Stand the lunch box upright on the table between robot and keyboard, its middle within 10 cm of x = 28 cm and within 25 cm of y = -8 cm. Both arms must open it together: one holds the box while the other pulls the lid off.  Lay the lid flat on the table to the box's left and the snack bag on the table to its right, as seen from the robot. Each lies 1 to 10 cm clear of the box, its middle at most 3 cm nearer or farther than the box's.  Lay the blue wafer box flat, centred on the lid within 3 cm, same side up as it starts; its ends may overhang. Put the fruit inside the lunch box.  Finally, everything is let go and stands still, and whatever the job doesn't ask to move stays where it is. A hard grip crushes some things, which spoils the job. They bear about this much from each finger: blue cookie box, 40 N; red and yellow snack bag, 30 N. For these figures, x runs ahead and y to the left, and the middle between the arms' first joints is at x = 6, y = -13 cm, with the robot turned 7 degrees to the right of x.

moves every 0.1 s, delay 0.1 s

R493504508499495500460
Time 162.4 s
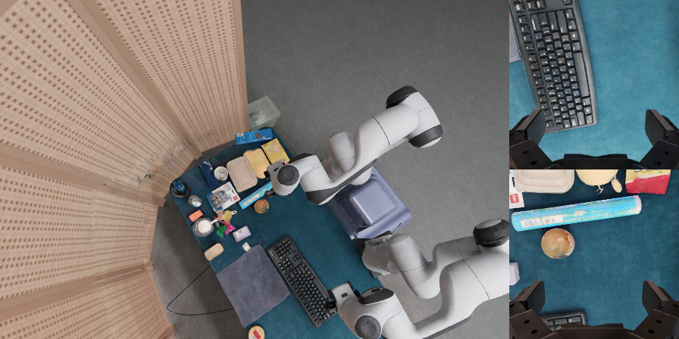C577 R530789290500600501590499544085e636704339 L587793180505600503591495541085e691704227

R485508515498489499460
R473515528496482498460
R466519534495477498460
R461520539494474499469
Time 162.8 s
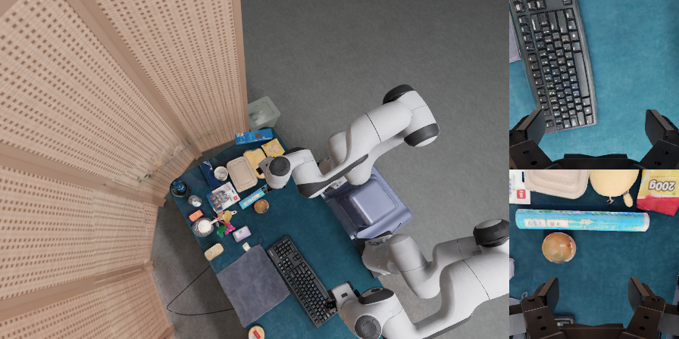C577 R521794300502600496575501566051e629701339 L587793180505600503591495541085e691704227

R460521540494472499479
R459521540493472500489
R458522541493472500500
R459521540492472501500
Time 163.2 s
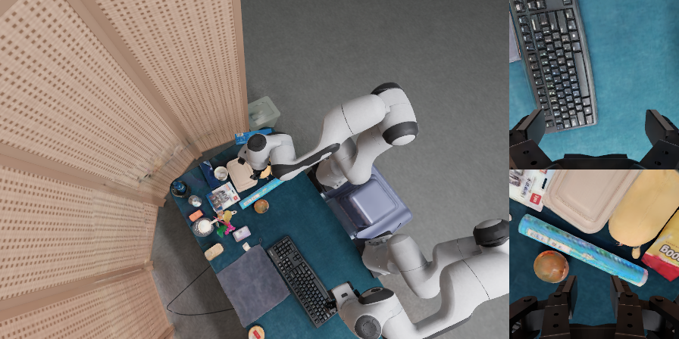C577 R504804318505599488541508591030e612698338 L587793180505600503591495541085e691704227

R459521539492471501500
R459521538492473502500
R474513523495484501500
R475512522495484501500
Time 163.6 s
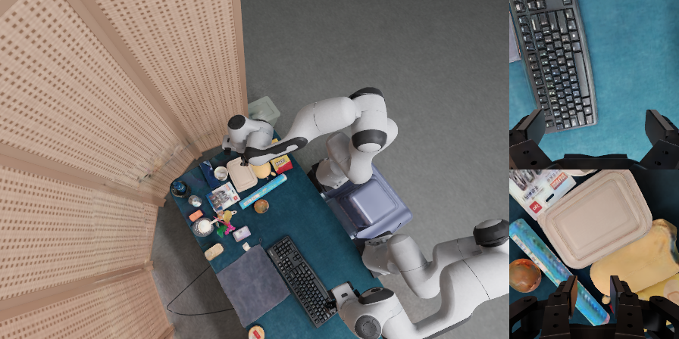C577 R489812333509598481508518598030e592698332 L587793180505600503591495541085e691704227

R485506512496487501500
R474513527495486502500
R470517531493477503500
R466517533492479503500
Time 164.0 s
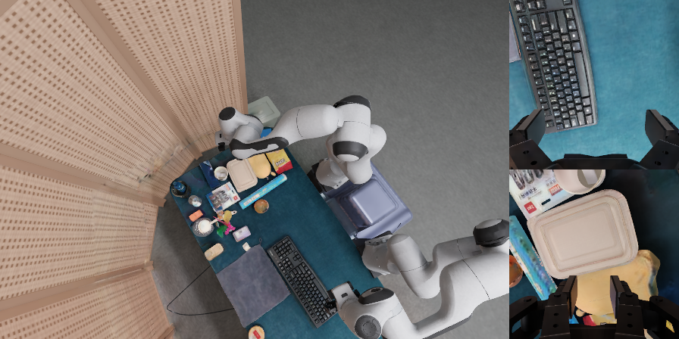C577 R480816342510597477479525595030e578702326 L587793180505600503591495541085e691704227

R471515529494483502500
R481507514496488502500
R487504510497492501500
R494503506498496501500
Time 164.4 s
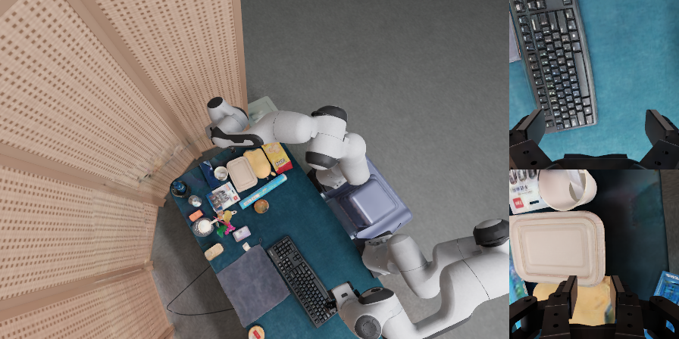C577 R472821351513595473461530587030e563709322 L587793180505600503591495541085e691704227

R497502502
hold
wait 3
R500510499494500497500
R500521498488500494500
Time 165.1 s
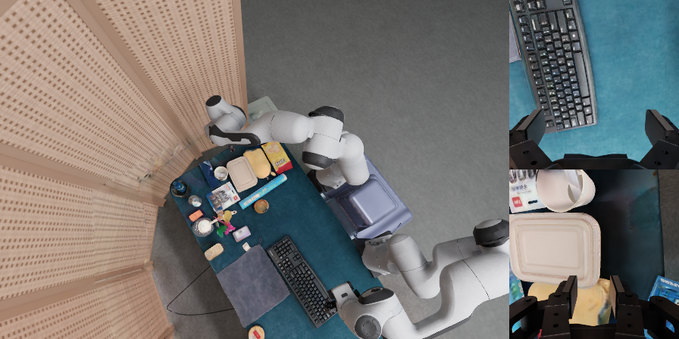C577 R471822351514594469461534586030e557713324 L587793180505600503591495541085e691704227

R498537500480499491500
R495544499476499489500
R495540497477499490500
R495534497481499492500
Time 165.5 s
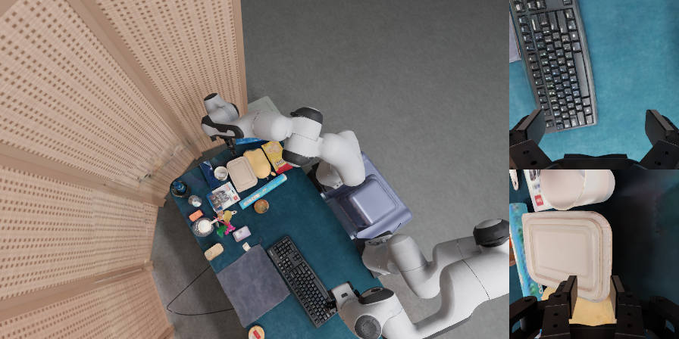C577 R472840350527577442468564570030e543727330 L587793180505600503591495541085e691704227

R500525488488500495500
R504523484494500497500
R506518483
R505514486
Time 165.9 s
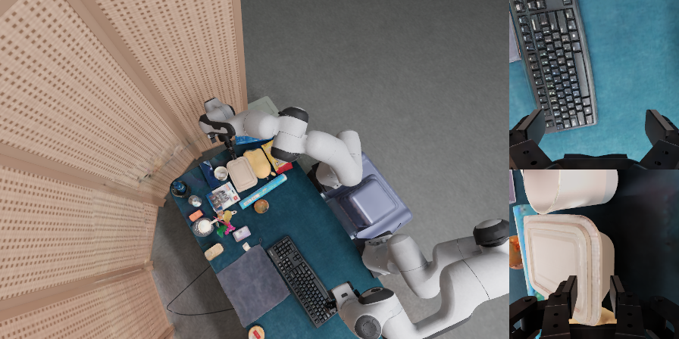C577 R473850344531568434472573562030e536737335 L587793180505600503591495541085e691704227

R503507494
R501502499
R500498501
hold
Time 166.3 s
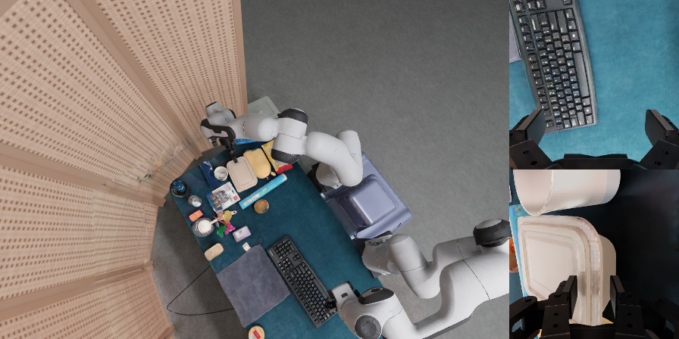C577 R474851343531568434471573562030e536737334 L587793180505600503591495541085e691704227

hold
hold
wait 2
R500500500500500500470
R500500500500500500470
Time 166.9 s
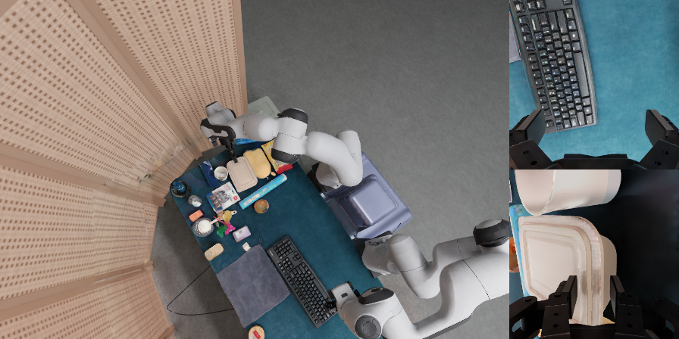C577 R474851343531568434472573562026e536737334 L587793180505600503591495541085e691704227

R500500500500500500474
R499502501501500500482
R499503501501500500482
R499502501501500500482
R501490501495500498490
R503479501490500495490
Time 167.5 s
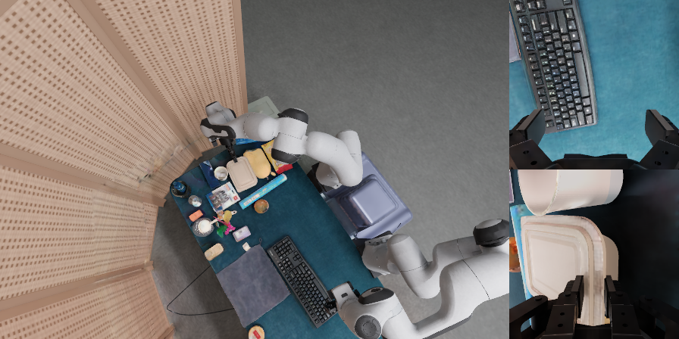C577 R474850343531567433472574561018e536737336 L587793180505600503591495541085e691704227

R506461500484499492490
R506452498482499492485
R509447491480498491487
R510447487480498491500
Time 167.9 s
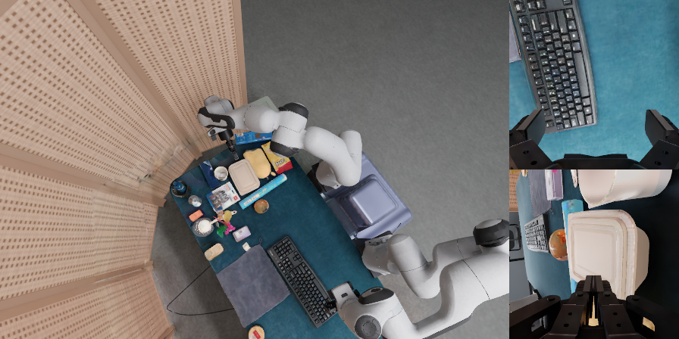C577 R478833341539544419481590540001e536739343 L587793180505600503591495541085e691704227

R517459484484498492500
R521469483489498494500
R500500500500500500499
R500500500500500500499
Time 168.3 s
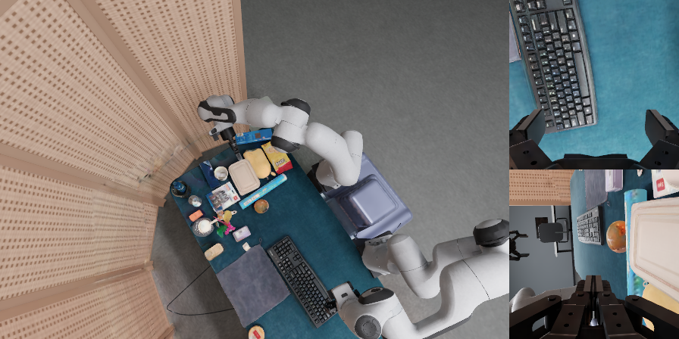C577 R482823337543530415487595527001e538739346 L587793180505600503591495541085e691704227

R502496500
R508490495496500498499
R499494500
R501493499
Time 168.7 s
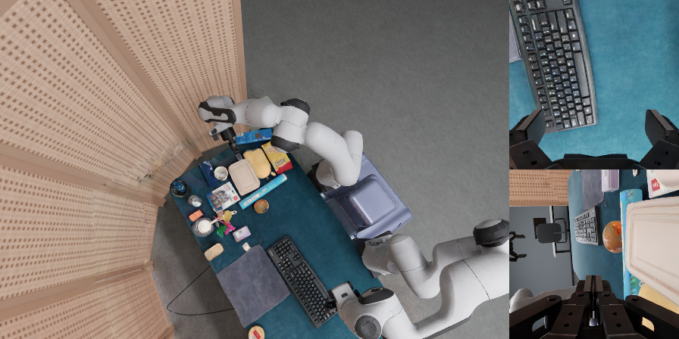C577 R483823337543529415488596526001e538739346 L587793180505600503591495541085e691704227

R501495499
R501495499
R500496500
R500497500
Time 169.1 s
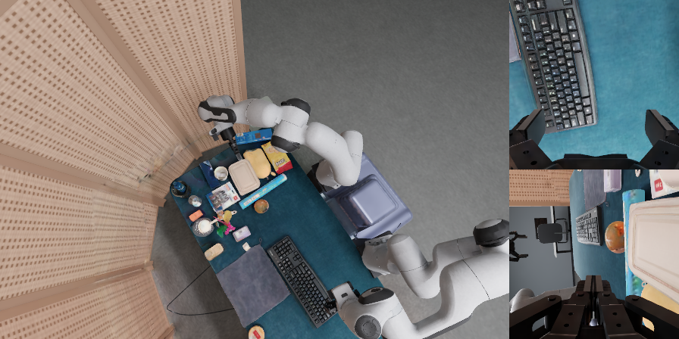C577 R483822337543528414488596526001e538738346 L587793180505600503591495541085e691704227

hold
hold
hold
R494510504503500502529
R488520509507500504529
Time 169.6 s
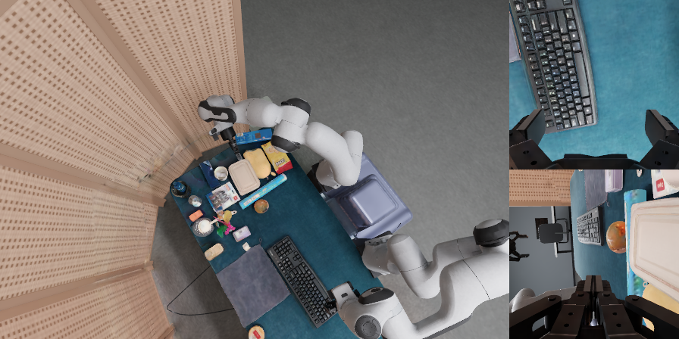C577 R482823337543529414488596527005e537739346 L587793180505600503591495541085e691704227

R481535516512499507526
R478543518514499508516
R485544512509500506507
R494541505503500502500
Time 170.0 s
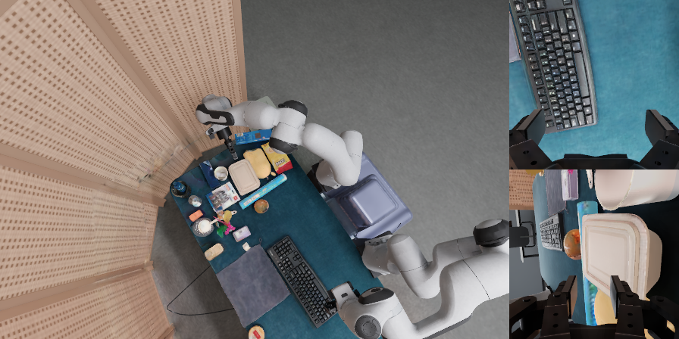C577 R474839343539547421479588542031e535744346 L587793180505600503591495541085e691704227

R500532500
R500523496499499500500
R503510491498499500500
R504507489497500499500
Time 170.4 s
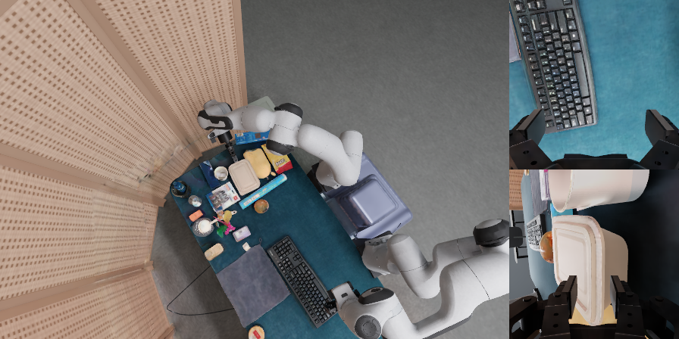C577 R475849341539545420479589540031e533749347 L587793180505600503591495541085e691704227

R503505494
R501502499
R499500502
hold
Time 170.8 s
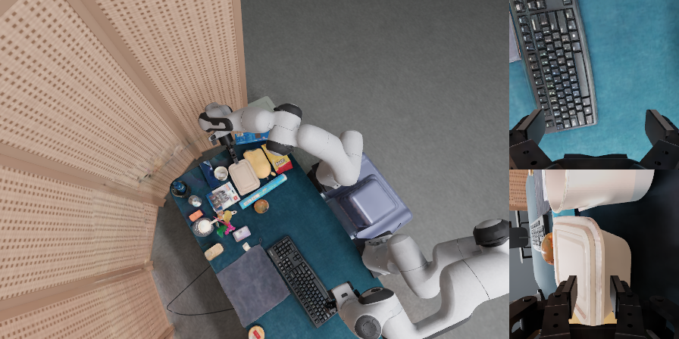C577 R476850339539544419480590539031e532750347 L587793180505600503591495541085e691704227

hold
hold
R501503500501498500493
R501506500501498499493
R500505499
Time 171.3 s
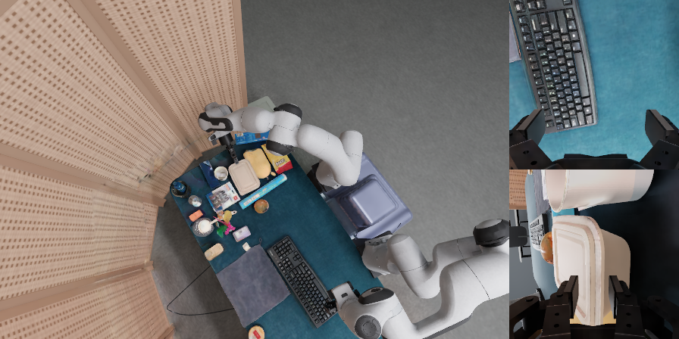C577 R476851339541544420480590539023e532750347 L587793180505600503591495541085e691704227

R500503500
hold
hold
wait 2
R500499500500500500477
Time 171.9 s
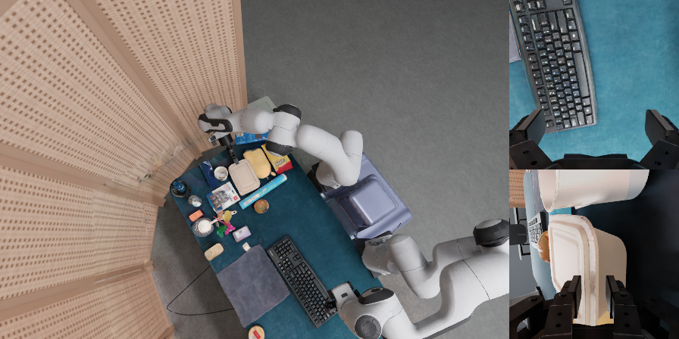C577 R476851339541544420480590539023e532751347 L587793180505600503591495541085e691704227

R500500500500500500477
R500500500500500500481
R500503500500500500488
R500503500500500501488
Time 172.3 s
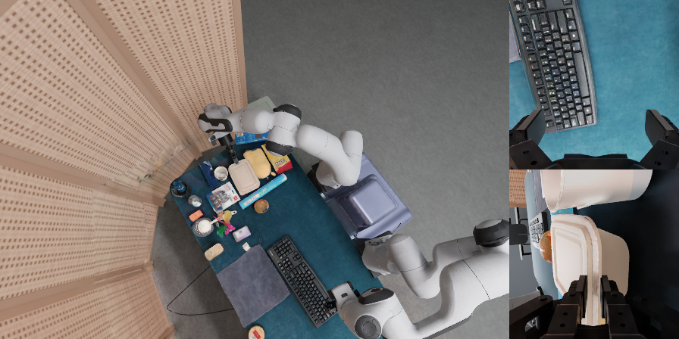C577 R476851339541544420481590539012e532751347 L587793180505600503591495541085e691704227

R500502500500500501488
hold
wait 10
R500490500498500499490
R501478500495500497490
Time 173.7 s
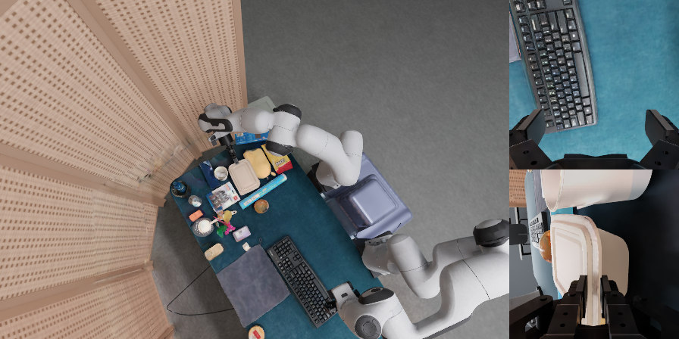C577 R476851339541543420480590539012e532751347 L587793180505600503591495541085e691704227

R502463500491500495490
R502456501491500496490
R505453497492499497490
R508451491494498497490
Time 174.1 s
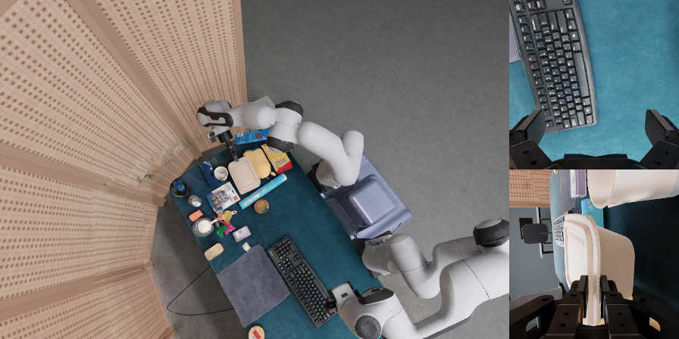C577 R477836339543532416485595528010e535747349 L587793180505600503591495541085e691704227

R515455485496498497490
R522461484496499498490
R536476477497499498490
R544487472498498499490
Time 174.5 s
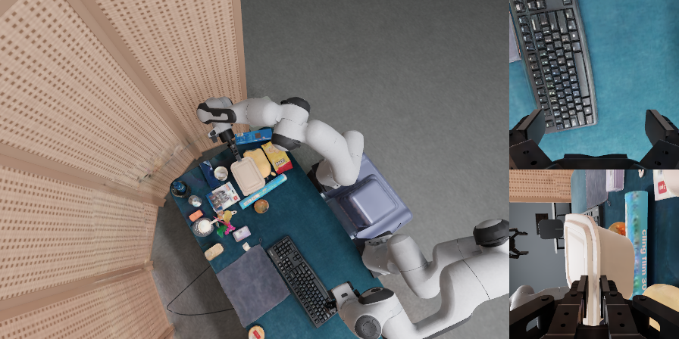C577 R486821333546526415488597523010e540735346 L587793180505600503591495541085e691704227

R552497465
R554497462498498500490
R557498463
R556499464498499500490
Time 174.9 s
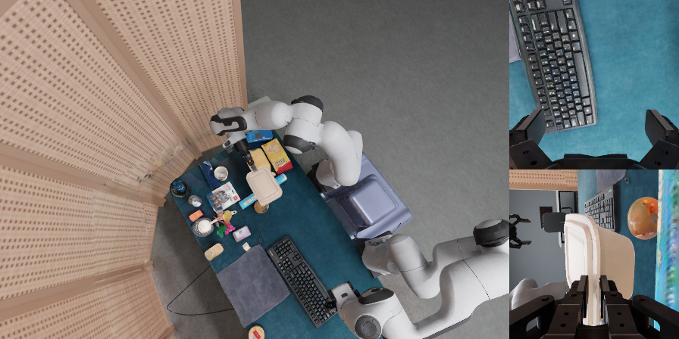C577 R508821318549524416488597521010e550721339 L587793180505600503591495541085e691704227

R555501464499499500490
R554502463
R553506463499499500490
R553507463499499500490
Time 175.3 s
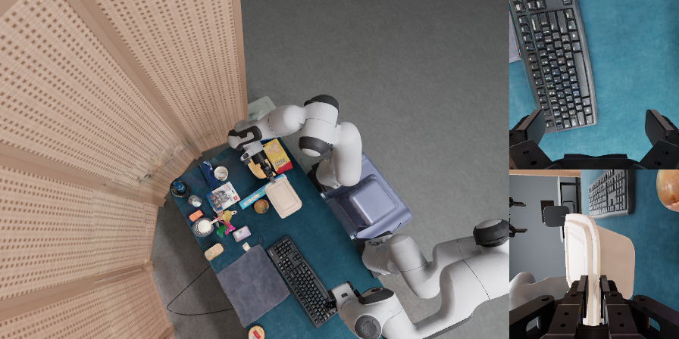C577 R531824303551524417488597520010e561711334 L587793180505600503591495541085e691704227

R551511463
R550512463500499501490
R550513463
R550514463
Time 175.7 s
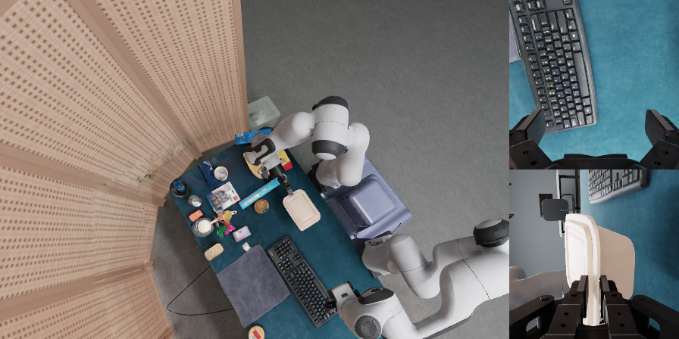C577 R553830288553524419487597521010e568706329 L587793180505600503591495541085e691704227

R549514463
R549515463500500501490
R540516468502499502490
R533517472504500503490
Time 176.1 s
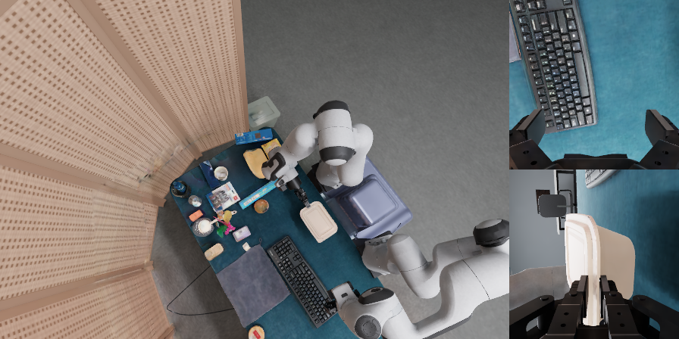C577 R575838274554526420486596522010e570705324 L587793180505600503591495541085e691704227

R516520483508501506490
R507523491511501509490
R499518495510501508490
R499514495508501506490
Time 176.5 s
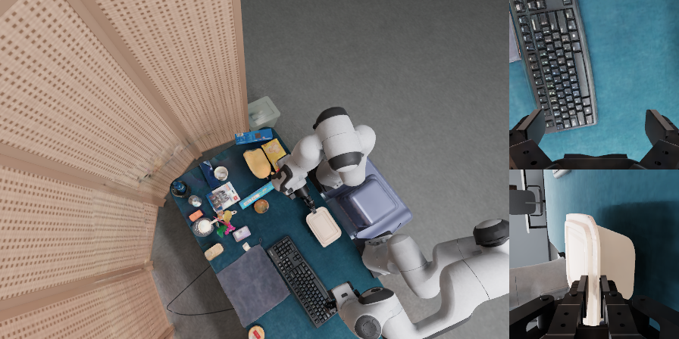C577 R580847270550543425476590536011e573704319 L587793180505600503591495541085e691704227

R499511498505500503490
R499507498
R499503498
R498502498
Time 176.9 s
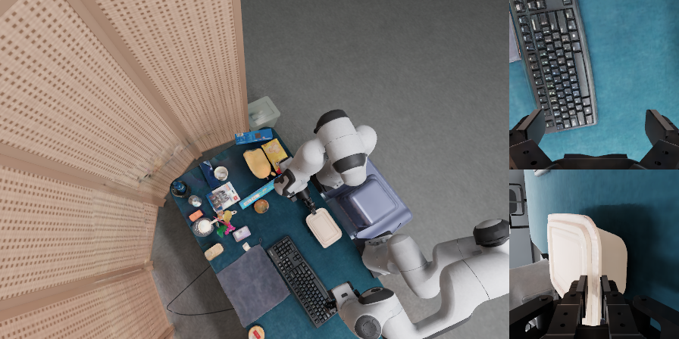C577 R580851270549548427474588540011e573704317 L587793180505600503591495541085e691704227

R498500498
R498499498
R498499498
R497499498
R498499498
R498499498
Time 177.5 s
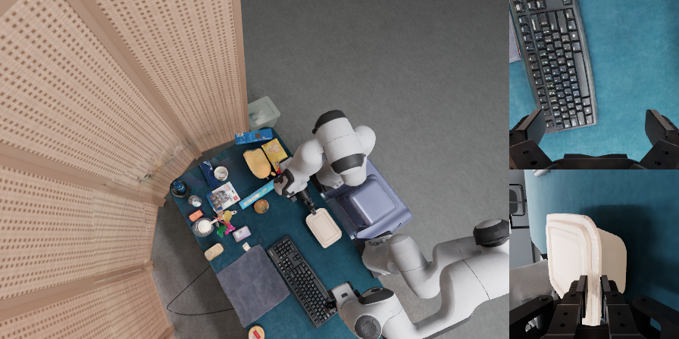C577 R580851269549548427474588540011e573704317 L587793180505600503591495541085e691704227

hold
hold
hold
hold
R500500500500500500540 L498507508502499497460
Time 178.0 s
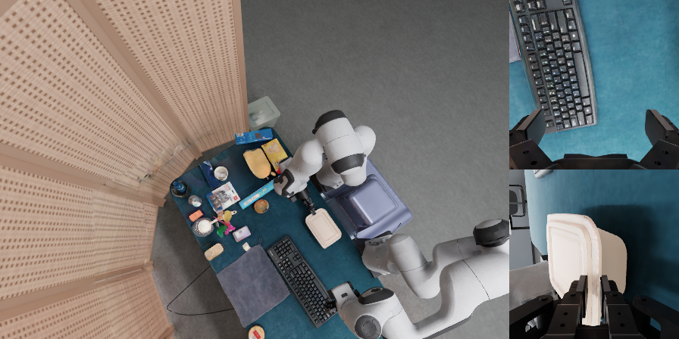C577 R579851269549547427474588540011e573704317 L587793180505600503591495541085e689703226

R500499500500500500540 L496515517503499495460
R495497508502503496540 L490526530506498490460
R491494515505505492540 L487531536507497488460
R491495516507508488540 L486536541508497486467
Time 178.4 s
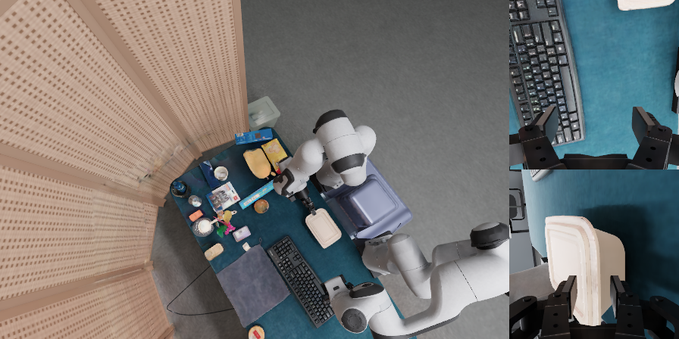C577 R577850272548548427481587545040e573704317 L585803191518598511588479542054e680700222

R494496511510509486540 L486538544509496486476
R500501505513510483536 L486538546509496485485
R500504502516512482526 L485538544509497485494
R501505501517514481517 L484537544508497485500
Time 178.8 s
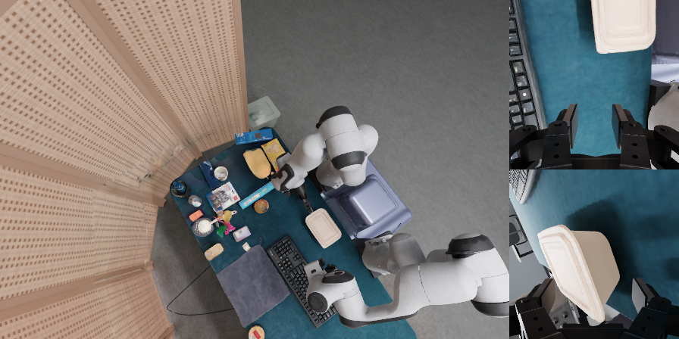C577 R575850275548550428511578562077e575703319 L580820209538589524579455542030e655698214

R501505500517515481508 L485538545508497485500
R502506498515515481500 L486536544507497485500
R502508497514516480500 L485535541507497486500
R504511496514516478500 L487528533506498488500
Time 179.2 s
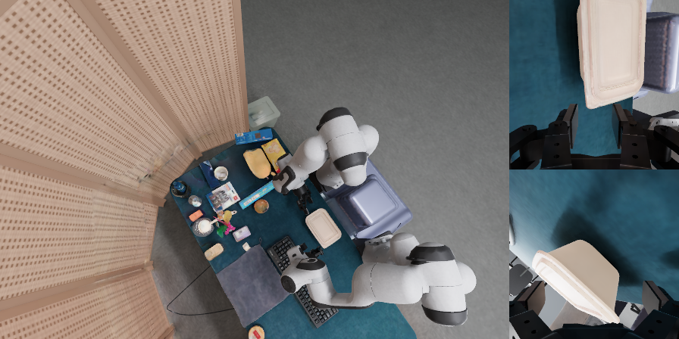C577 R576853274546554429547553571085e574703317 L575836228555576535565435539030e628703208

R504512495513515478500 L490523528505498490500
R503512494512514479500 L493514520504498493500
R503511494512514480500 L494509514503499495500
R503509496510512483500 L497504506
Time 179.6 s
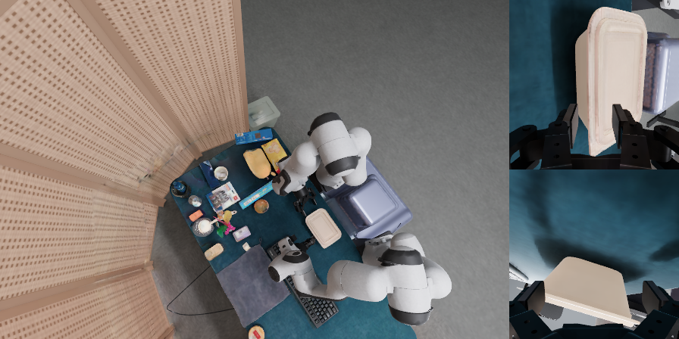C577 R577858272547553429575519563085e568707315 L572843237562567540556426536030e614711206

R503507496508510486500 L498501502
R502506497505507490500
R501505498503504494500
R500502499502502497500
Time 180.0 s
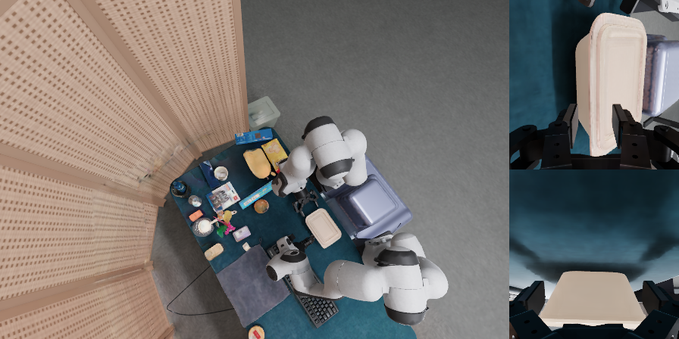C577 R578860271547552428583501555085e564709313 L572844237563567540556425536030e612712206

hold
hold
hold
hold
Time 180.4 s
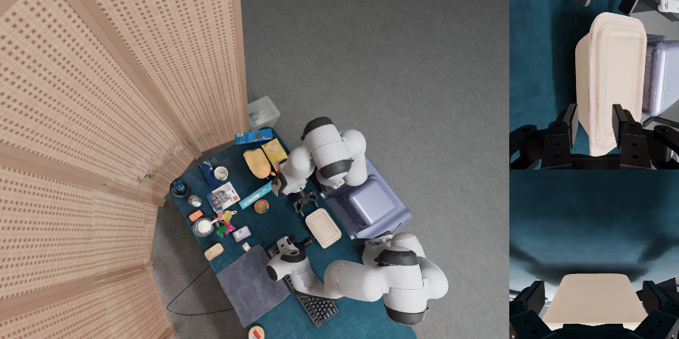C577 R578860271547552429584500555085e563710312 L572844237563567540556425536030e612712206

R506505493 L502504507
R511509486 L504509513
R513510484 L510515514
R509506486500499500500 L514518510
R504502489 L514515505
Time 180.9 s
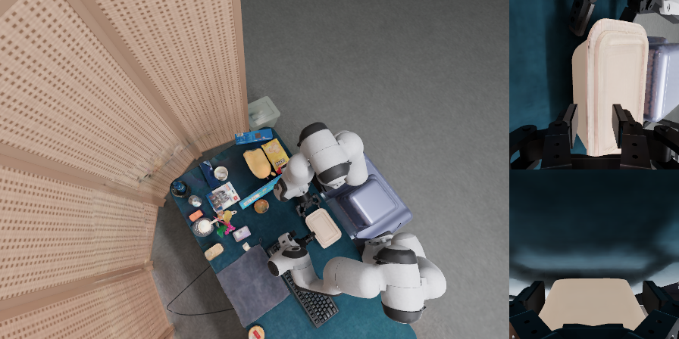C577 R582863266547552429583500555085e561712309 L576848242563566540555425536030e611713207

R506501490 L511513505
R504501494 L504507504
R502501499 L501503502
R499501501
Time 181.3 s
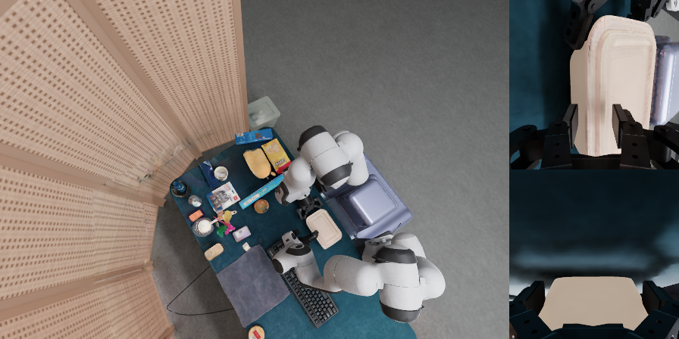C577 R584863263547552429583500555085e562712307 L579851243563566540556425536030e610713207

hold
hold
hold
R500500501499500500486 L500500500500501500469
R500500501499500500486 L500500500500501500469
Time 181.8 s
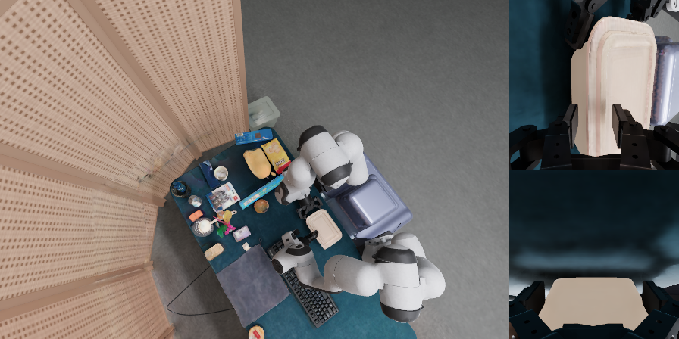C577 R584863263547552429583500555082e561712307 L578851243563566541556425536027e610713207

R500500500500500500490 L500500500500500500473
R500500500500499500491 L499500499500500500482
R500500500500500500491 L499501499499500501485
R500500500501500500491 L499501500499500501485
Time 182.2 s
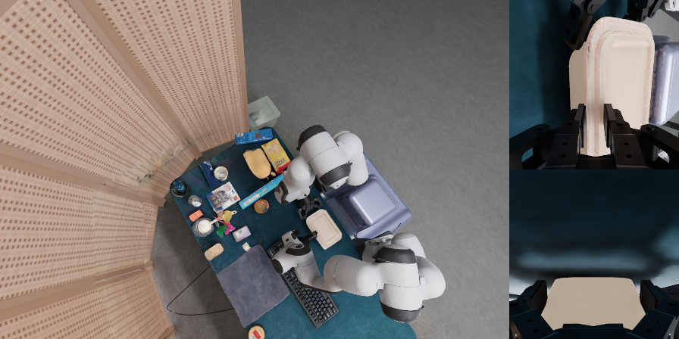C577 R584863263547551428583501555080e561712308 L579851243563566541556425536015e611713207

L499501500500500501485
hold
hold
hold
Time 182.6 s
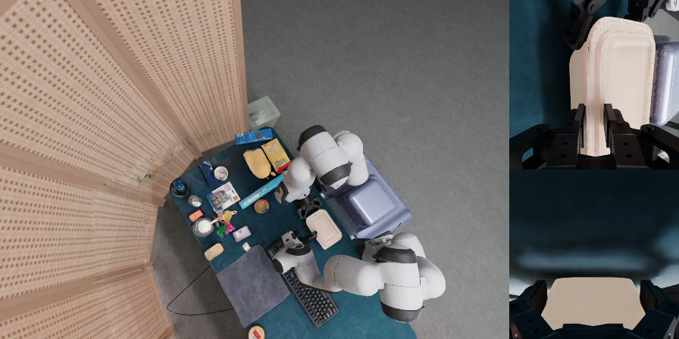C577 R584863263547552429583500555080e561712308 L578851243563567540556425536015e611713208

hold
L499500500
L499499501
L499496501
L499494501
L499491501
L499488502
L500485501502500496490
L500483501504500493490
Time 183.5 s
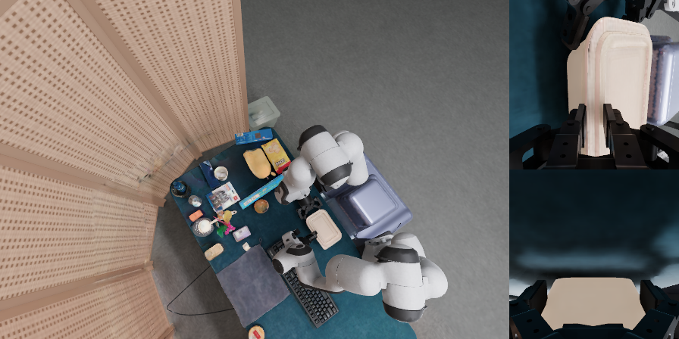C577 R584863263547552429584500555080e562712307 L578848243563566541556425535014e611713207

L500482500507500487490
L501482499510500483488
L500481499512500480489
L499480499512500479490
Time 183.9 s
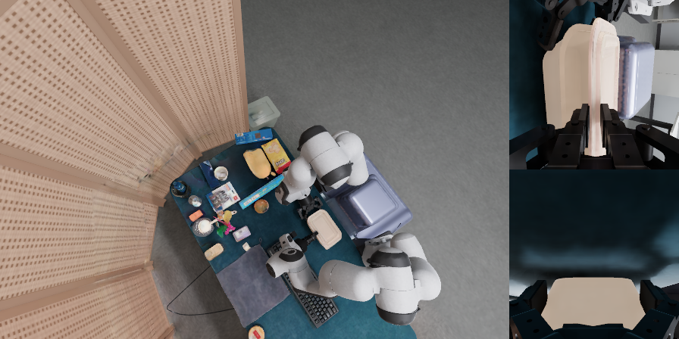C577 R584863263547552429583500555080e562712307 L578842243574546548538411525009e605718203

L500481501511501482491
L499484501509501486491
L500489501504501492491
L500493500501500497492
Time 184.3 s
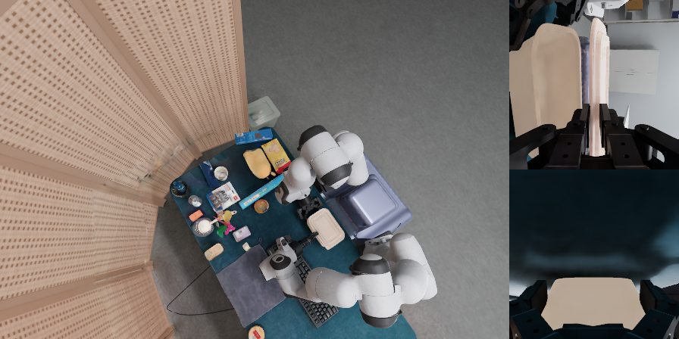C577 R584863263547552429583500555080e562712307 L578838243581525553521403513008e598727199

L501494500
L503494500500501499494
L502495501500501498494
L502495500500501498494
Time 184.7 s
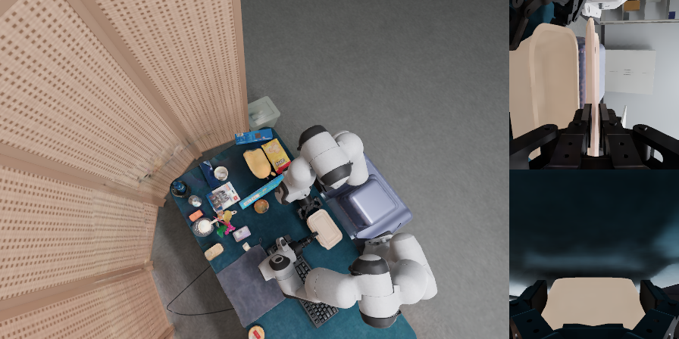C577 R584863263547552429583500555080e562712307 L578837243582525552521403514006e597727199

L501497500
hold
hold
hold
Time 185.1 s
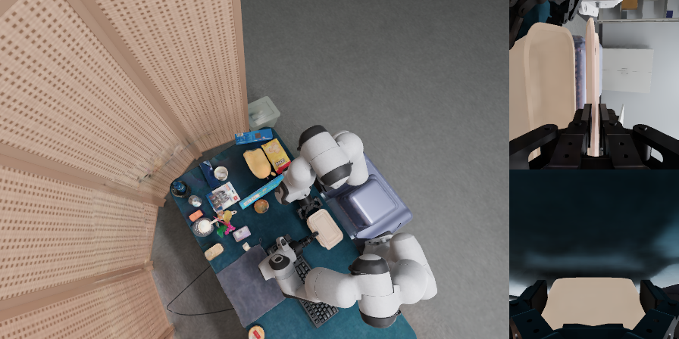C577 R584863263547552429583500555080e562712307 L578836243582524552520403514006e597727199

hold
hold
R500500500500500500514 L506500488
R500500500500500500505 L512501477
R494498510500500500505 L521502459
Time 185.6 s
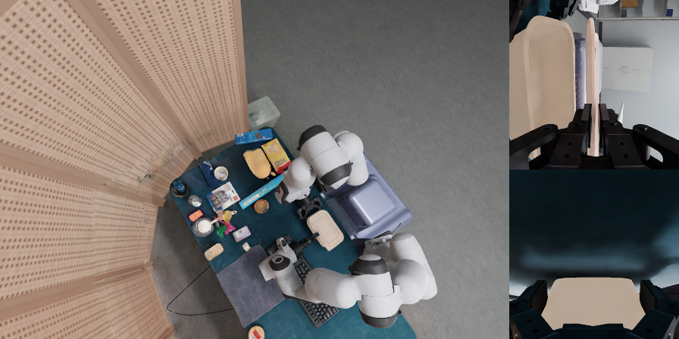C577 R584863263547552429583500555085e562711309 L581837239582524551519403514006e599726197

R488497520500501500500 L527503450501499500494
R480485524 L531504443
R479475521501501501500 L532504442
R475463522505501502500 L530504445501500500494
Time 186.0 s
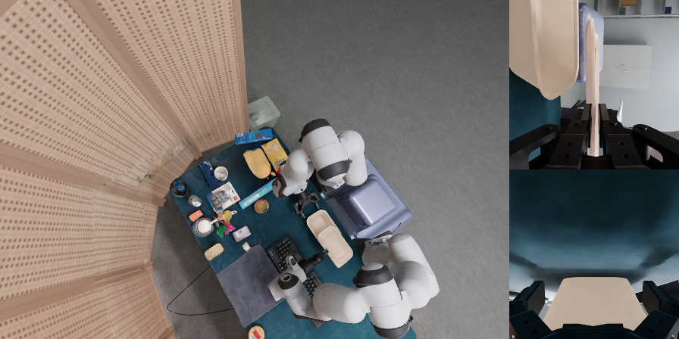C577 R576858272546552428584501554085e568707315 L593838215582523553519403514006e603724191

R472457525507502502500 L528503449
R467466538511507500500 L522507461500500502494
R465479547514512497500 L517510471499500503494
R465492554516516497500 L511521488495501508494
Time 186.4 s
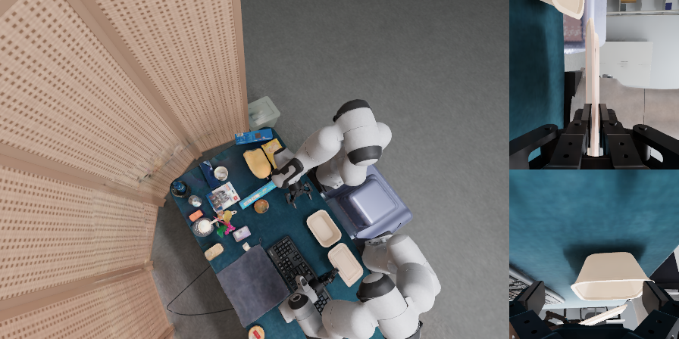C577 R562845286538564433589493544085e590698324 L602841197581525553520403514006e606722186

R464495554516518497500 L508531498493501511494
R463496554516519498500 L507525505493501511494
R464496554515520498500 L506515505495500509494
R464496555514522499500 L502505501497500505494
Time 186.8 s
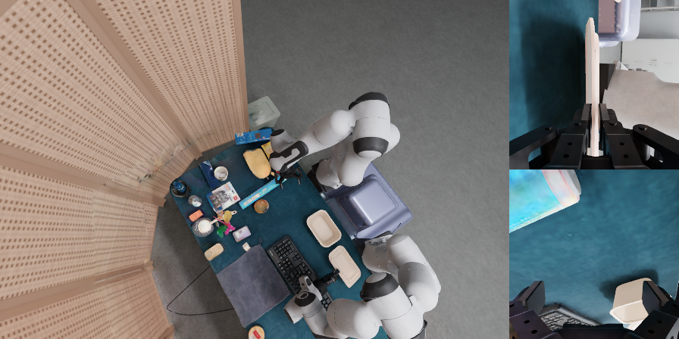C577 R546844310522578441598483513085e598697329 L605850197577540549534409522006e608720187

R465496555513523500500 L501502501
R466496555512525500500 L500503501
R468496556512527501500 L499502500
R472496557510529502500 L499502500
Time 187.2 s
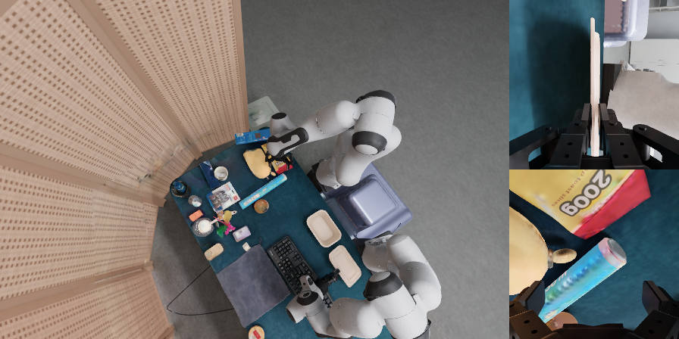C577 R531842335500588452595484472085e600697331 L605851197576542549535409523006e610719187

R475496556509530503500
R480496552506531505500
R483496549505531506500
R489496547503531508500
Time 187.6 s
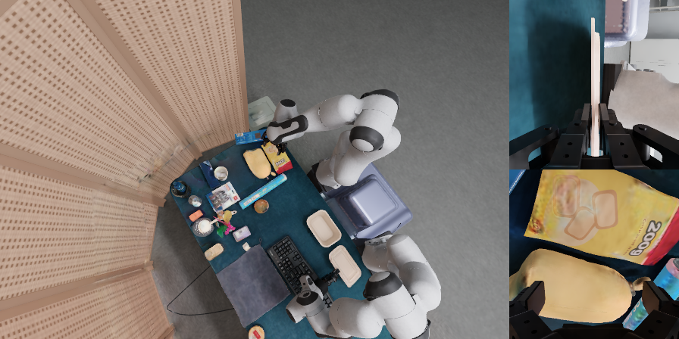C577 R523840359476591467572494431085e600697333 L605851197576542549535409523006e609719187

R491496546501531509500
R493496542499529510500
R493497540498526510500
R490500531498520509500
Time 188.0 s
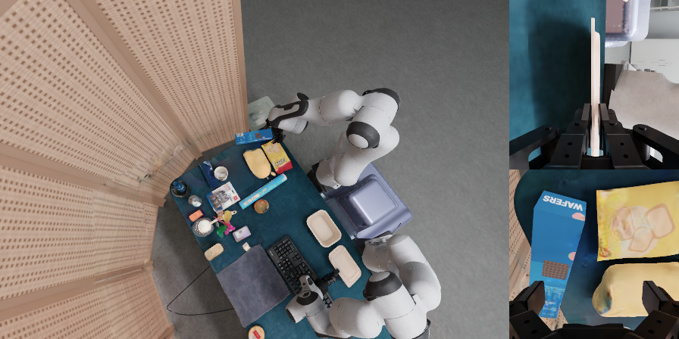C577 R520838378452586483535500406085e598698336 L605851197576542549535409523006e609719187

R489504524498516508500
R483514511498510505500
R477521503499505503500
R478521497
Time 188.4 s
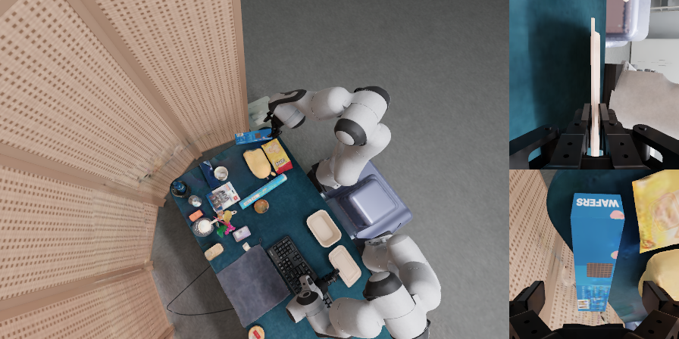C577 R514843385443582489520500402085e588700338 L605851197576542549535409523006e609719187

R483516497
R493504499
R498500500
R499499499
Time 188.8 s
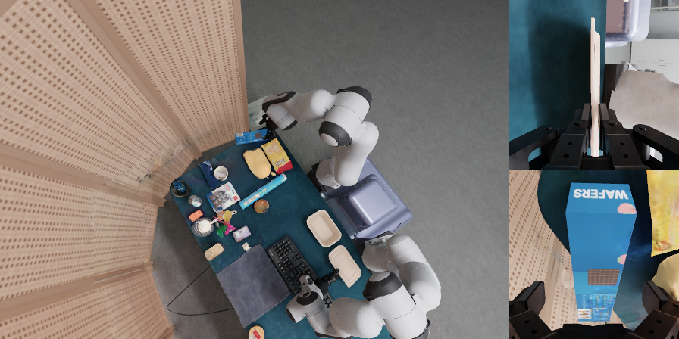C577 R511847385444582489519500402085e579702339 L605851197576542549535409523006e609719187

R499499498
R499499498
R499499498
R499499498
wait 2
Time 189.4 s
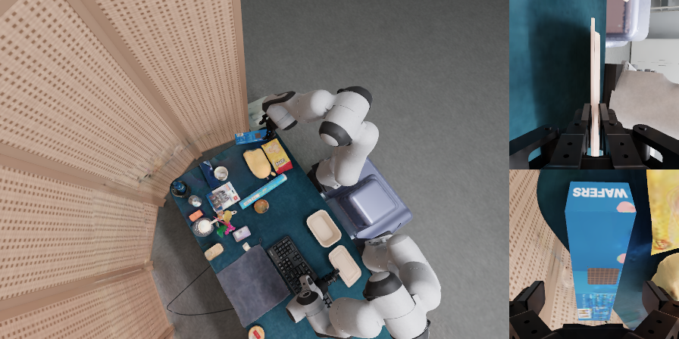C577 R510847384443581489519500402085e579702339 L605851197576542549535409523006e609719187

hold
hold
R493508498500500500487 L498505499497500505514
R486516497500501500487 L496511498494500510508
R480524496500501499491 L497515497492500514507
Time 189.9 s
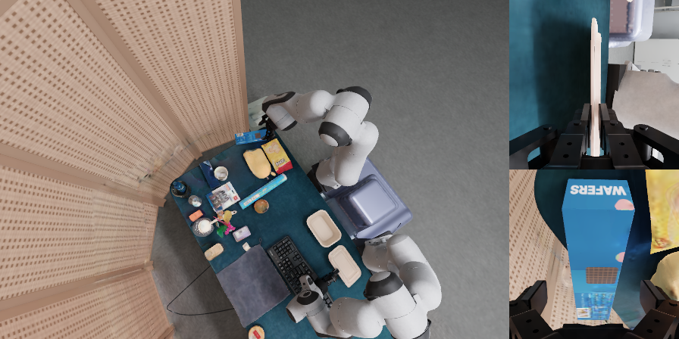C577 R508850383443581489518500402072e576704339 L603854196573550547542413527015e611717188

R479526497 L500513499493500512500
R483519498 L499514499493500512500
R487515500 L499513500493500512500
R494508501 L500509501495500509500
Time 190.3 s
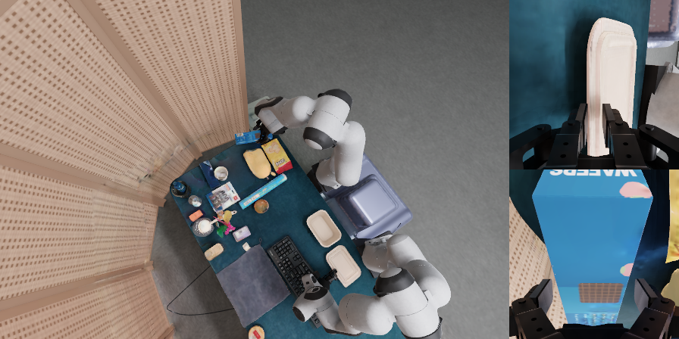C577 R501858382444582490518500402072e565709339 L602859195563567540556426536014e616712191

R497503501 L501505501497500505500
L494501497
L489499494
L487494492
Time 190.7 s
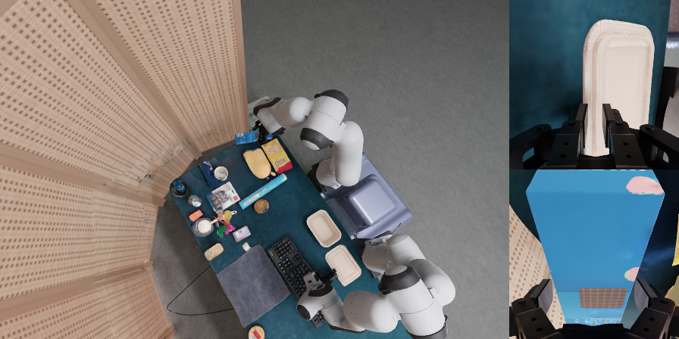C577 R501859382444582490518500402072e563710339 L601860195559571539560429538014e618710193

L488490491
L492489493
L495489495
L499494498
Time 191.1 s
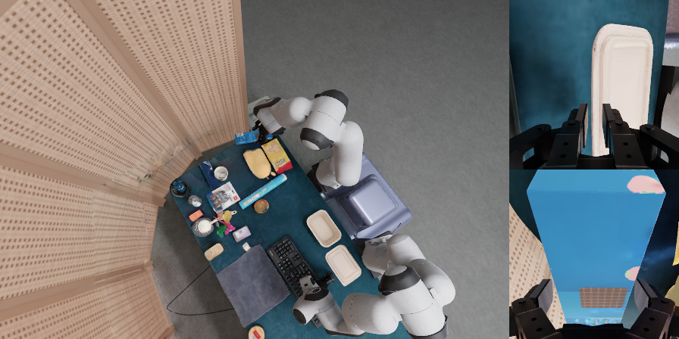C577 R500859382443582490518500402072e563710339 L597856192559571539559429538014e618710193

L500498499
hold
hold
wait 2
R500500500500501500460 L498489497498500503500
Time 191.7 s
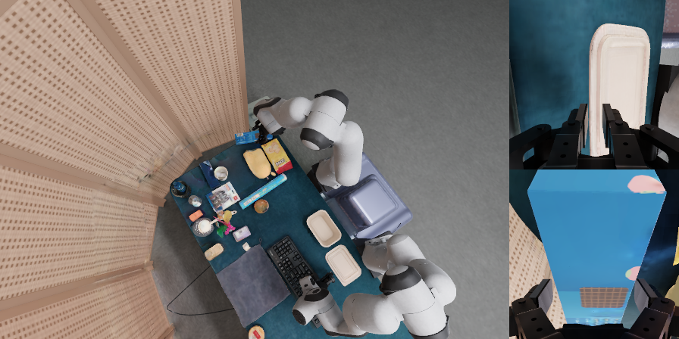C577 R500859382443582490518500402072e563710339 L597856192559570539559429538014e621708194

R500500500500501500460 L496478495497501507500
R500500500500500500460 L495460493494502512500
R500500500500500500460 L496452493493503514500
R500500500500500500460 L495446491492503516500
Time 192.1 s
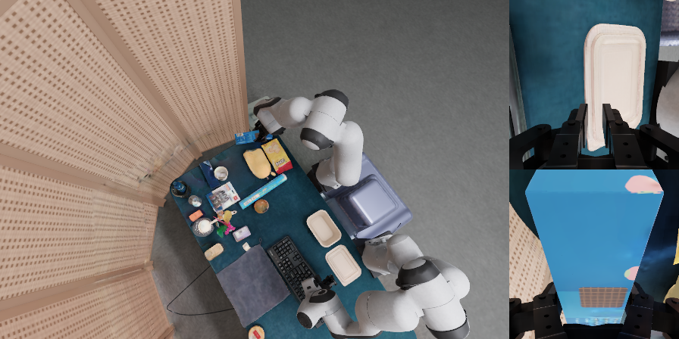C577 R500858382443582490518500402043e563710339 L594842189549581531570442541014e637702202

R500501499500500500460 L494443490492503517500
R500489499500500500460 L494441490491504517500
R500477499500500500460 L495441490491504517500
R500456499 L495446491491504516500
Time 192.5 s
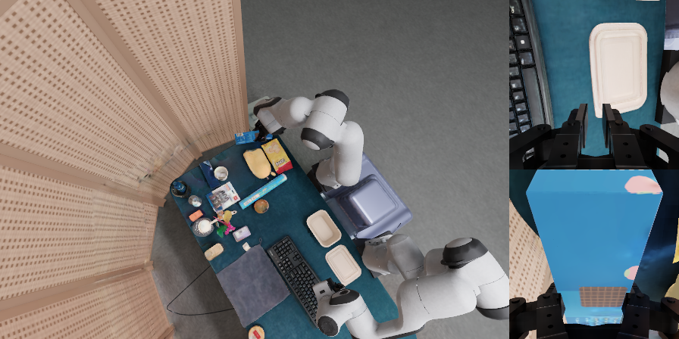C577 R500855382443582490518500402043e568707338 L590817184527595517584468544014e666698216

R501446499 L495448490491504515500
R504453492501497499490 L496457492493503512500
R505464485502494497490 L497464494494502510500
R507483472503489494490 L498478495496502506500
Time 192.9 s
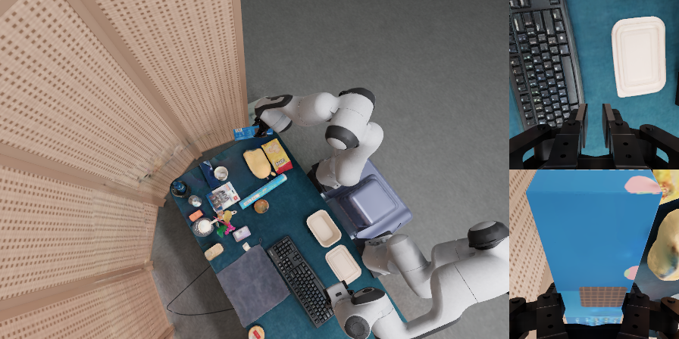C577 R501837379445583489522502402043e585700335 L587797180509599505590490542014e686702226

R507491465505484494490 L498484496497502505500
R511499451506478492490 L499493499
R514499443507474491490 L500498500
R514498437506472491490
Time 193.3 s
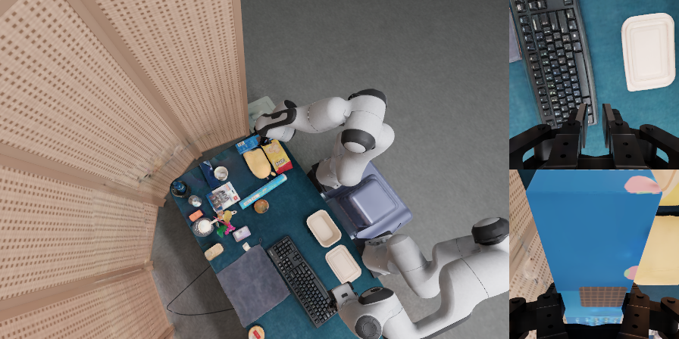C577 R505836359460589481553506415043e594698332 L587793179505600503591495541014e690704228

R514498439505471492490
R514499441502470493490
R513498440501470494490
R514498438499471495490
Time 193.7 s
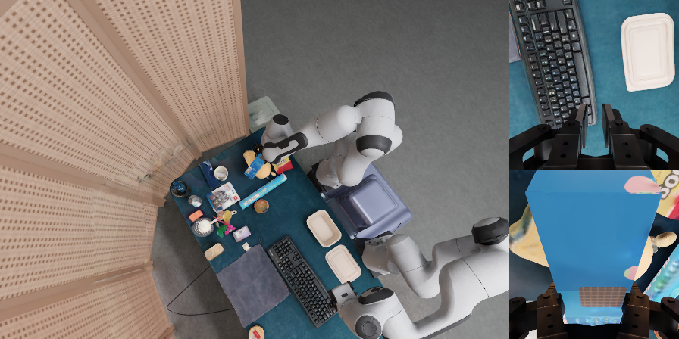C577 R511836333481594471586502448043e601697329 L587793180505600503591495541014e690704228

R515499438498471496490
R519499440496473497490
R521498441496475497490
R526498442495477498490
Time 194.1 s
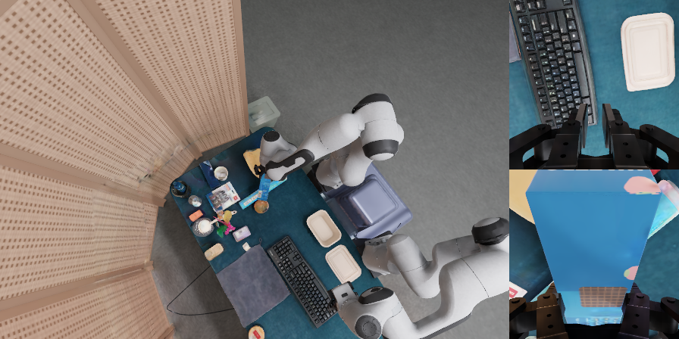C577 R519836306501593463599495488043e602696326 L587793180505600503591495541014e690704228

R529498442494479499490
R534500445494483499490
R535499446495485500490
R538498447495487501490
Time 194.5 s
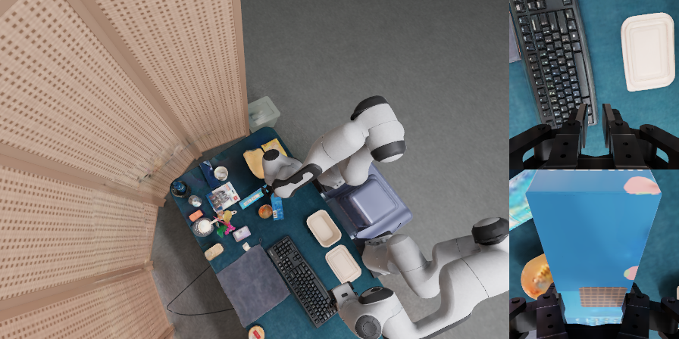C577 R533837283514590458598493517043e605696325 L587793180505600503591495541014e690704228

R540498448494488500490
R542500452495490501490
R542500453496492501490
R545499454496493501490
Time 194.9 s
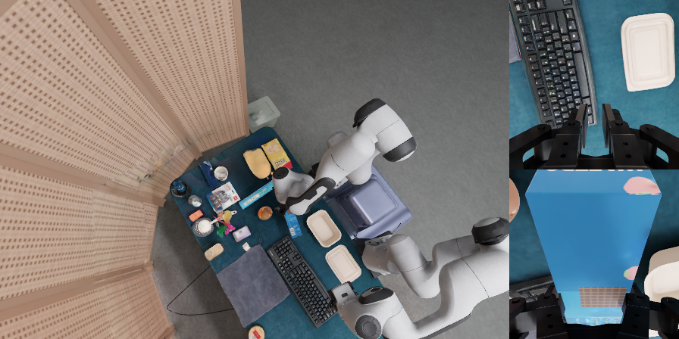C577 R551837261521587455594494534043e608696324 L587793180505600503591495541014e690704228

R547499454496494500490
R546499456497496501490
R547500457498497501490
R548500457498497501490
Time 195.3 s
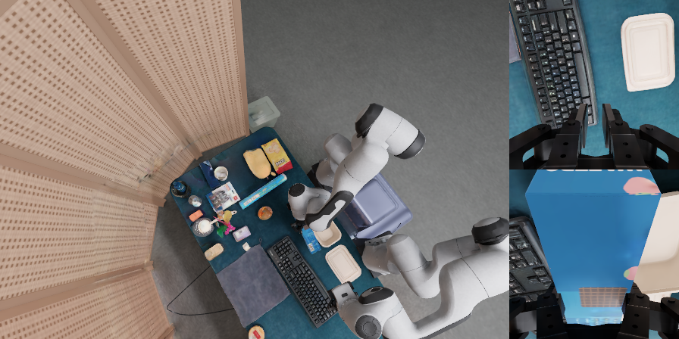C577 R572837243525585453591496541043e611697322 L587793180505600503591495541014e690704228

R547500457498497501490
R546501457498497501490
R547501456498497500490
R547501456497497500490
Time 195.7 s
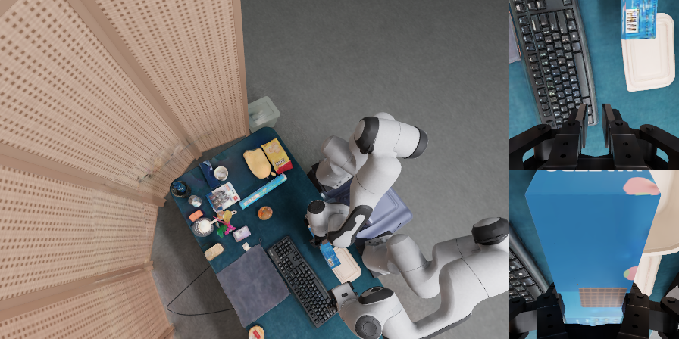C577 R593837225528584453588497547044e610697315 L587793180505600503591495541014e690704228

R546500456497497501490
R542500460498497501490
R539500463498497501490
R527505471
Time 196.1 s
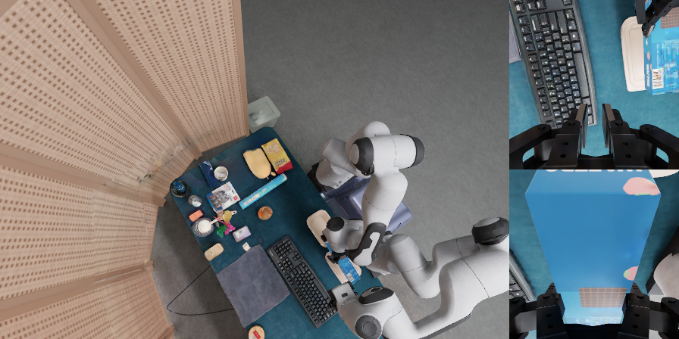C577 R612837208531582452586499552044e606700303 L587793180505600503591495541014e690704228

R521510478498499501490
R510522488
R503529493
R498528498
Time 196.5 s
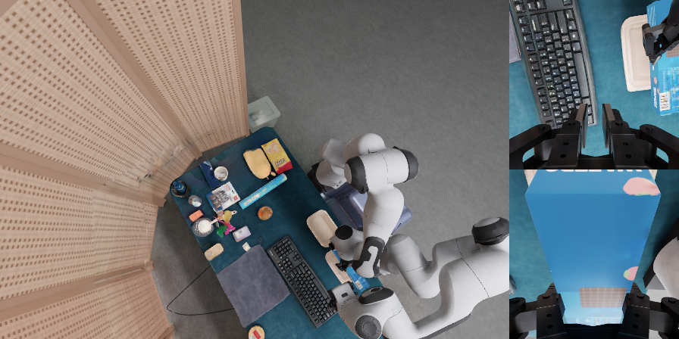C577 R619846203531582451585499553044e602704291 L587793180505600503591495541014e690704228

R497519497
R500505497
hold
R499498499
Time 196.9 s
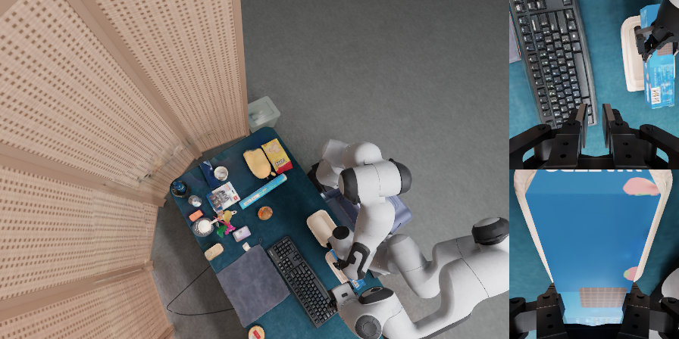C577 R619851202531582451585500553044e599708284 L587793180505600503591495541014e690704228

R498498499
R498498499
R499498499
hold
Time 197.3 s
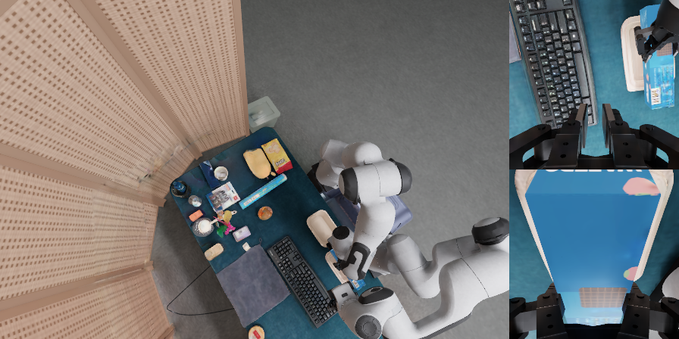C577 R618851202530581451585500552044e599708284 L587793180505600503591495541014e690704228

hold
hold
R500506501
R501512501500499500490
R501515501
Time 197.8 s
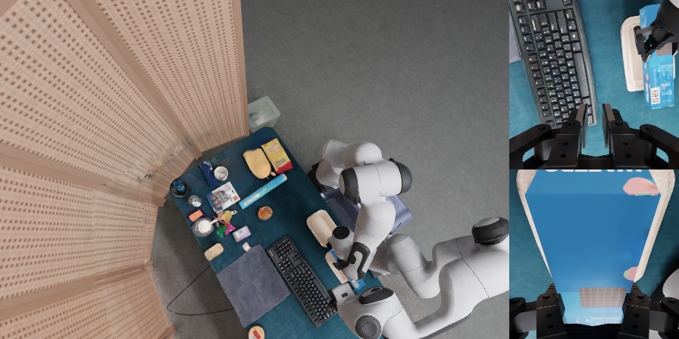C577 R619852203530582451585500553044e599708283 L587793180505600503591495541014e690704228

R500513499500498500490
R499506498
R501502499
hold
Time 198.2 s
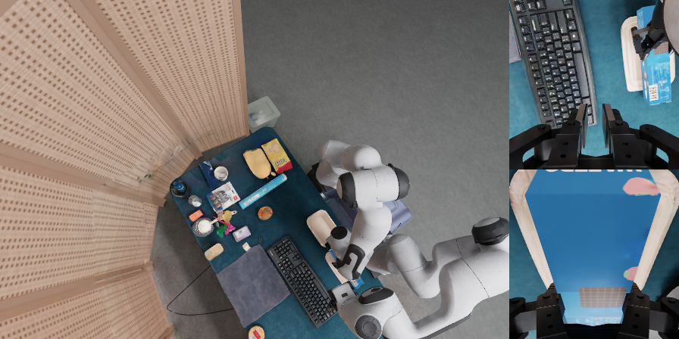C577 R618856203531582451584500554044e598710281 L587793180505600503591495541014e690704228

hold
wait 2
R500500499500500499524
R500500499500500499524
R500500500500500500524
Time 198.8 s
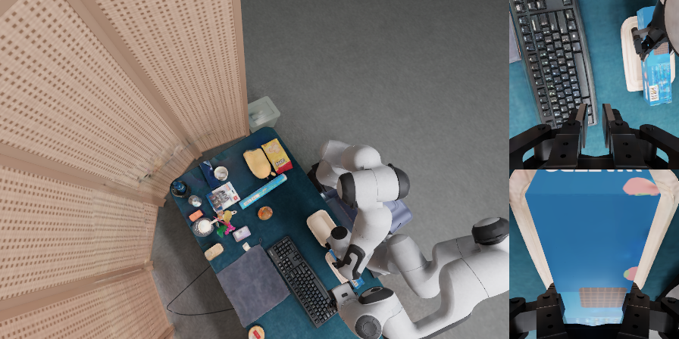C577 R618856202532581451584500554051e598710281 L587793180505600503591495541014e690704228

R500500500500500500517
R500488502500500500508
R499476503
R496462506
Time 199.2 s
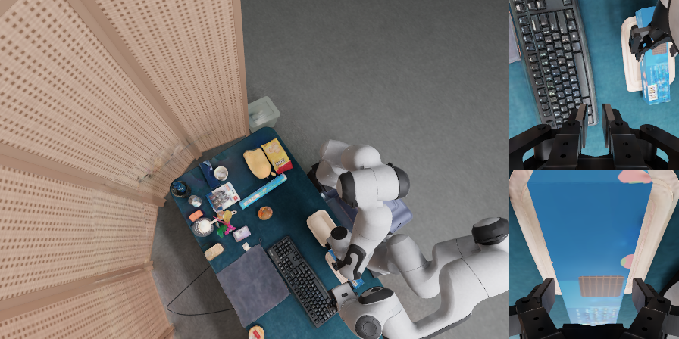C577 R618851202532581451584500554068e600707285 L587793180505600503591495541014e690704228

R495457509
R487468518502500499500
R481480524502500497500
R468494536503499496500
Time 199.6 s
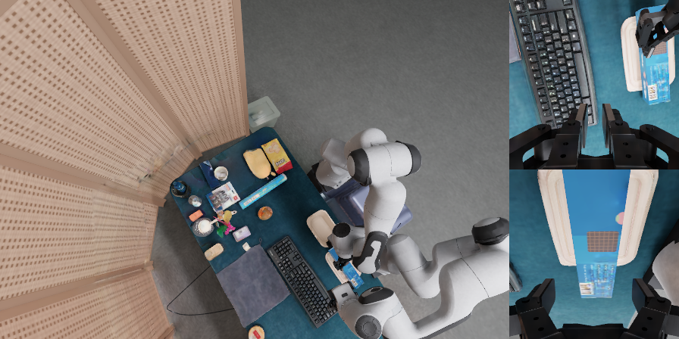C577 R614838208532582452584499554068e606700302 L587793180505600503591495541014e690704228

R459498542502498496500
R455498548503498495500
R456497548503498495500
R456496548503498495500
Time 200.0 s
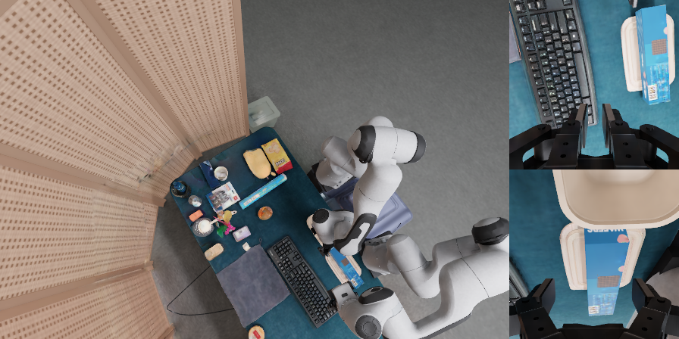C577 R595837227538581456583492556068e609697314 L587793180505600503591495541014e690704228

R456497548503499495500
R457498550503499495500
R457497550503498496500
R460497552502498497500
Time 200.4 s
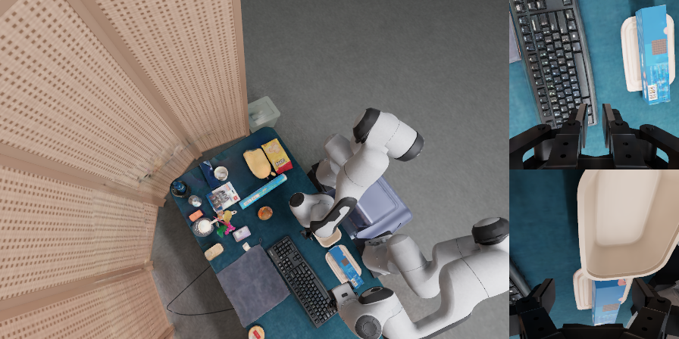C577 R576837247543581460581484556068e609697321 L587793180505600503591495541014e690704228

R462497554502499498500
R466497556
R468497557502500500500
R470497558
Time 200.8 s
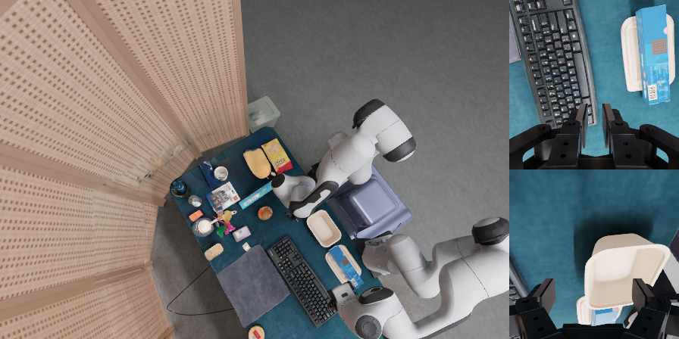C577 R561836270544581461581482556068e607696324 L587793180505600503591495541014e690704228

R472497559501500501500
R475497560501501502500
R477498562501501503500
R481498562500501504500
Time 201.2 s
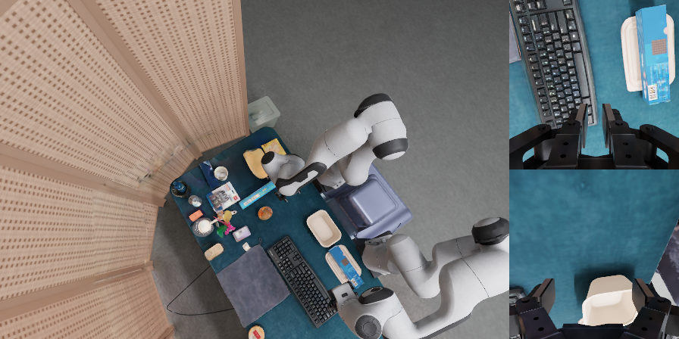C577 R549835296540583462583484554068e606696328 L587793180505600503591495541014e690704228

R482497563500501505500
R485498564500502505500
R485498563500502505500
R486499562499501505500
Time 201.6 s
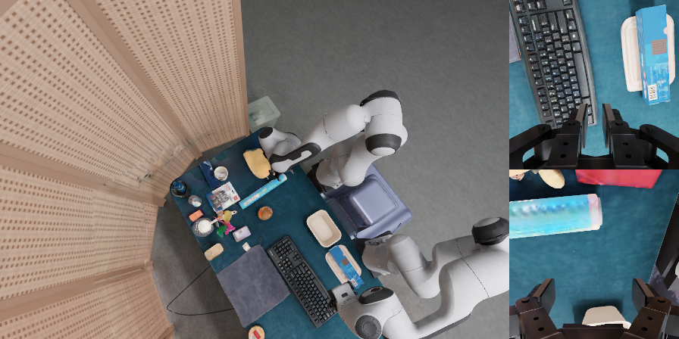C577 R541834322532586460586492551068e606697331 L587793180505600503591495541014e690704228

R485499560499501505500
R488499550499501504500
R490499542499501503500
R494499528
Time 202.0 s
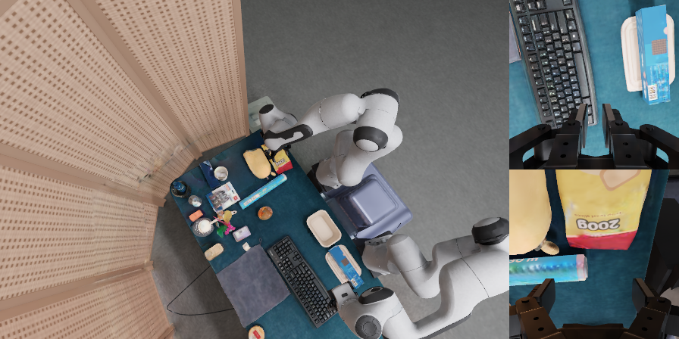C577 R536834344525588459587499549068e601697334 L587793180505600503591495541014e690704228

R495499520500501501500
R498500508
R500500502
hold
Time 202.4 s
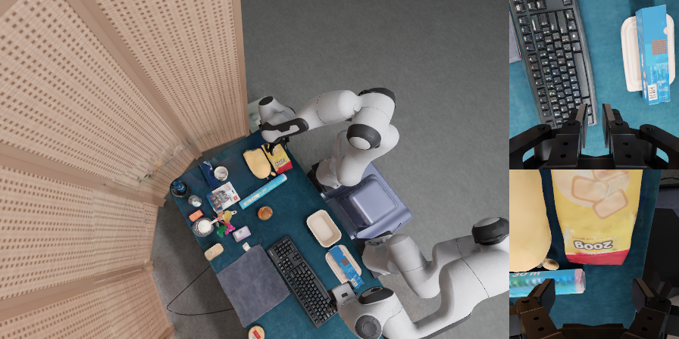C577 R534834350523588458587500548068e598697335 L587793180505600503591495541014e690704228

hold
hold
R505508492500500500460
R509516485500500500460
R512523478500500500460
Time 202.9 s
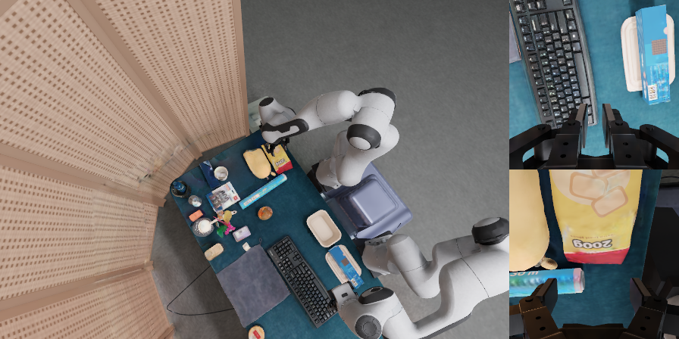C577 R536837347524588458587499549054e598697334 L587793180505600503591495541014e690704228

R511524478500500501460
R511524478500500501460
R511524478500500500466
R508523484500500500476
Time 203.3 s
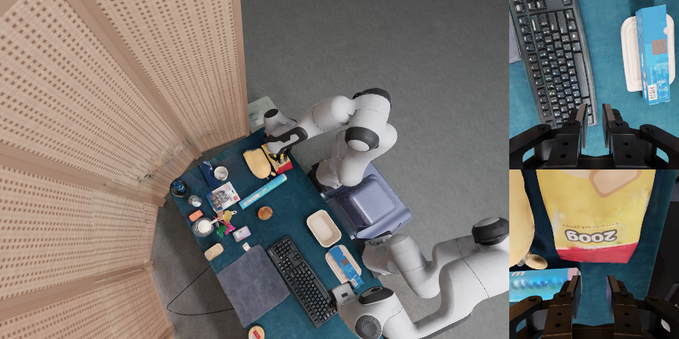C577 R542846337524588458587499549014e593698333 L587793180505600503591495541014e690704228

R503523490500501501486
R502521495
R502520496
R497513502
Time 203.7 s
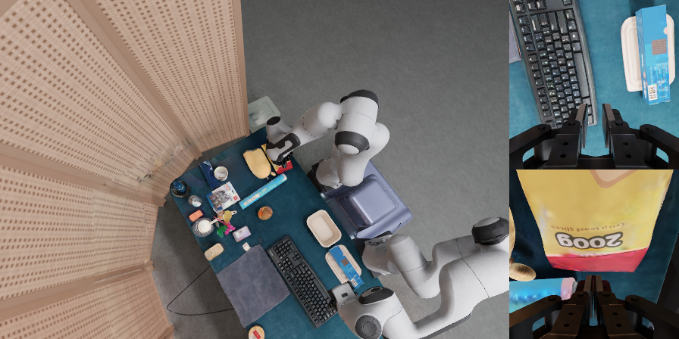C577 R543855334523588458588500548001e585699332 L587793180505600503591495541014e690704228

R494507507
R494501515500497500499
R498500518500494500499
R501500522500491499499
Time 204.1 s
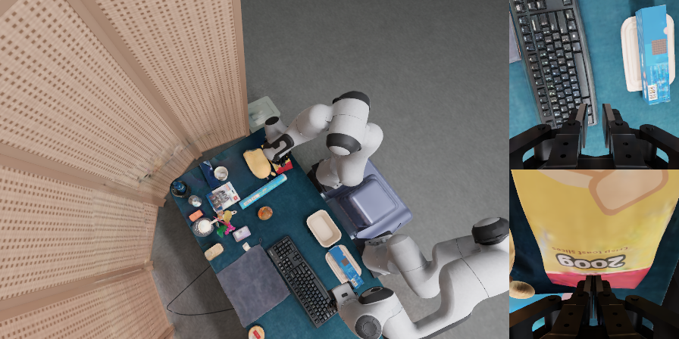C577 R542857339525588460585500552001e580701332 L587793180505600503591495541014e690704228

R501500522500490499499
R501500522500490499499
R501500521500490500499
R502490512500494500499
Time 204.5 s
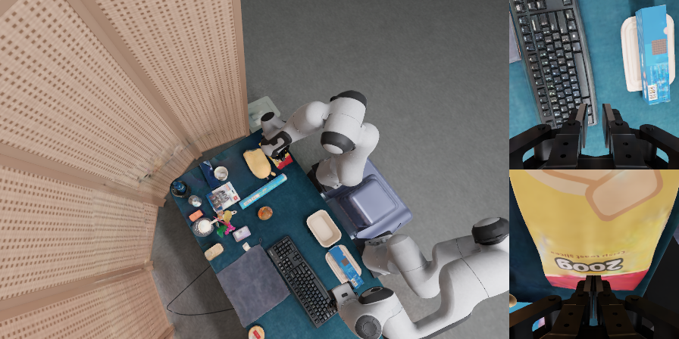C577 R542857348531588464576500565001e579702334 L587793180505600503591495541014e690704228

R502480504
R498470502
R496468505
R487478518500501499499
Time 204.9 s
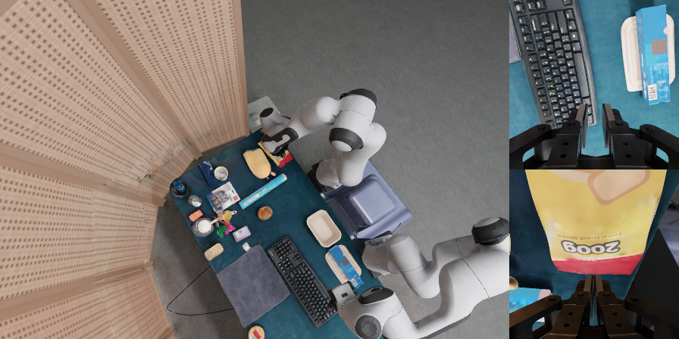C577 R541847350531588464575500566001e584700335 L587793180505600503591495541014e690704228

R479487528499502499499
R468495541499502498499
R462497547499503499499
R459496548
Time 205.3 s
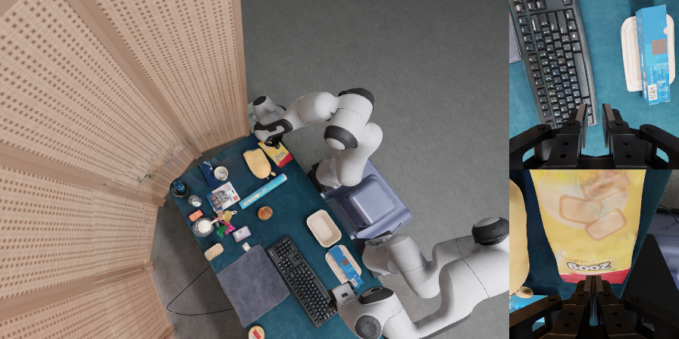C577 R529844365530588464578499563001e577703337 L587793180505600503591495541014e690704228

R461495546498502499499
R468496538498502499499
R472497533499502499499
R482498521
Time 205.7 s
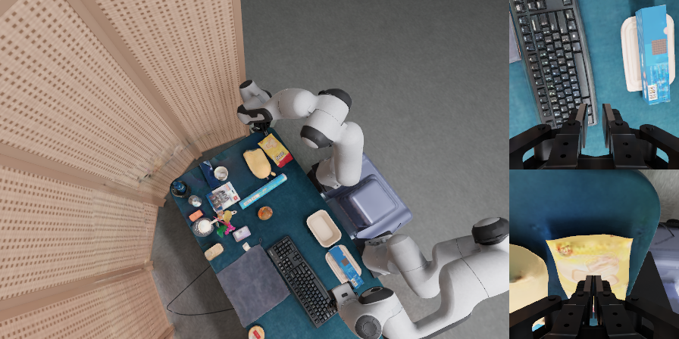C577 R515843382530587462579499561001e563710341 L587793180505600503591495541014e690704228

R487497514
R494499506
R498500502
hold
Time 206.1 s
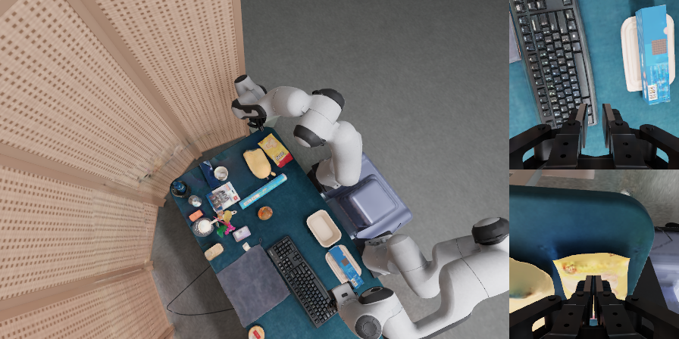C577 R511842386530587462579499561001e559713342 L587793180505600503591495541014e690704228

hold
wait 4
R499509499499500500540
R499518499499500500540
R499533500500500500540
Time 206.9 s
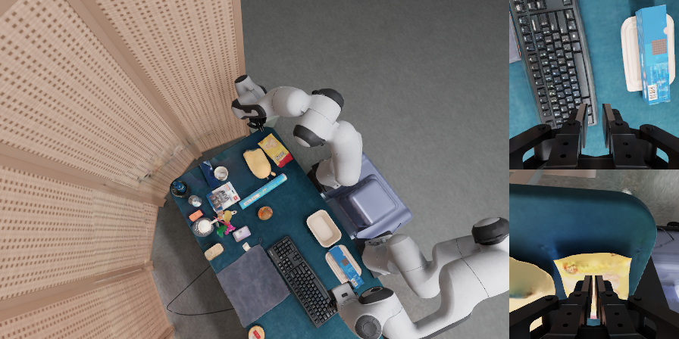C577 R511845385530587460580500561014e557715343 L587793180505600503591495541014e690704228

R497540500501499500540
R499536497501499500540
R501530496500499500535
R503518496500500501526
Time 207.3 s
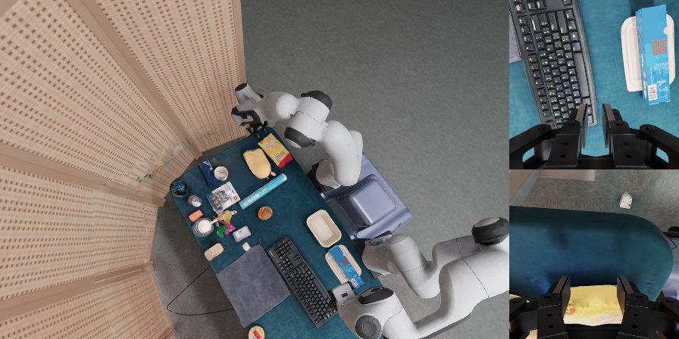C577 R511860384531587461579499562052e551721345 L587793180505600503591495541014e690704228

R505513496500500501516
R503506498500500500507
R500502499
R498500501
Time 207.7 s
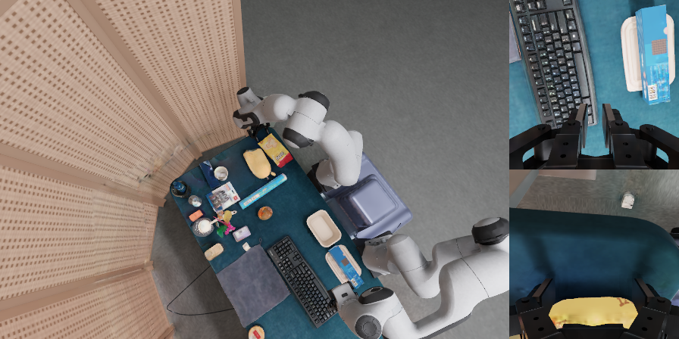C577 R513863383531587461579500562068e550722345 L587793180505600503591495541014e690704228

hold
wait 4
R505500495
R510500489
R518499480500500500500
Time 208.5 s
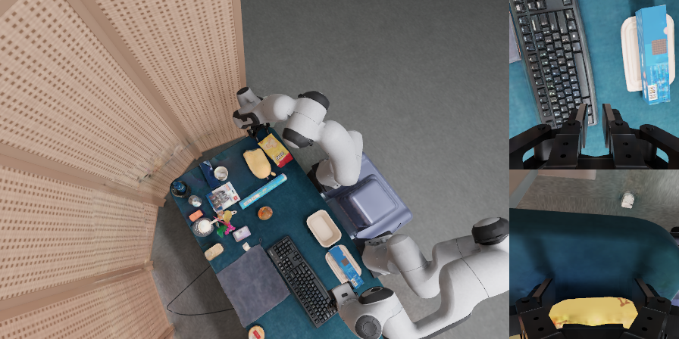C577 R514864381531586461579500561068e550721344 L587793180505600503591495541014e690704228

R521498475498499499500
R525499473496500497500
R524500477496501497500
R525498478495503497500
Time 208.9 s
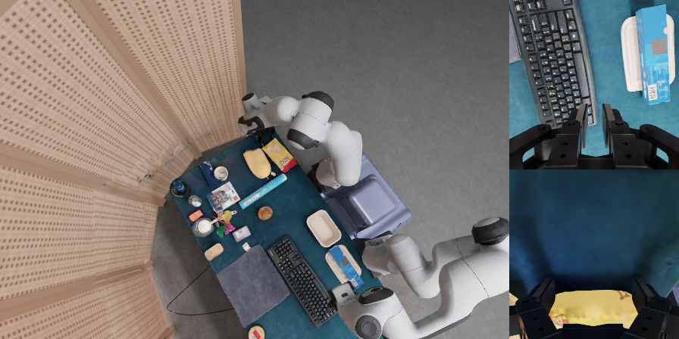C577 R522863372533584458579499561068e553718342 L587793180505600503591495541014e690704228

R500500500500500500500
R500500500500500500500
R488498508
R487500510
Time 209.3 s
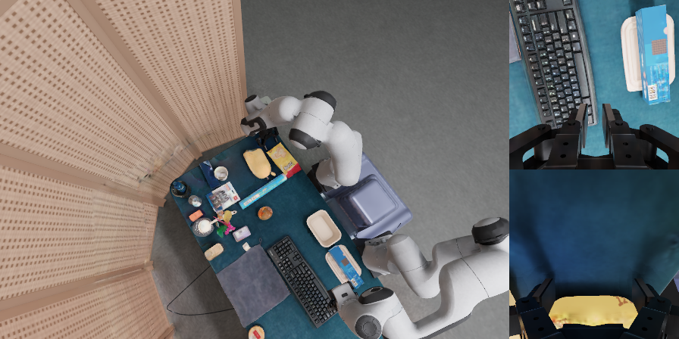C577 R525863369534583455580500561068e554717342 L587793180505600503591495541014e690704228

R488499509e494506502
hold
R503500499
hold
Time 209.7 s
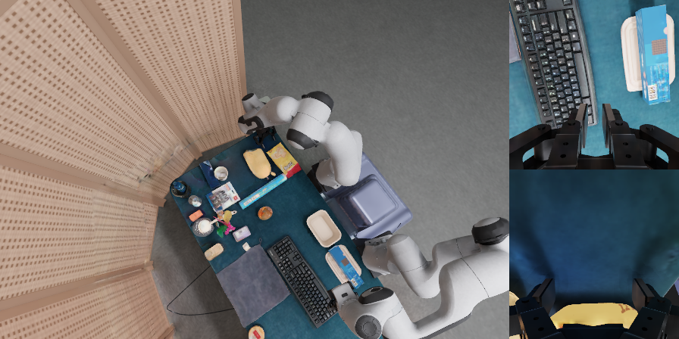C577 R522863372535583456580499560068e553719343 L587793180505600503591495541014e690704228

hold
hold
hold
hold
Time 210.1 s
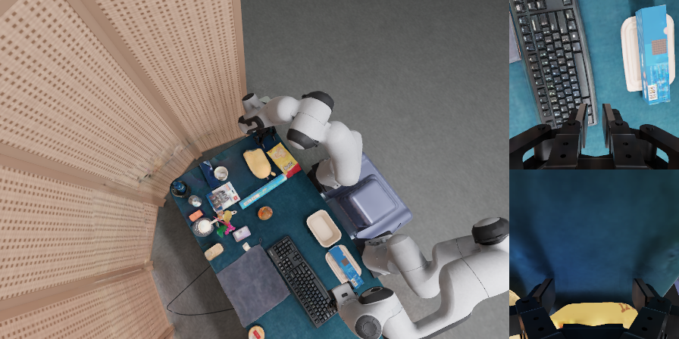C577 R522863371534583456580499560068e553718343 L587793180505600503591495541014e690704228

hold
R506499499499502500490
R513498499499504499490
R516498497499504499493
R513498494499503500500
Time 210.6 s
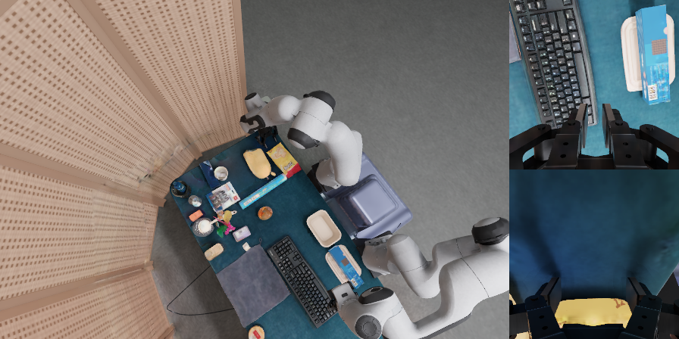C577 R527862371533582453582499557058e554717343 L587793180505600503591495541014e690704228

R511500487498500500500
R512501483498498499500
R513501481498498498500
R515500481498499497500
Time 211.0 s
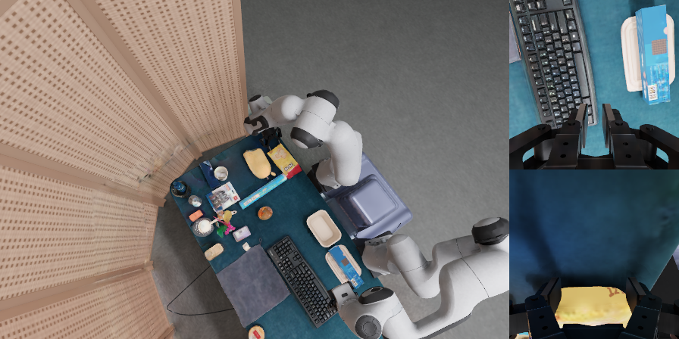C577 R532863364535580451581500558058e557715342 L587793180505600503591495541014e690704228

R518499483497501498500
R519499485497502498500
R521499485497506499500
R524500486498509499500
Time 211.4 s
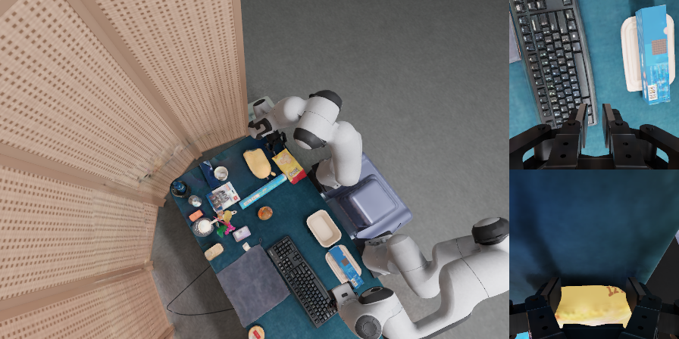C577 R540862357535577446584500555058e560713341 L587793180505600503591495541014e690704228

R528499485498514499500
R529499485497517499500
R527499482497518499500
R526500482497517499500
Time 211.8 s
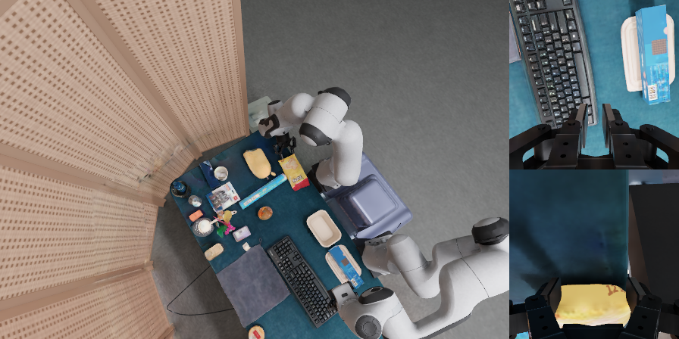C577 R552862351523574436594500533058e565709343 L587793180505600503591495541014e690704228

R523500477497516499500
R521500476497516500500
R517500473497514500500
R515499471497512500500
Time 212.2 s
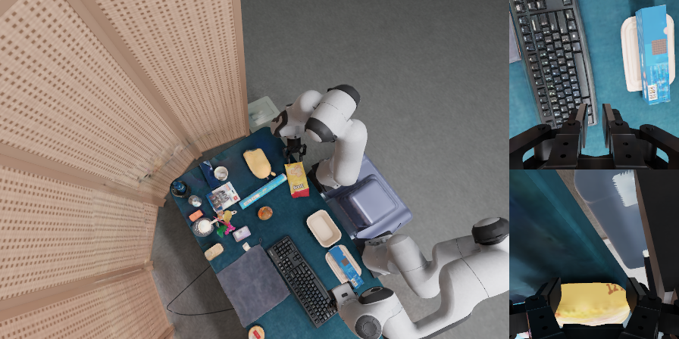C577 R561862341508570429600499510058e571707344 L587793180505600503591495541014e690704228

R510499469497508500500
R507500469497506501500
R503501475497504501500
R501501482
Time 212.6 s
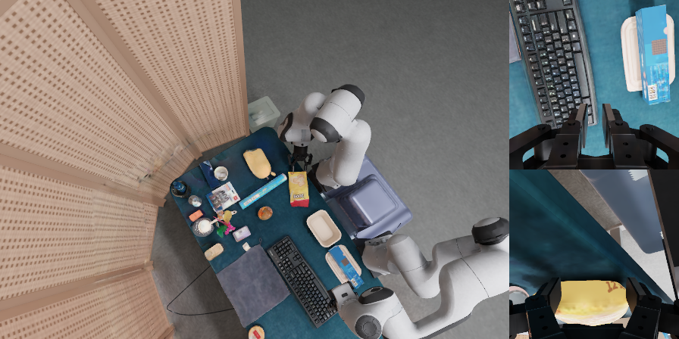C577 R565862328500567426600500500058e573705343 L587793180505600503591495541014e690704228

R499500492
R499500497
hold
hold
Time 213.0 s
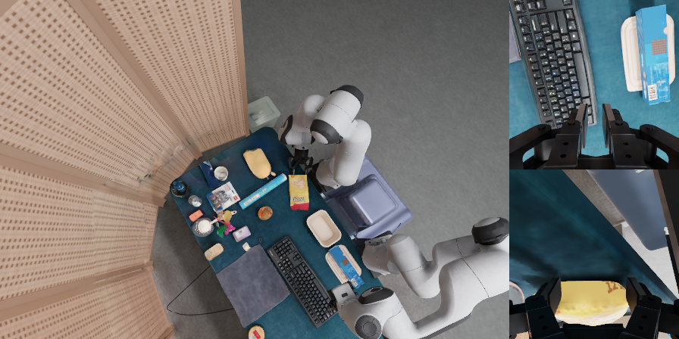C577 R565862326500567425600500500058e574705342 L587793180505600503591495541014e690704228

hold
R496493509500500499527
R494487518500500498527
R488472517503497493524
R485463510506494488515
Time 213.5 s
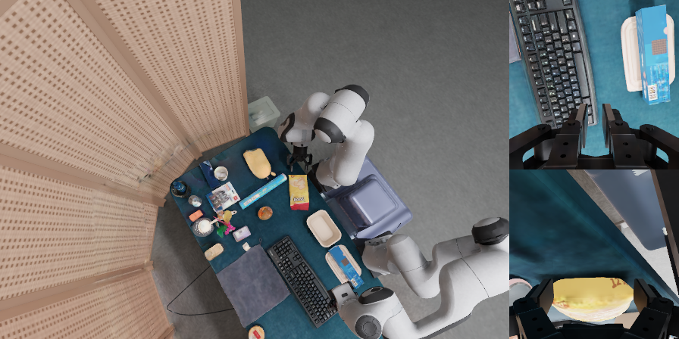C577 R563857332503568426600496500080e582702340 L587793180505600503591495541014e690704228

R479460497509495486505
R478465493510498486500
R475479480512504488500
R467487467515509490500
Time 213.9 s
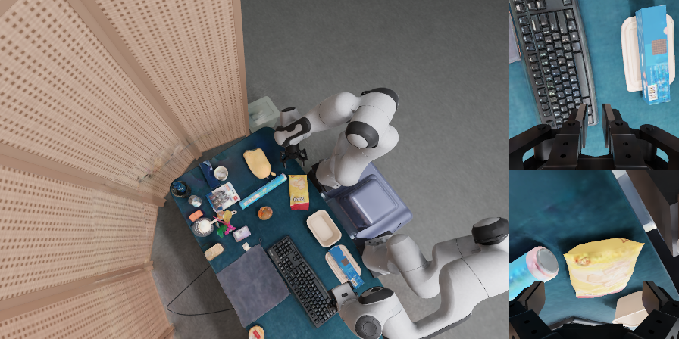C577 R553843329518576437597477500085e601697334 L587793180505600503591495541014e690704228

R461491453518513493500
R459492449520516494500
R458491448520518496500
R460491447520519496500
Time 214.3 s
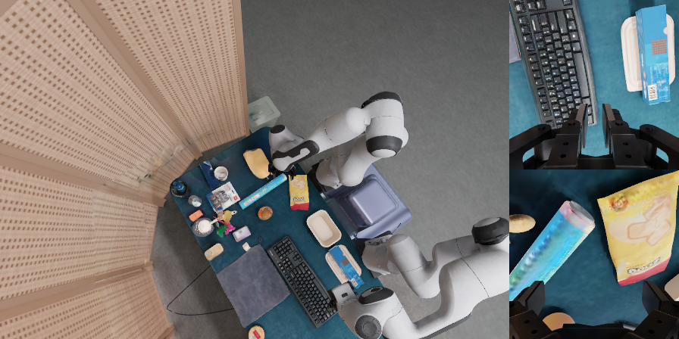C577 R535839308513589457591472470085e607696327 L587793180505600503591495541014e690704228

R464490445520521497500
R466490443521522498500
R470491442522523500500
R471490440522524501500
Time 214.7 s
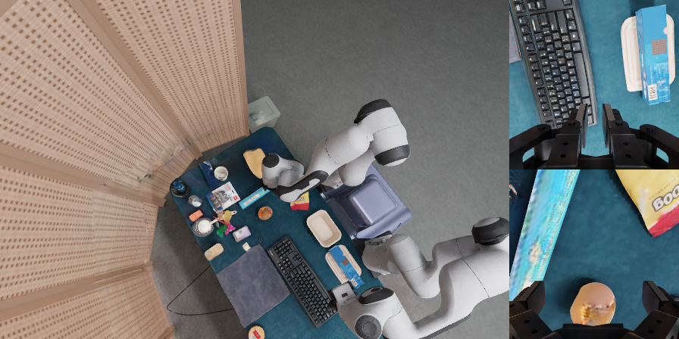C577 R523835288506597479578482440085e605697320 L587793180505600503591495541014e690704228

R475495446520522502500e474503482
R477500451518520503500e467504485
R484516464512514503500e459506489
R490529478507508502500e455508493
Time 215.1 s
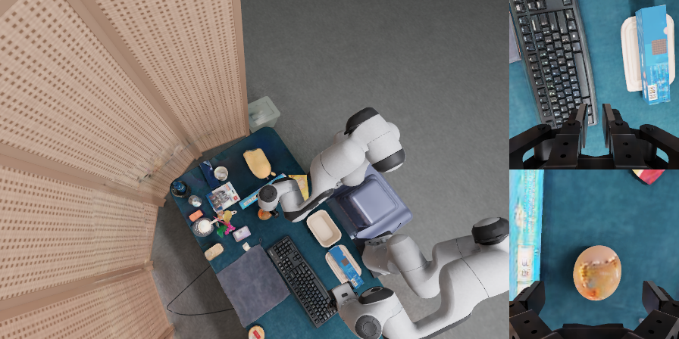C577 R516835271501600498562498421085e596698315 L587793180505600503591495541014e690704228

R496531494502502501500
R497522504
R498507501
R500503498
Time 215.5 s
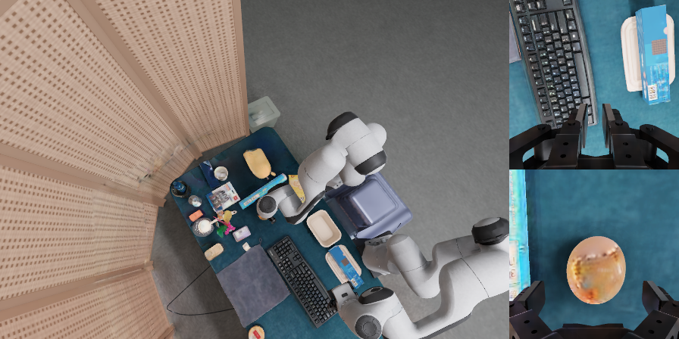C577 R515844270500600500560500420085e585700314 L587793180505600503591495541014e690704228

hold
hold
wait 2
R500511500
R501521500
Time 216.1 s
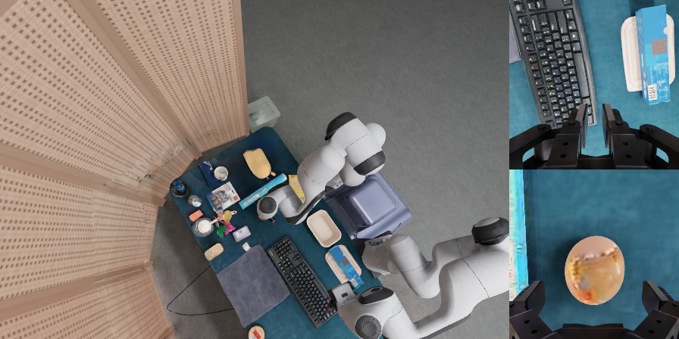C577 R515845270500600500560500420085e582701314 L587793180505600503591495541014e690704228

R501530500
R500529500
R499522500
R499517499
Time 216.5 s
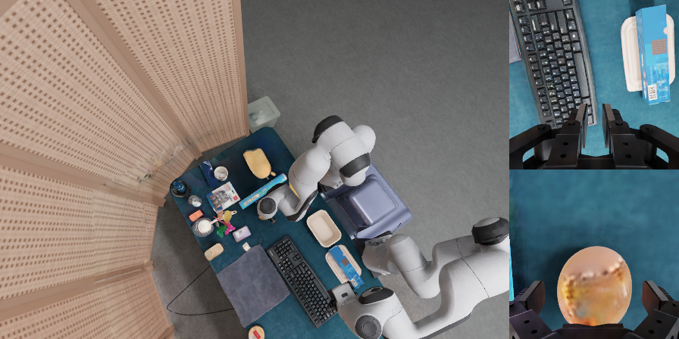C577 R516857271501600500560499420085e573704313 L587793180505600503591495541014e690704228

R499509499
R500503499
hold
hold
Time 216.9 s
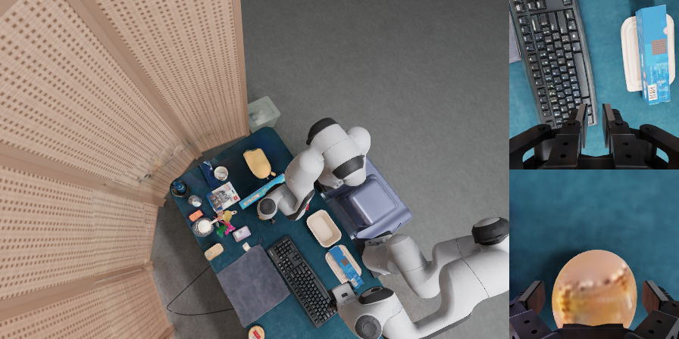C577 R516859270500600500560500420085e570706312 L587793180505600503591495541014e690704228

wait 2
R500499500500500500460
R500499500500500500460
R500499500500500500460
R500500500500500500460
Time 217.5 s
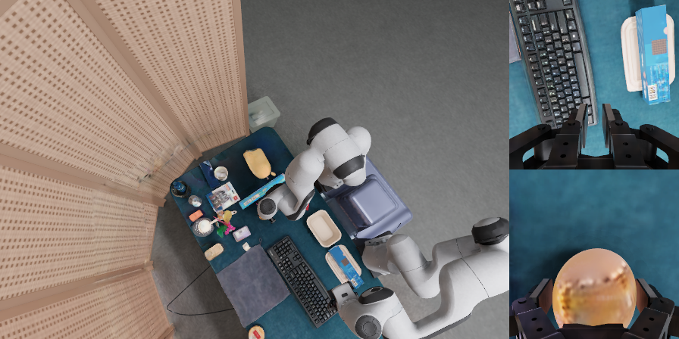C577 R516859270500600500560500420061e570706312 L587793180505600503591495541014e690704228

R501500500500500500460
R501501500500500500460
R500488500500500500460
R500475500500500500460
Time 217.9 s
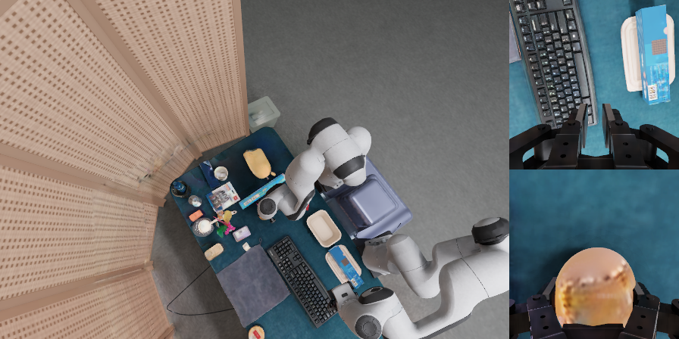C577 R516858270500600500560500420055e574704312 L587793180505600503591495541014e690704228

R502457500
R505451499
R517462496501498499490
R526475494501497498490
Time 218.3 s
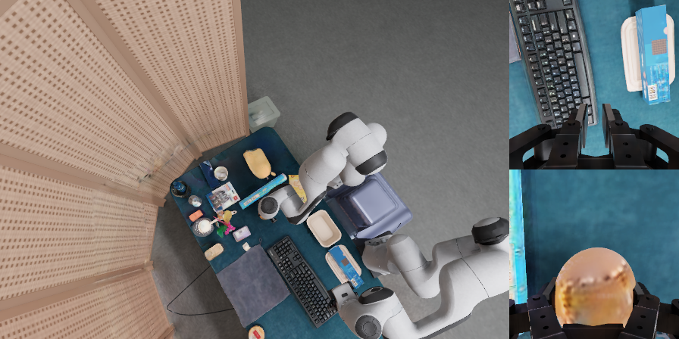C577 R518840270500600500561500421055e590699314 L587793180505600503591495541014e690704228

R543491489502495498490
R554496486502494498490
R564498483503493498490
R565497482503493498490
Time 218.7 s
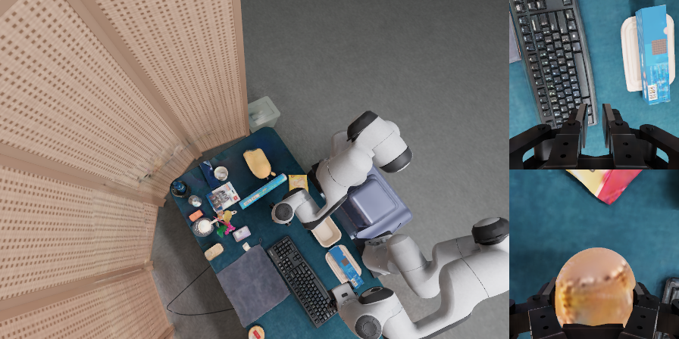C577 R540838264504600504568500427055e606697315 L587793180505600503591495541014e690704228

R563497483503493498490
R564498483502493498490
R564499483502494498490
R564498483502494498490
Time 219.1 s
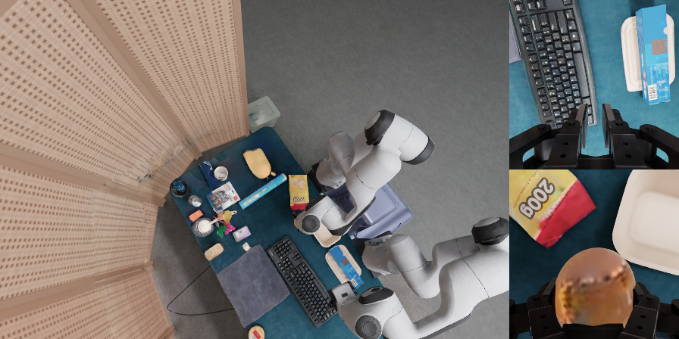C577 R568838257507599509576501435055e620698319 L587793180505600503591495541014e690704228

R557498484502494498490
R550498486502494498490
R535504490502496498490
R524508492
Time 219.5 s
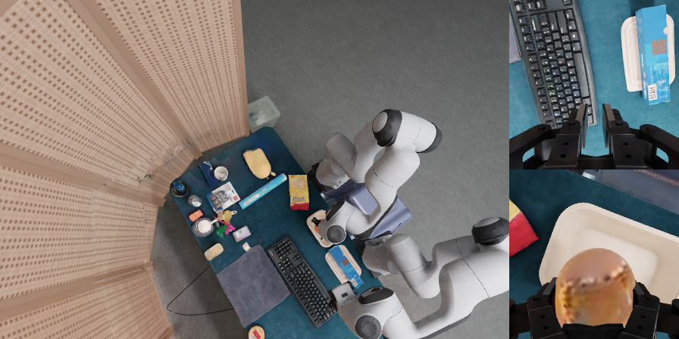C577 R590837252509599513581500441055e625699323 L587793180505600503591495541014e690704228

R509515496
R502518497500499500490
R498511499
R498503498
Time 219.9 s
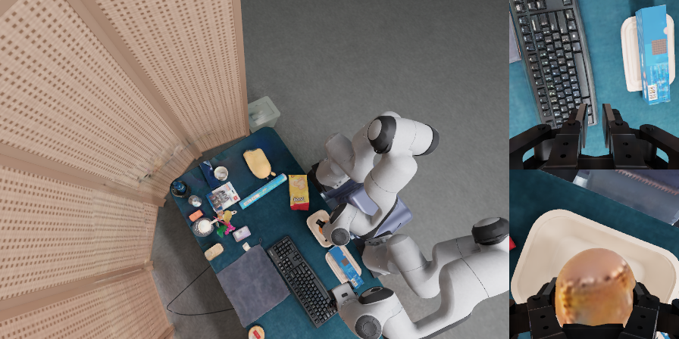C577 R593844251510599513581500442055e622698319 L587793180505600503591495541014e690704228

R499497498
hold
hold
hold
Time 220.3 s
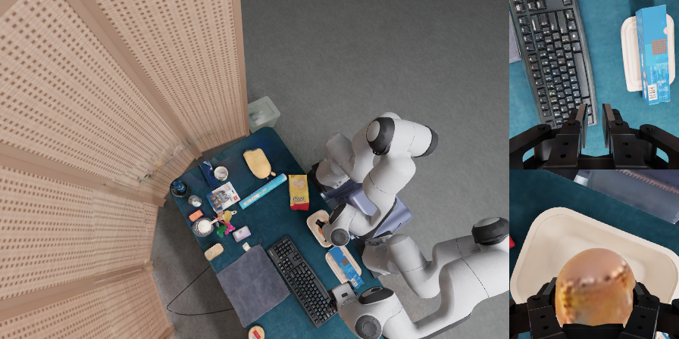C577 R592843251509599513582500442055e619698316 L587793180505600503591495541014e690704228

hold
R500510499
R501520499
R501529499
R499529499
R499523498
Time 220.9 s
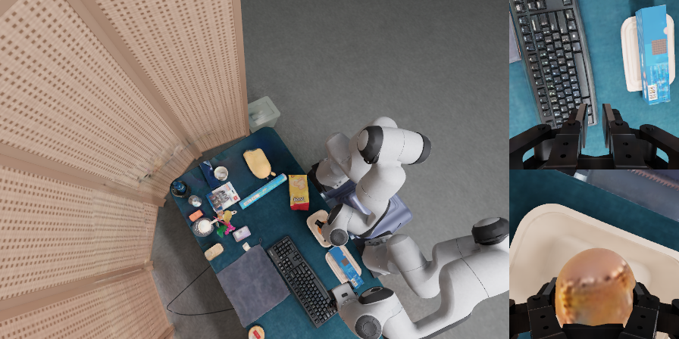C577 R593852251509599513582500442055e610698310 L587793180505600503591495541014e690704228

R501519498
R500509498
R500503499
hold
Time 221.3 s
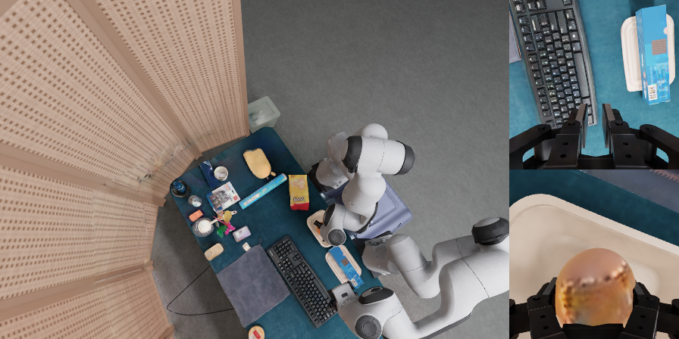C577 R593857250509599513581500442055e600699304 L587793180505600503591495541014e690704228

hold
hold
hold
R500499500499499500530
R500499500500499500530
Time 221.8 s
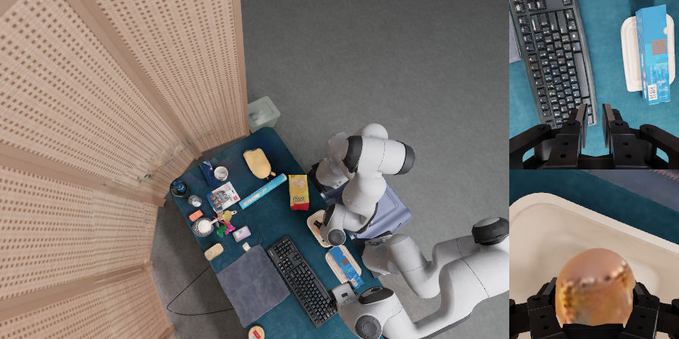C577 R593857250509599513582500443055e600699304 L587793180505600503591495541014e690704228

R500500500500500500530
R500500500500500500521
R499491498500500500512
R498481497
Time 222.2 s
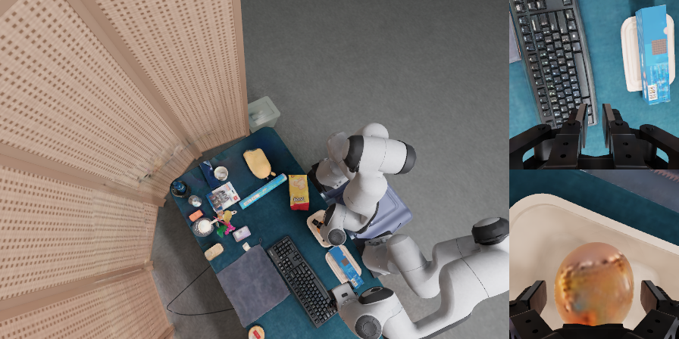C577 R593856250509599513582500442085e605699306 L587793180505600503591495541014e690704228

R495467492
R494460489
R487462481
R481466475
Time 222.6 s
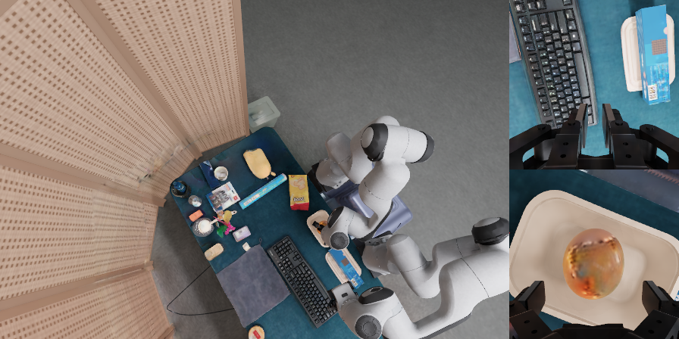C577 R590841245508599513582501442085e617698313 L587793180505600503591495541014e690704228

R481474475
R484478479
R491486487
R493491491
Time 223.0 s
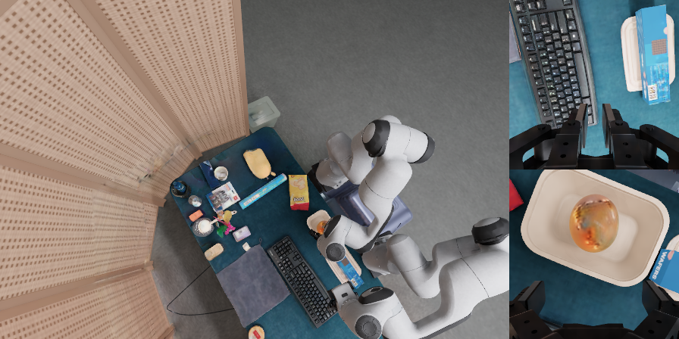C577 R583832236509599513582500443085e617698314 L587793180505600503591495541014e690704228

R496497496
R498499499
hold
hold
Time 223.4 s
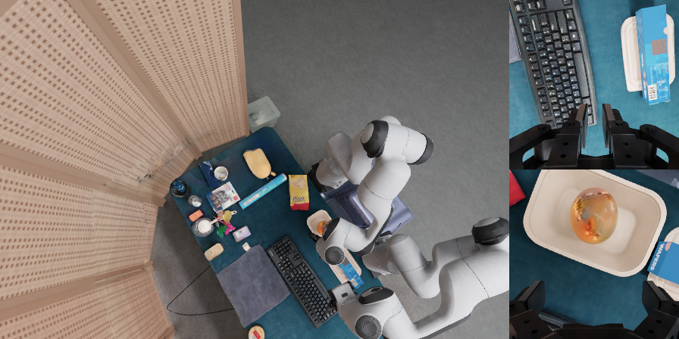C577 R582831235509599513582500442085e616698314 L587793180505600503591495541014e690704228

hold
hold
hold
hold
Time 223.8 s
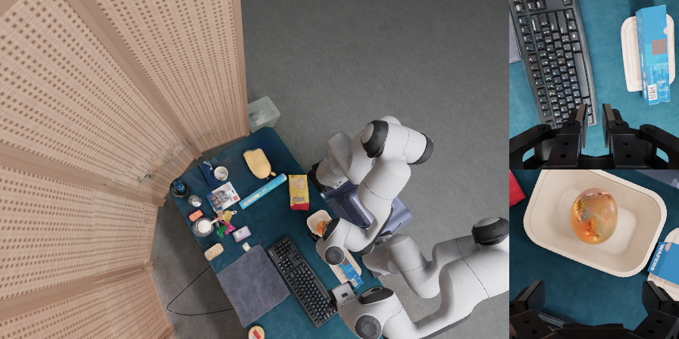C577 R582831235509599513582500443085e616698314 L587793180505600503591495541014e690704228

hold
hold
hold
hold
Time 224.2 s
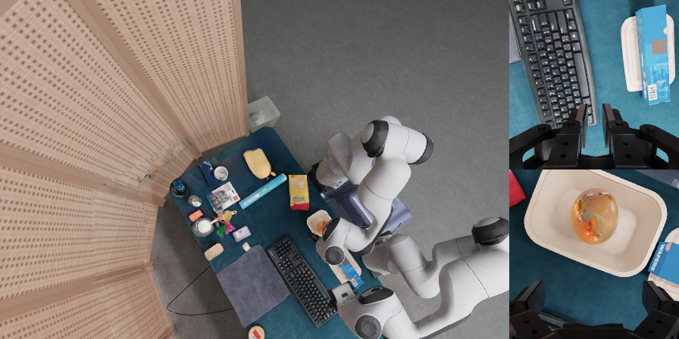C577 R582831235509599513582500443085e616698314 L587793180505600503591495541014e690704228

hold
hold
hold
hold
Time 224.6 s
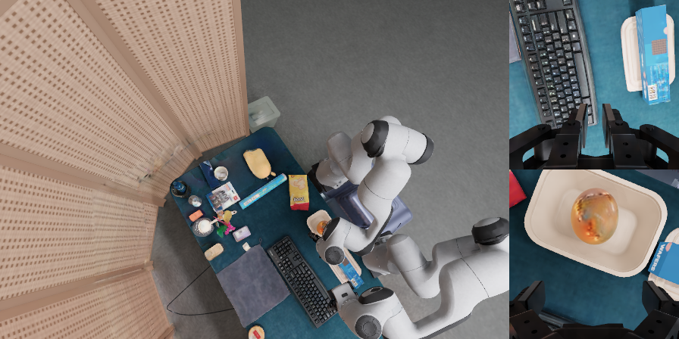C577 R582831235509599513582500443085e616698314 L587793180505600503591495541014e690704228

done
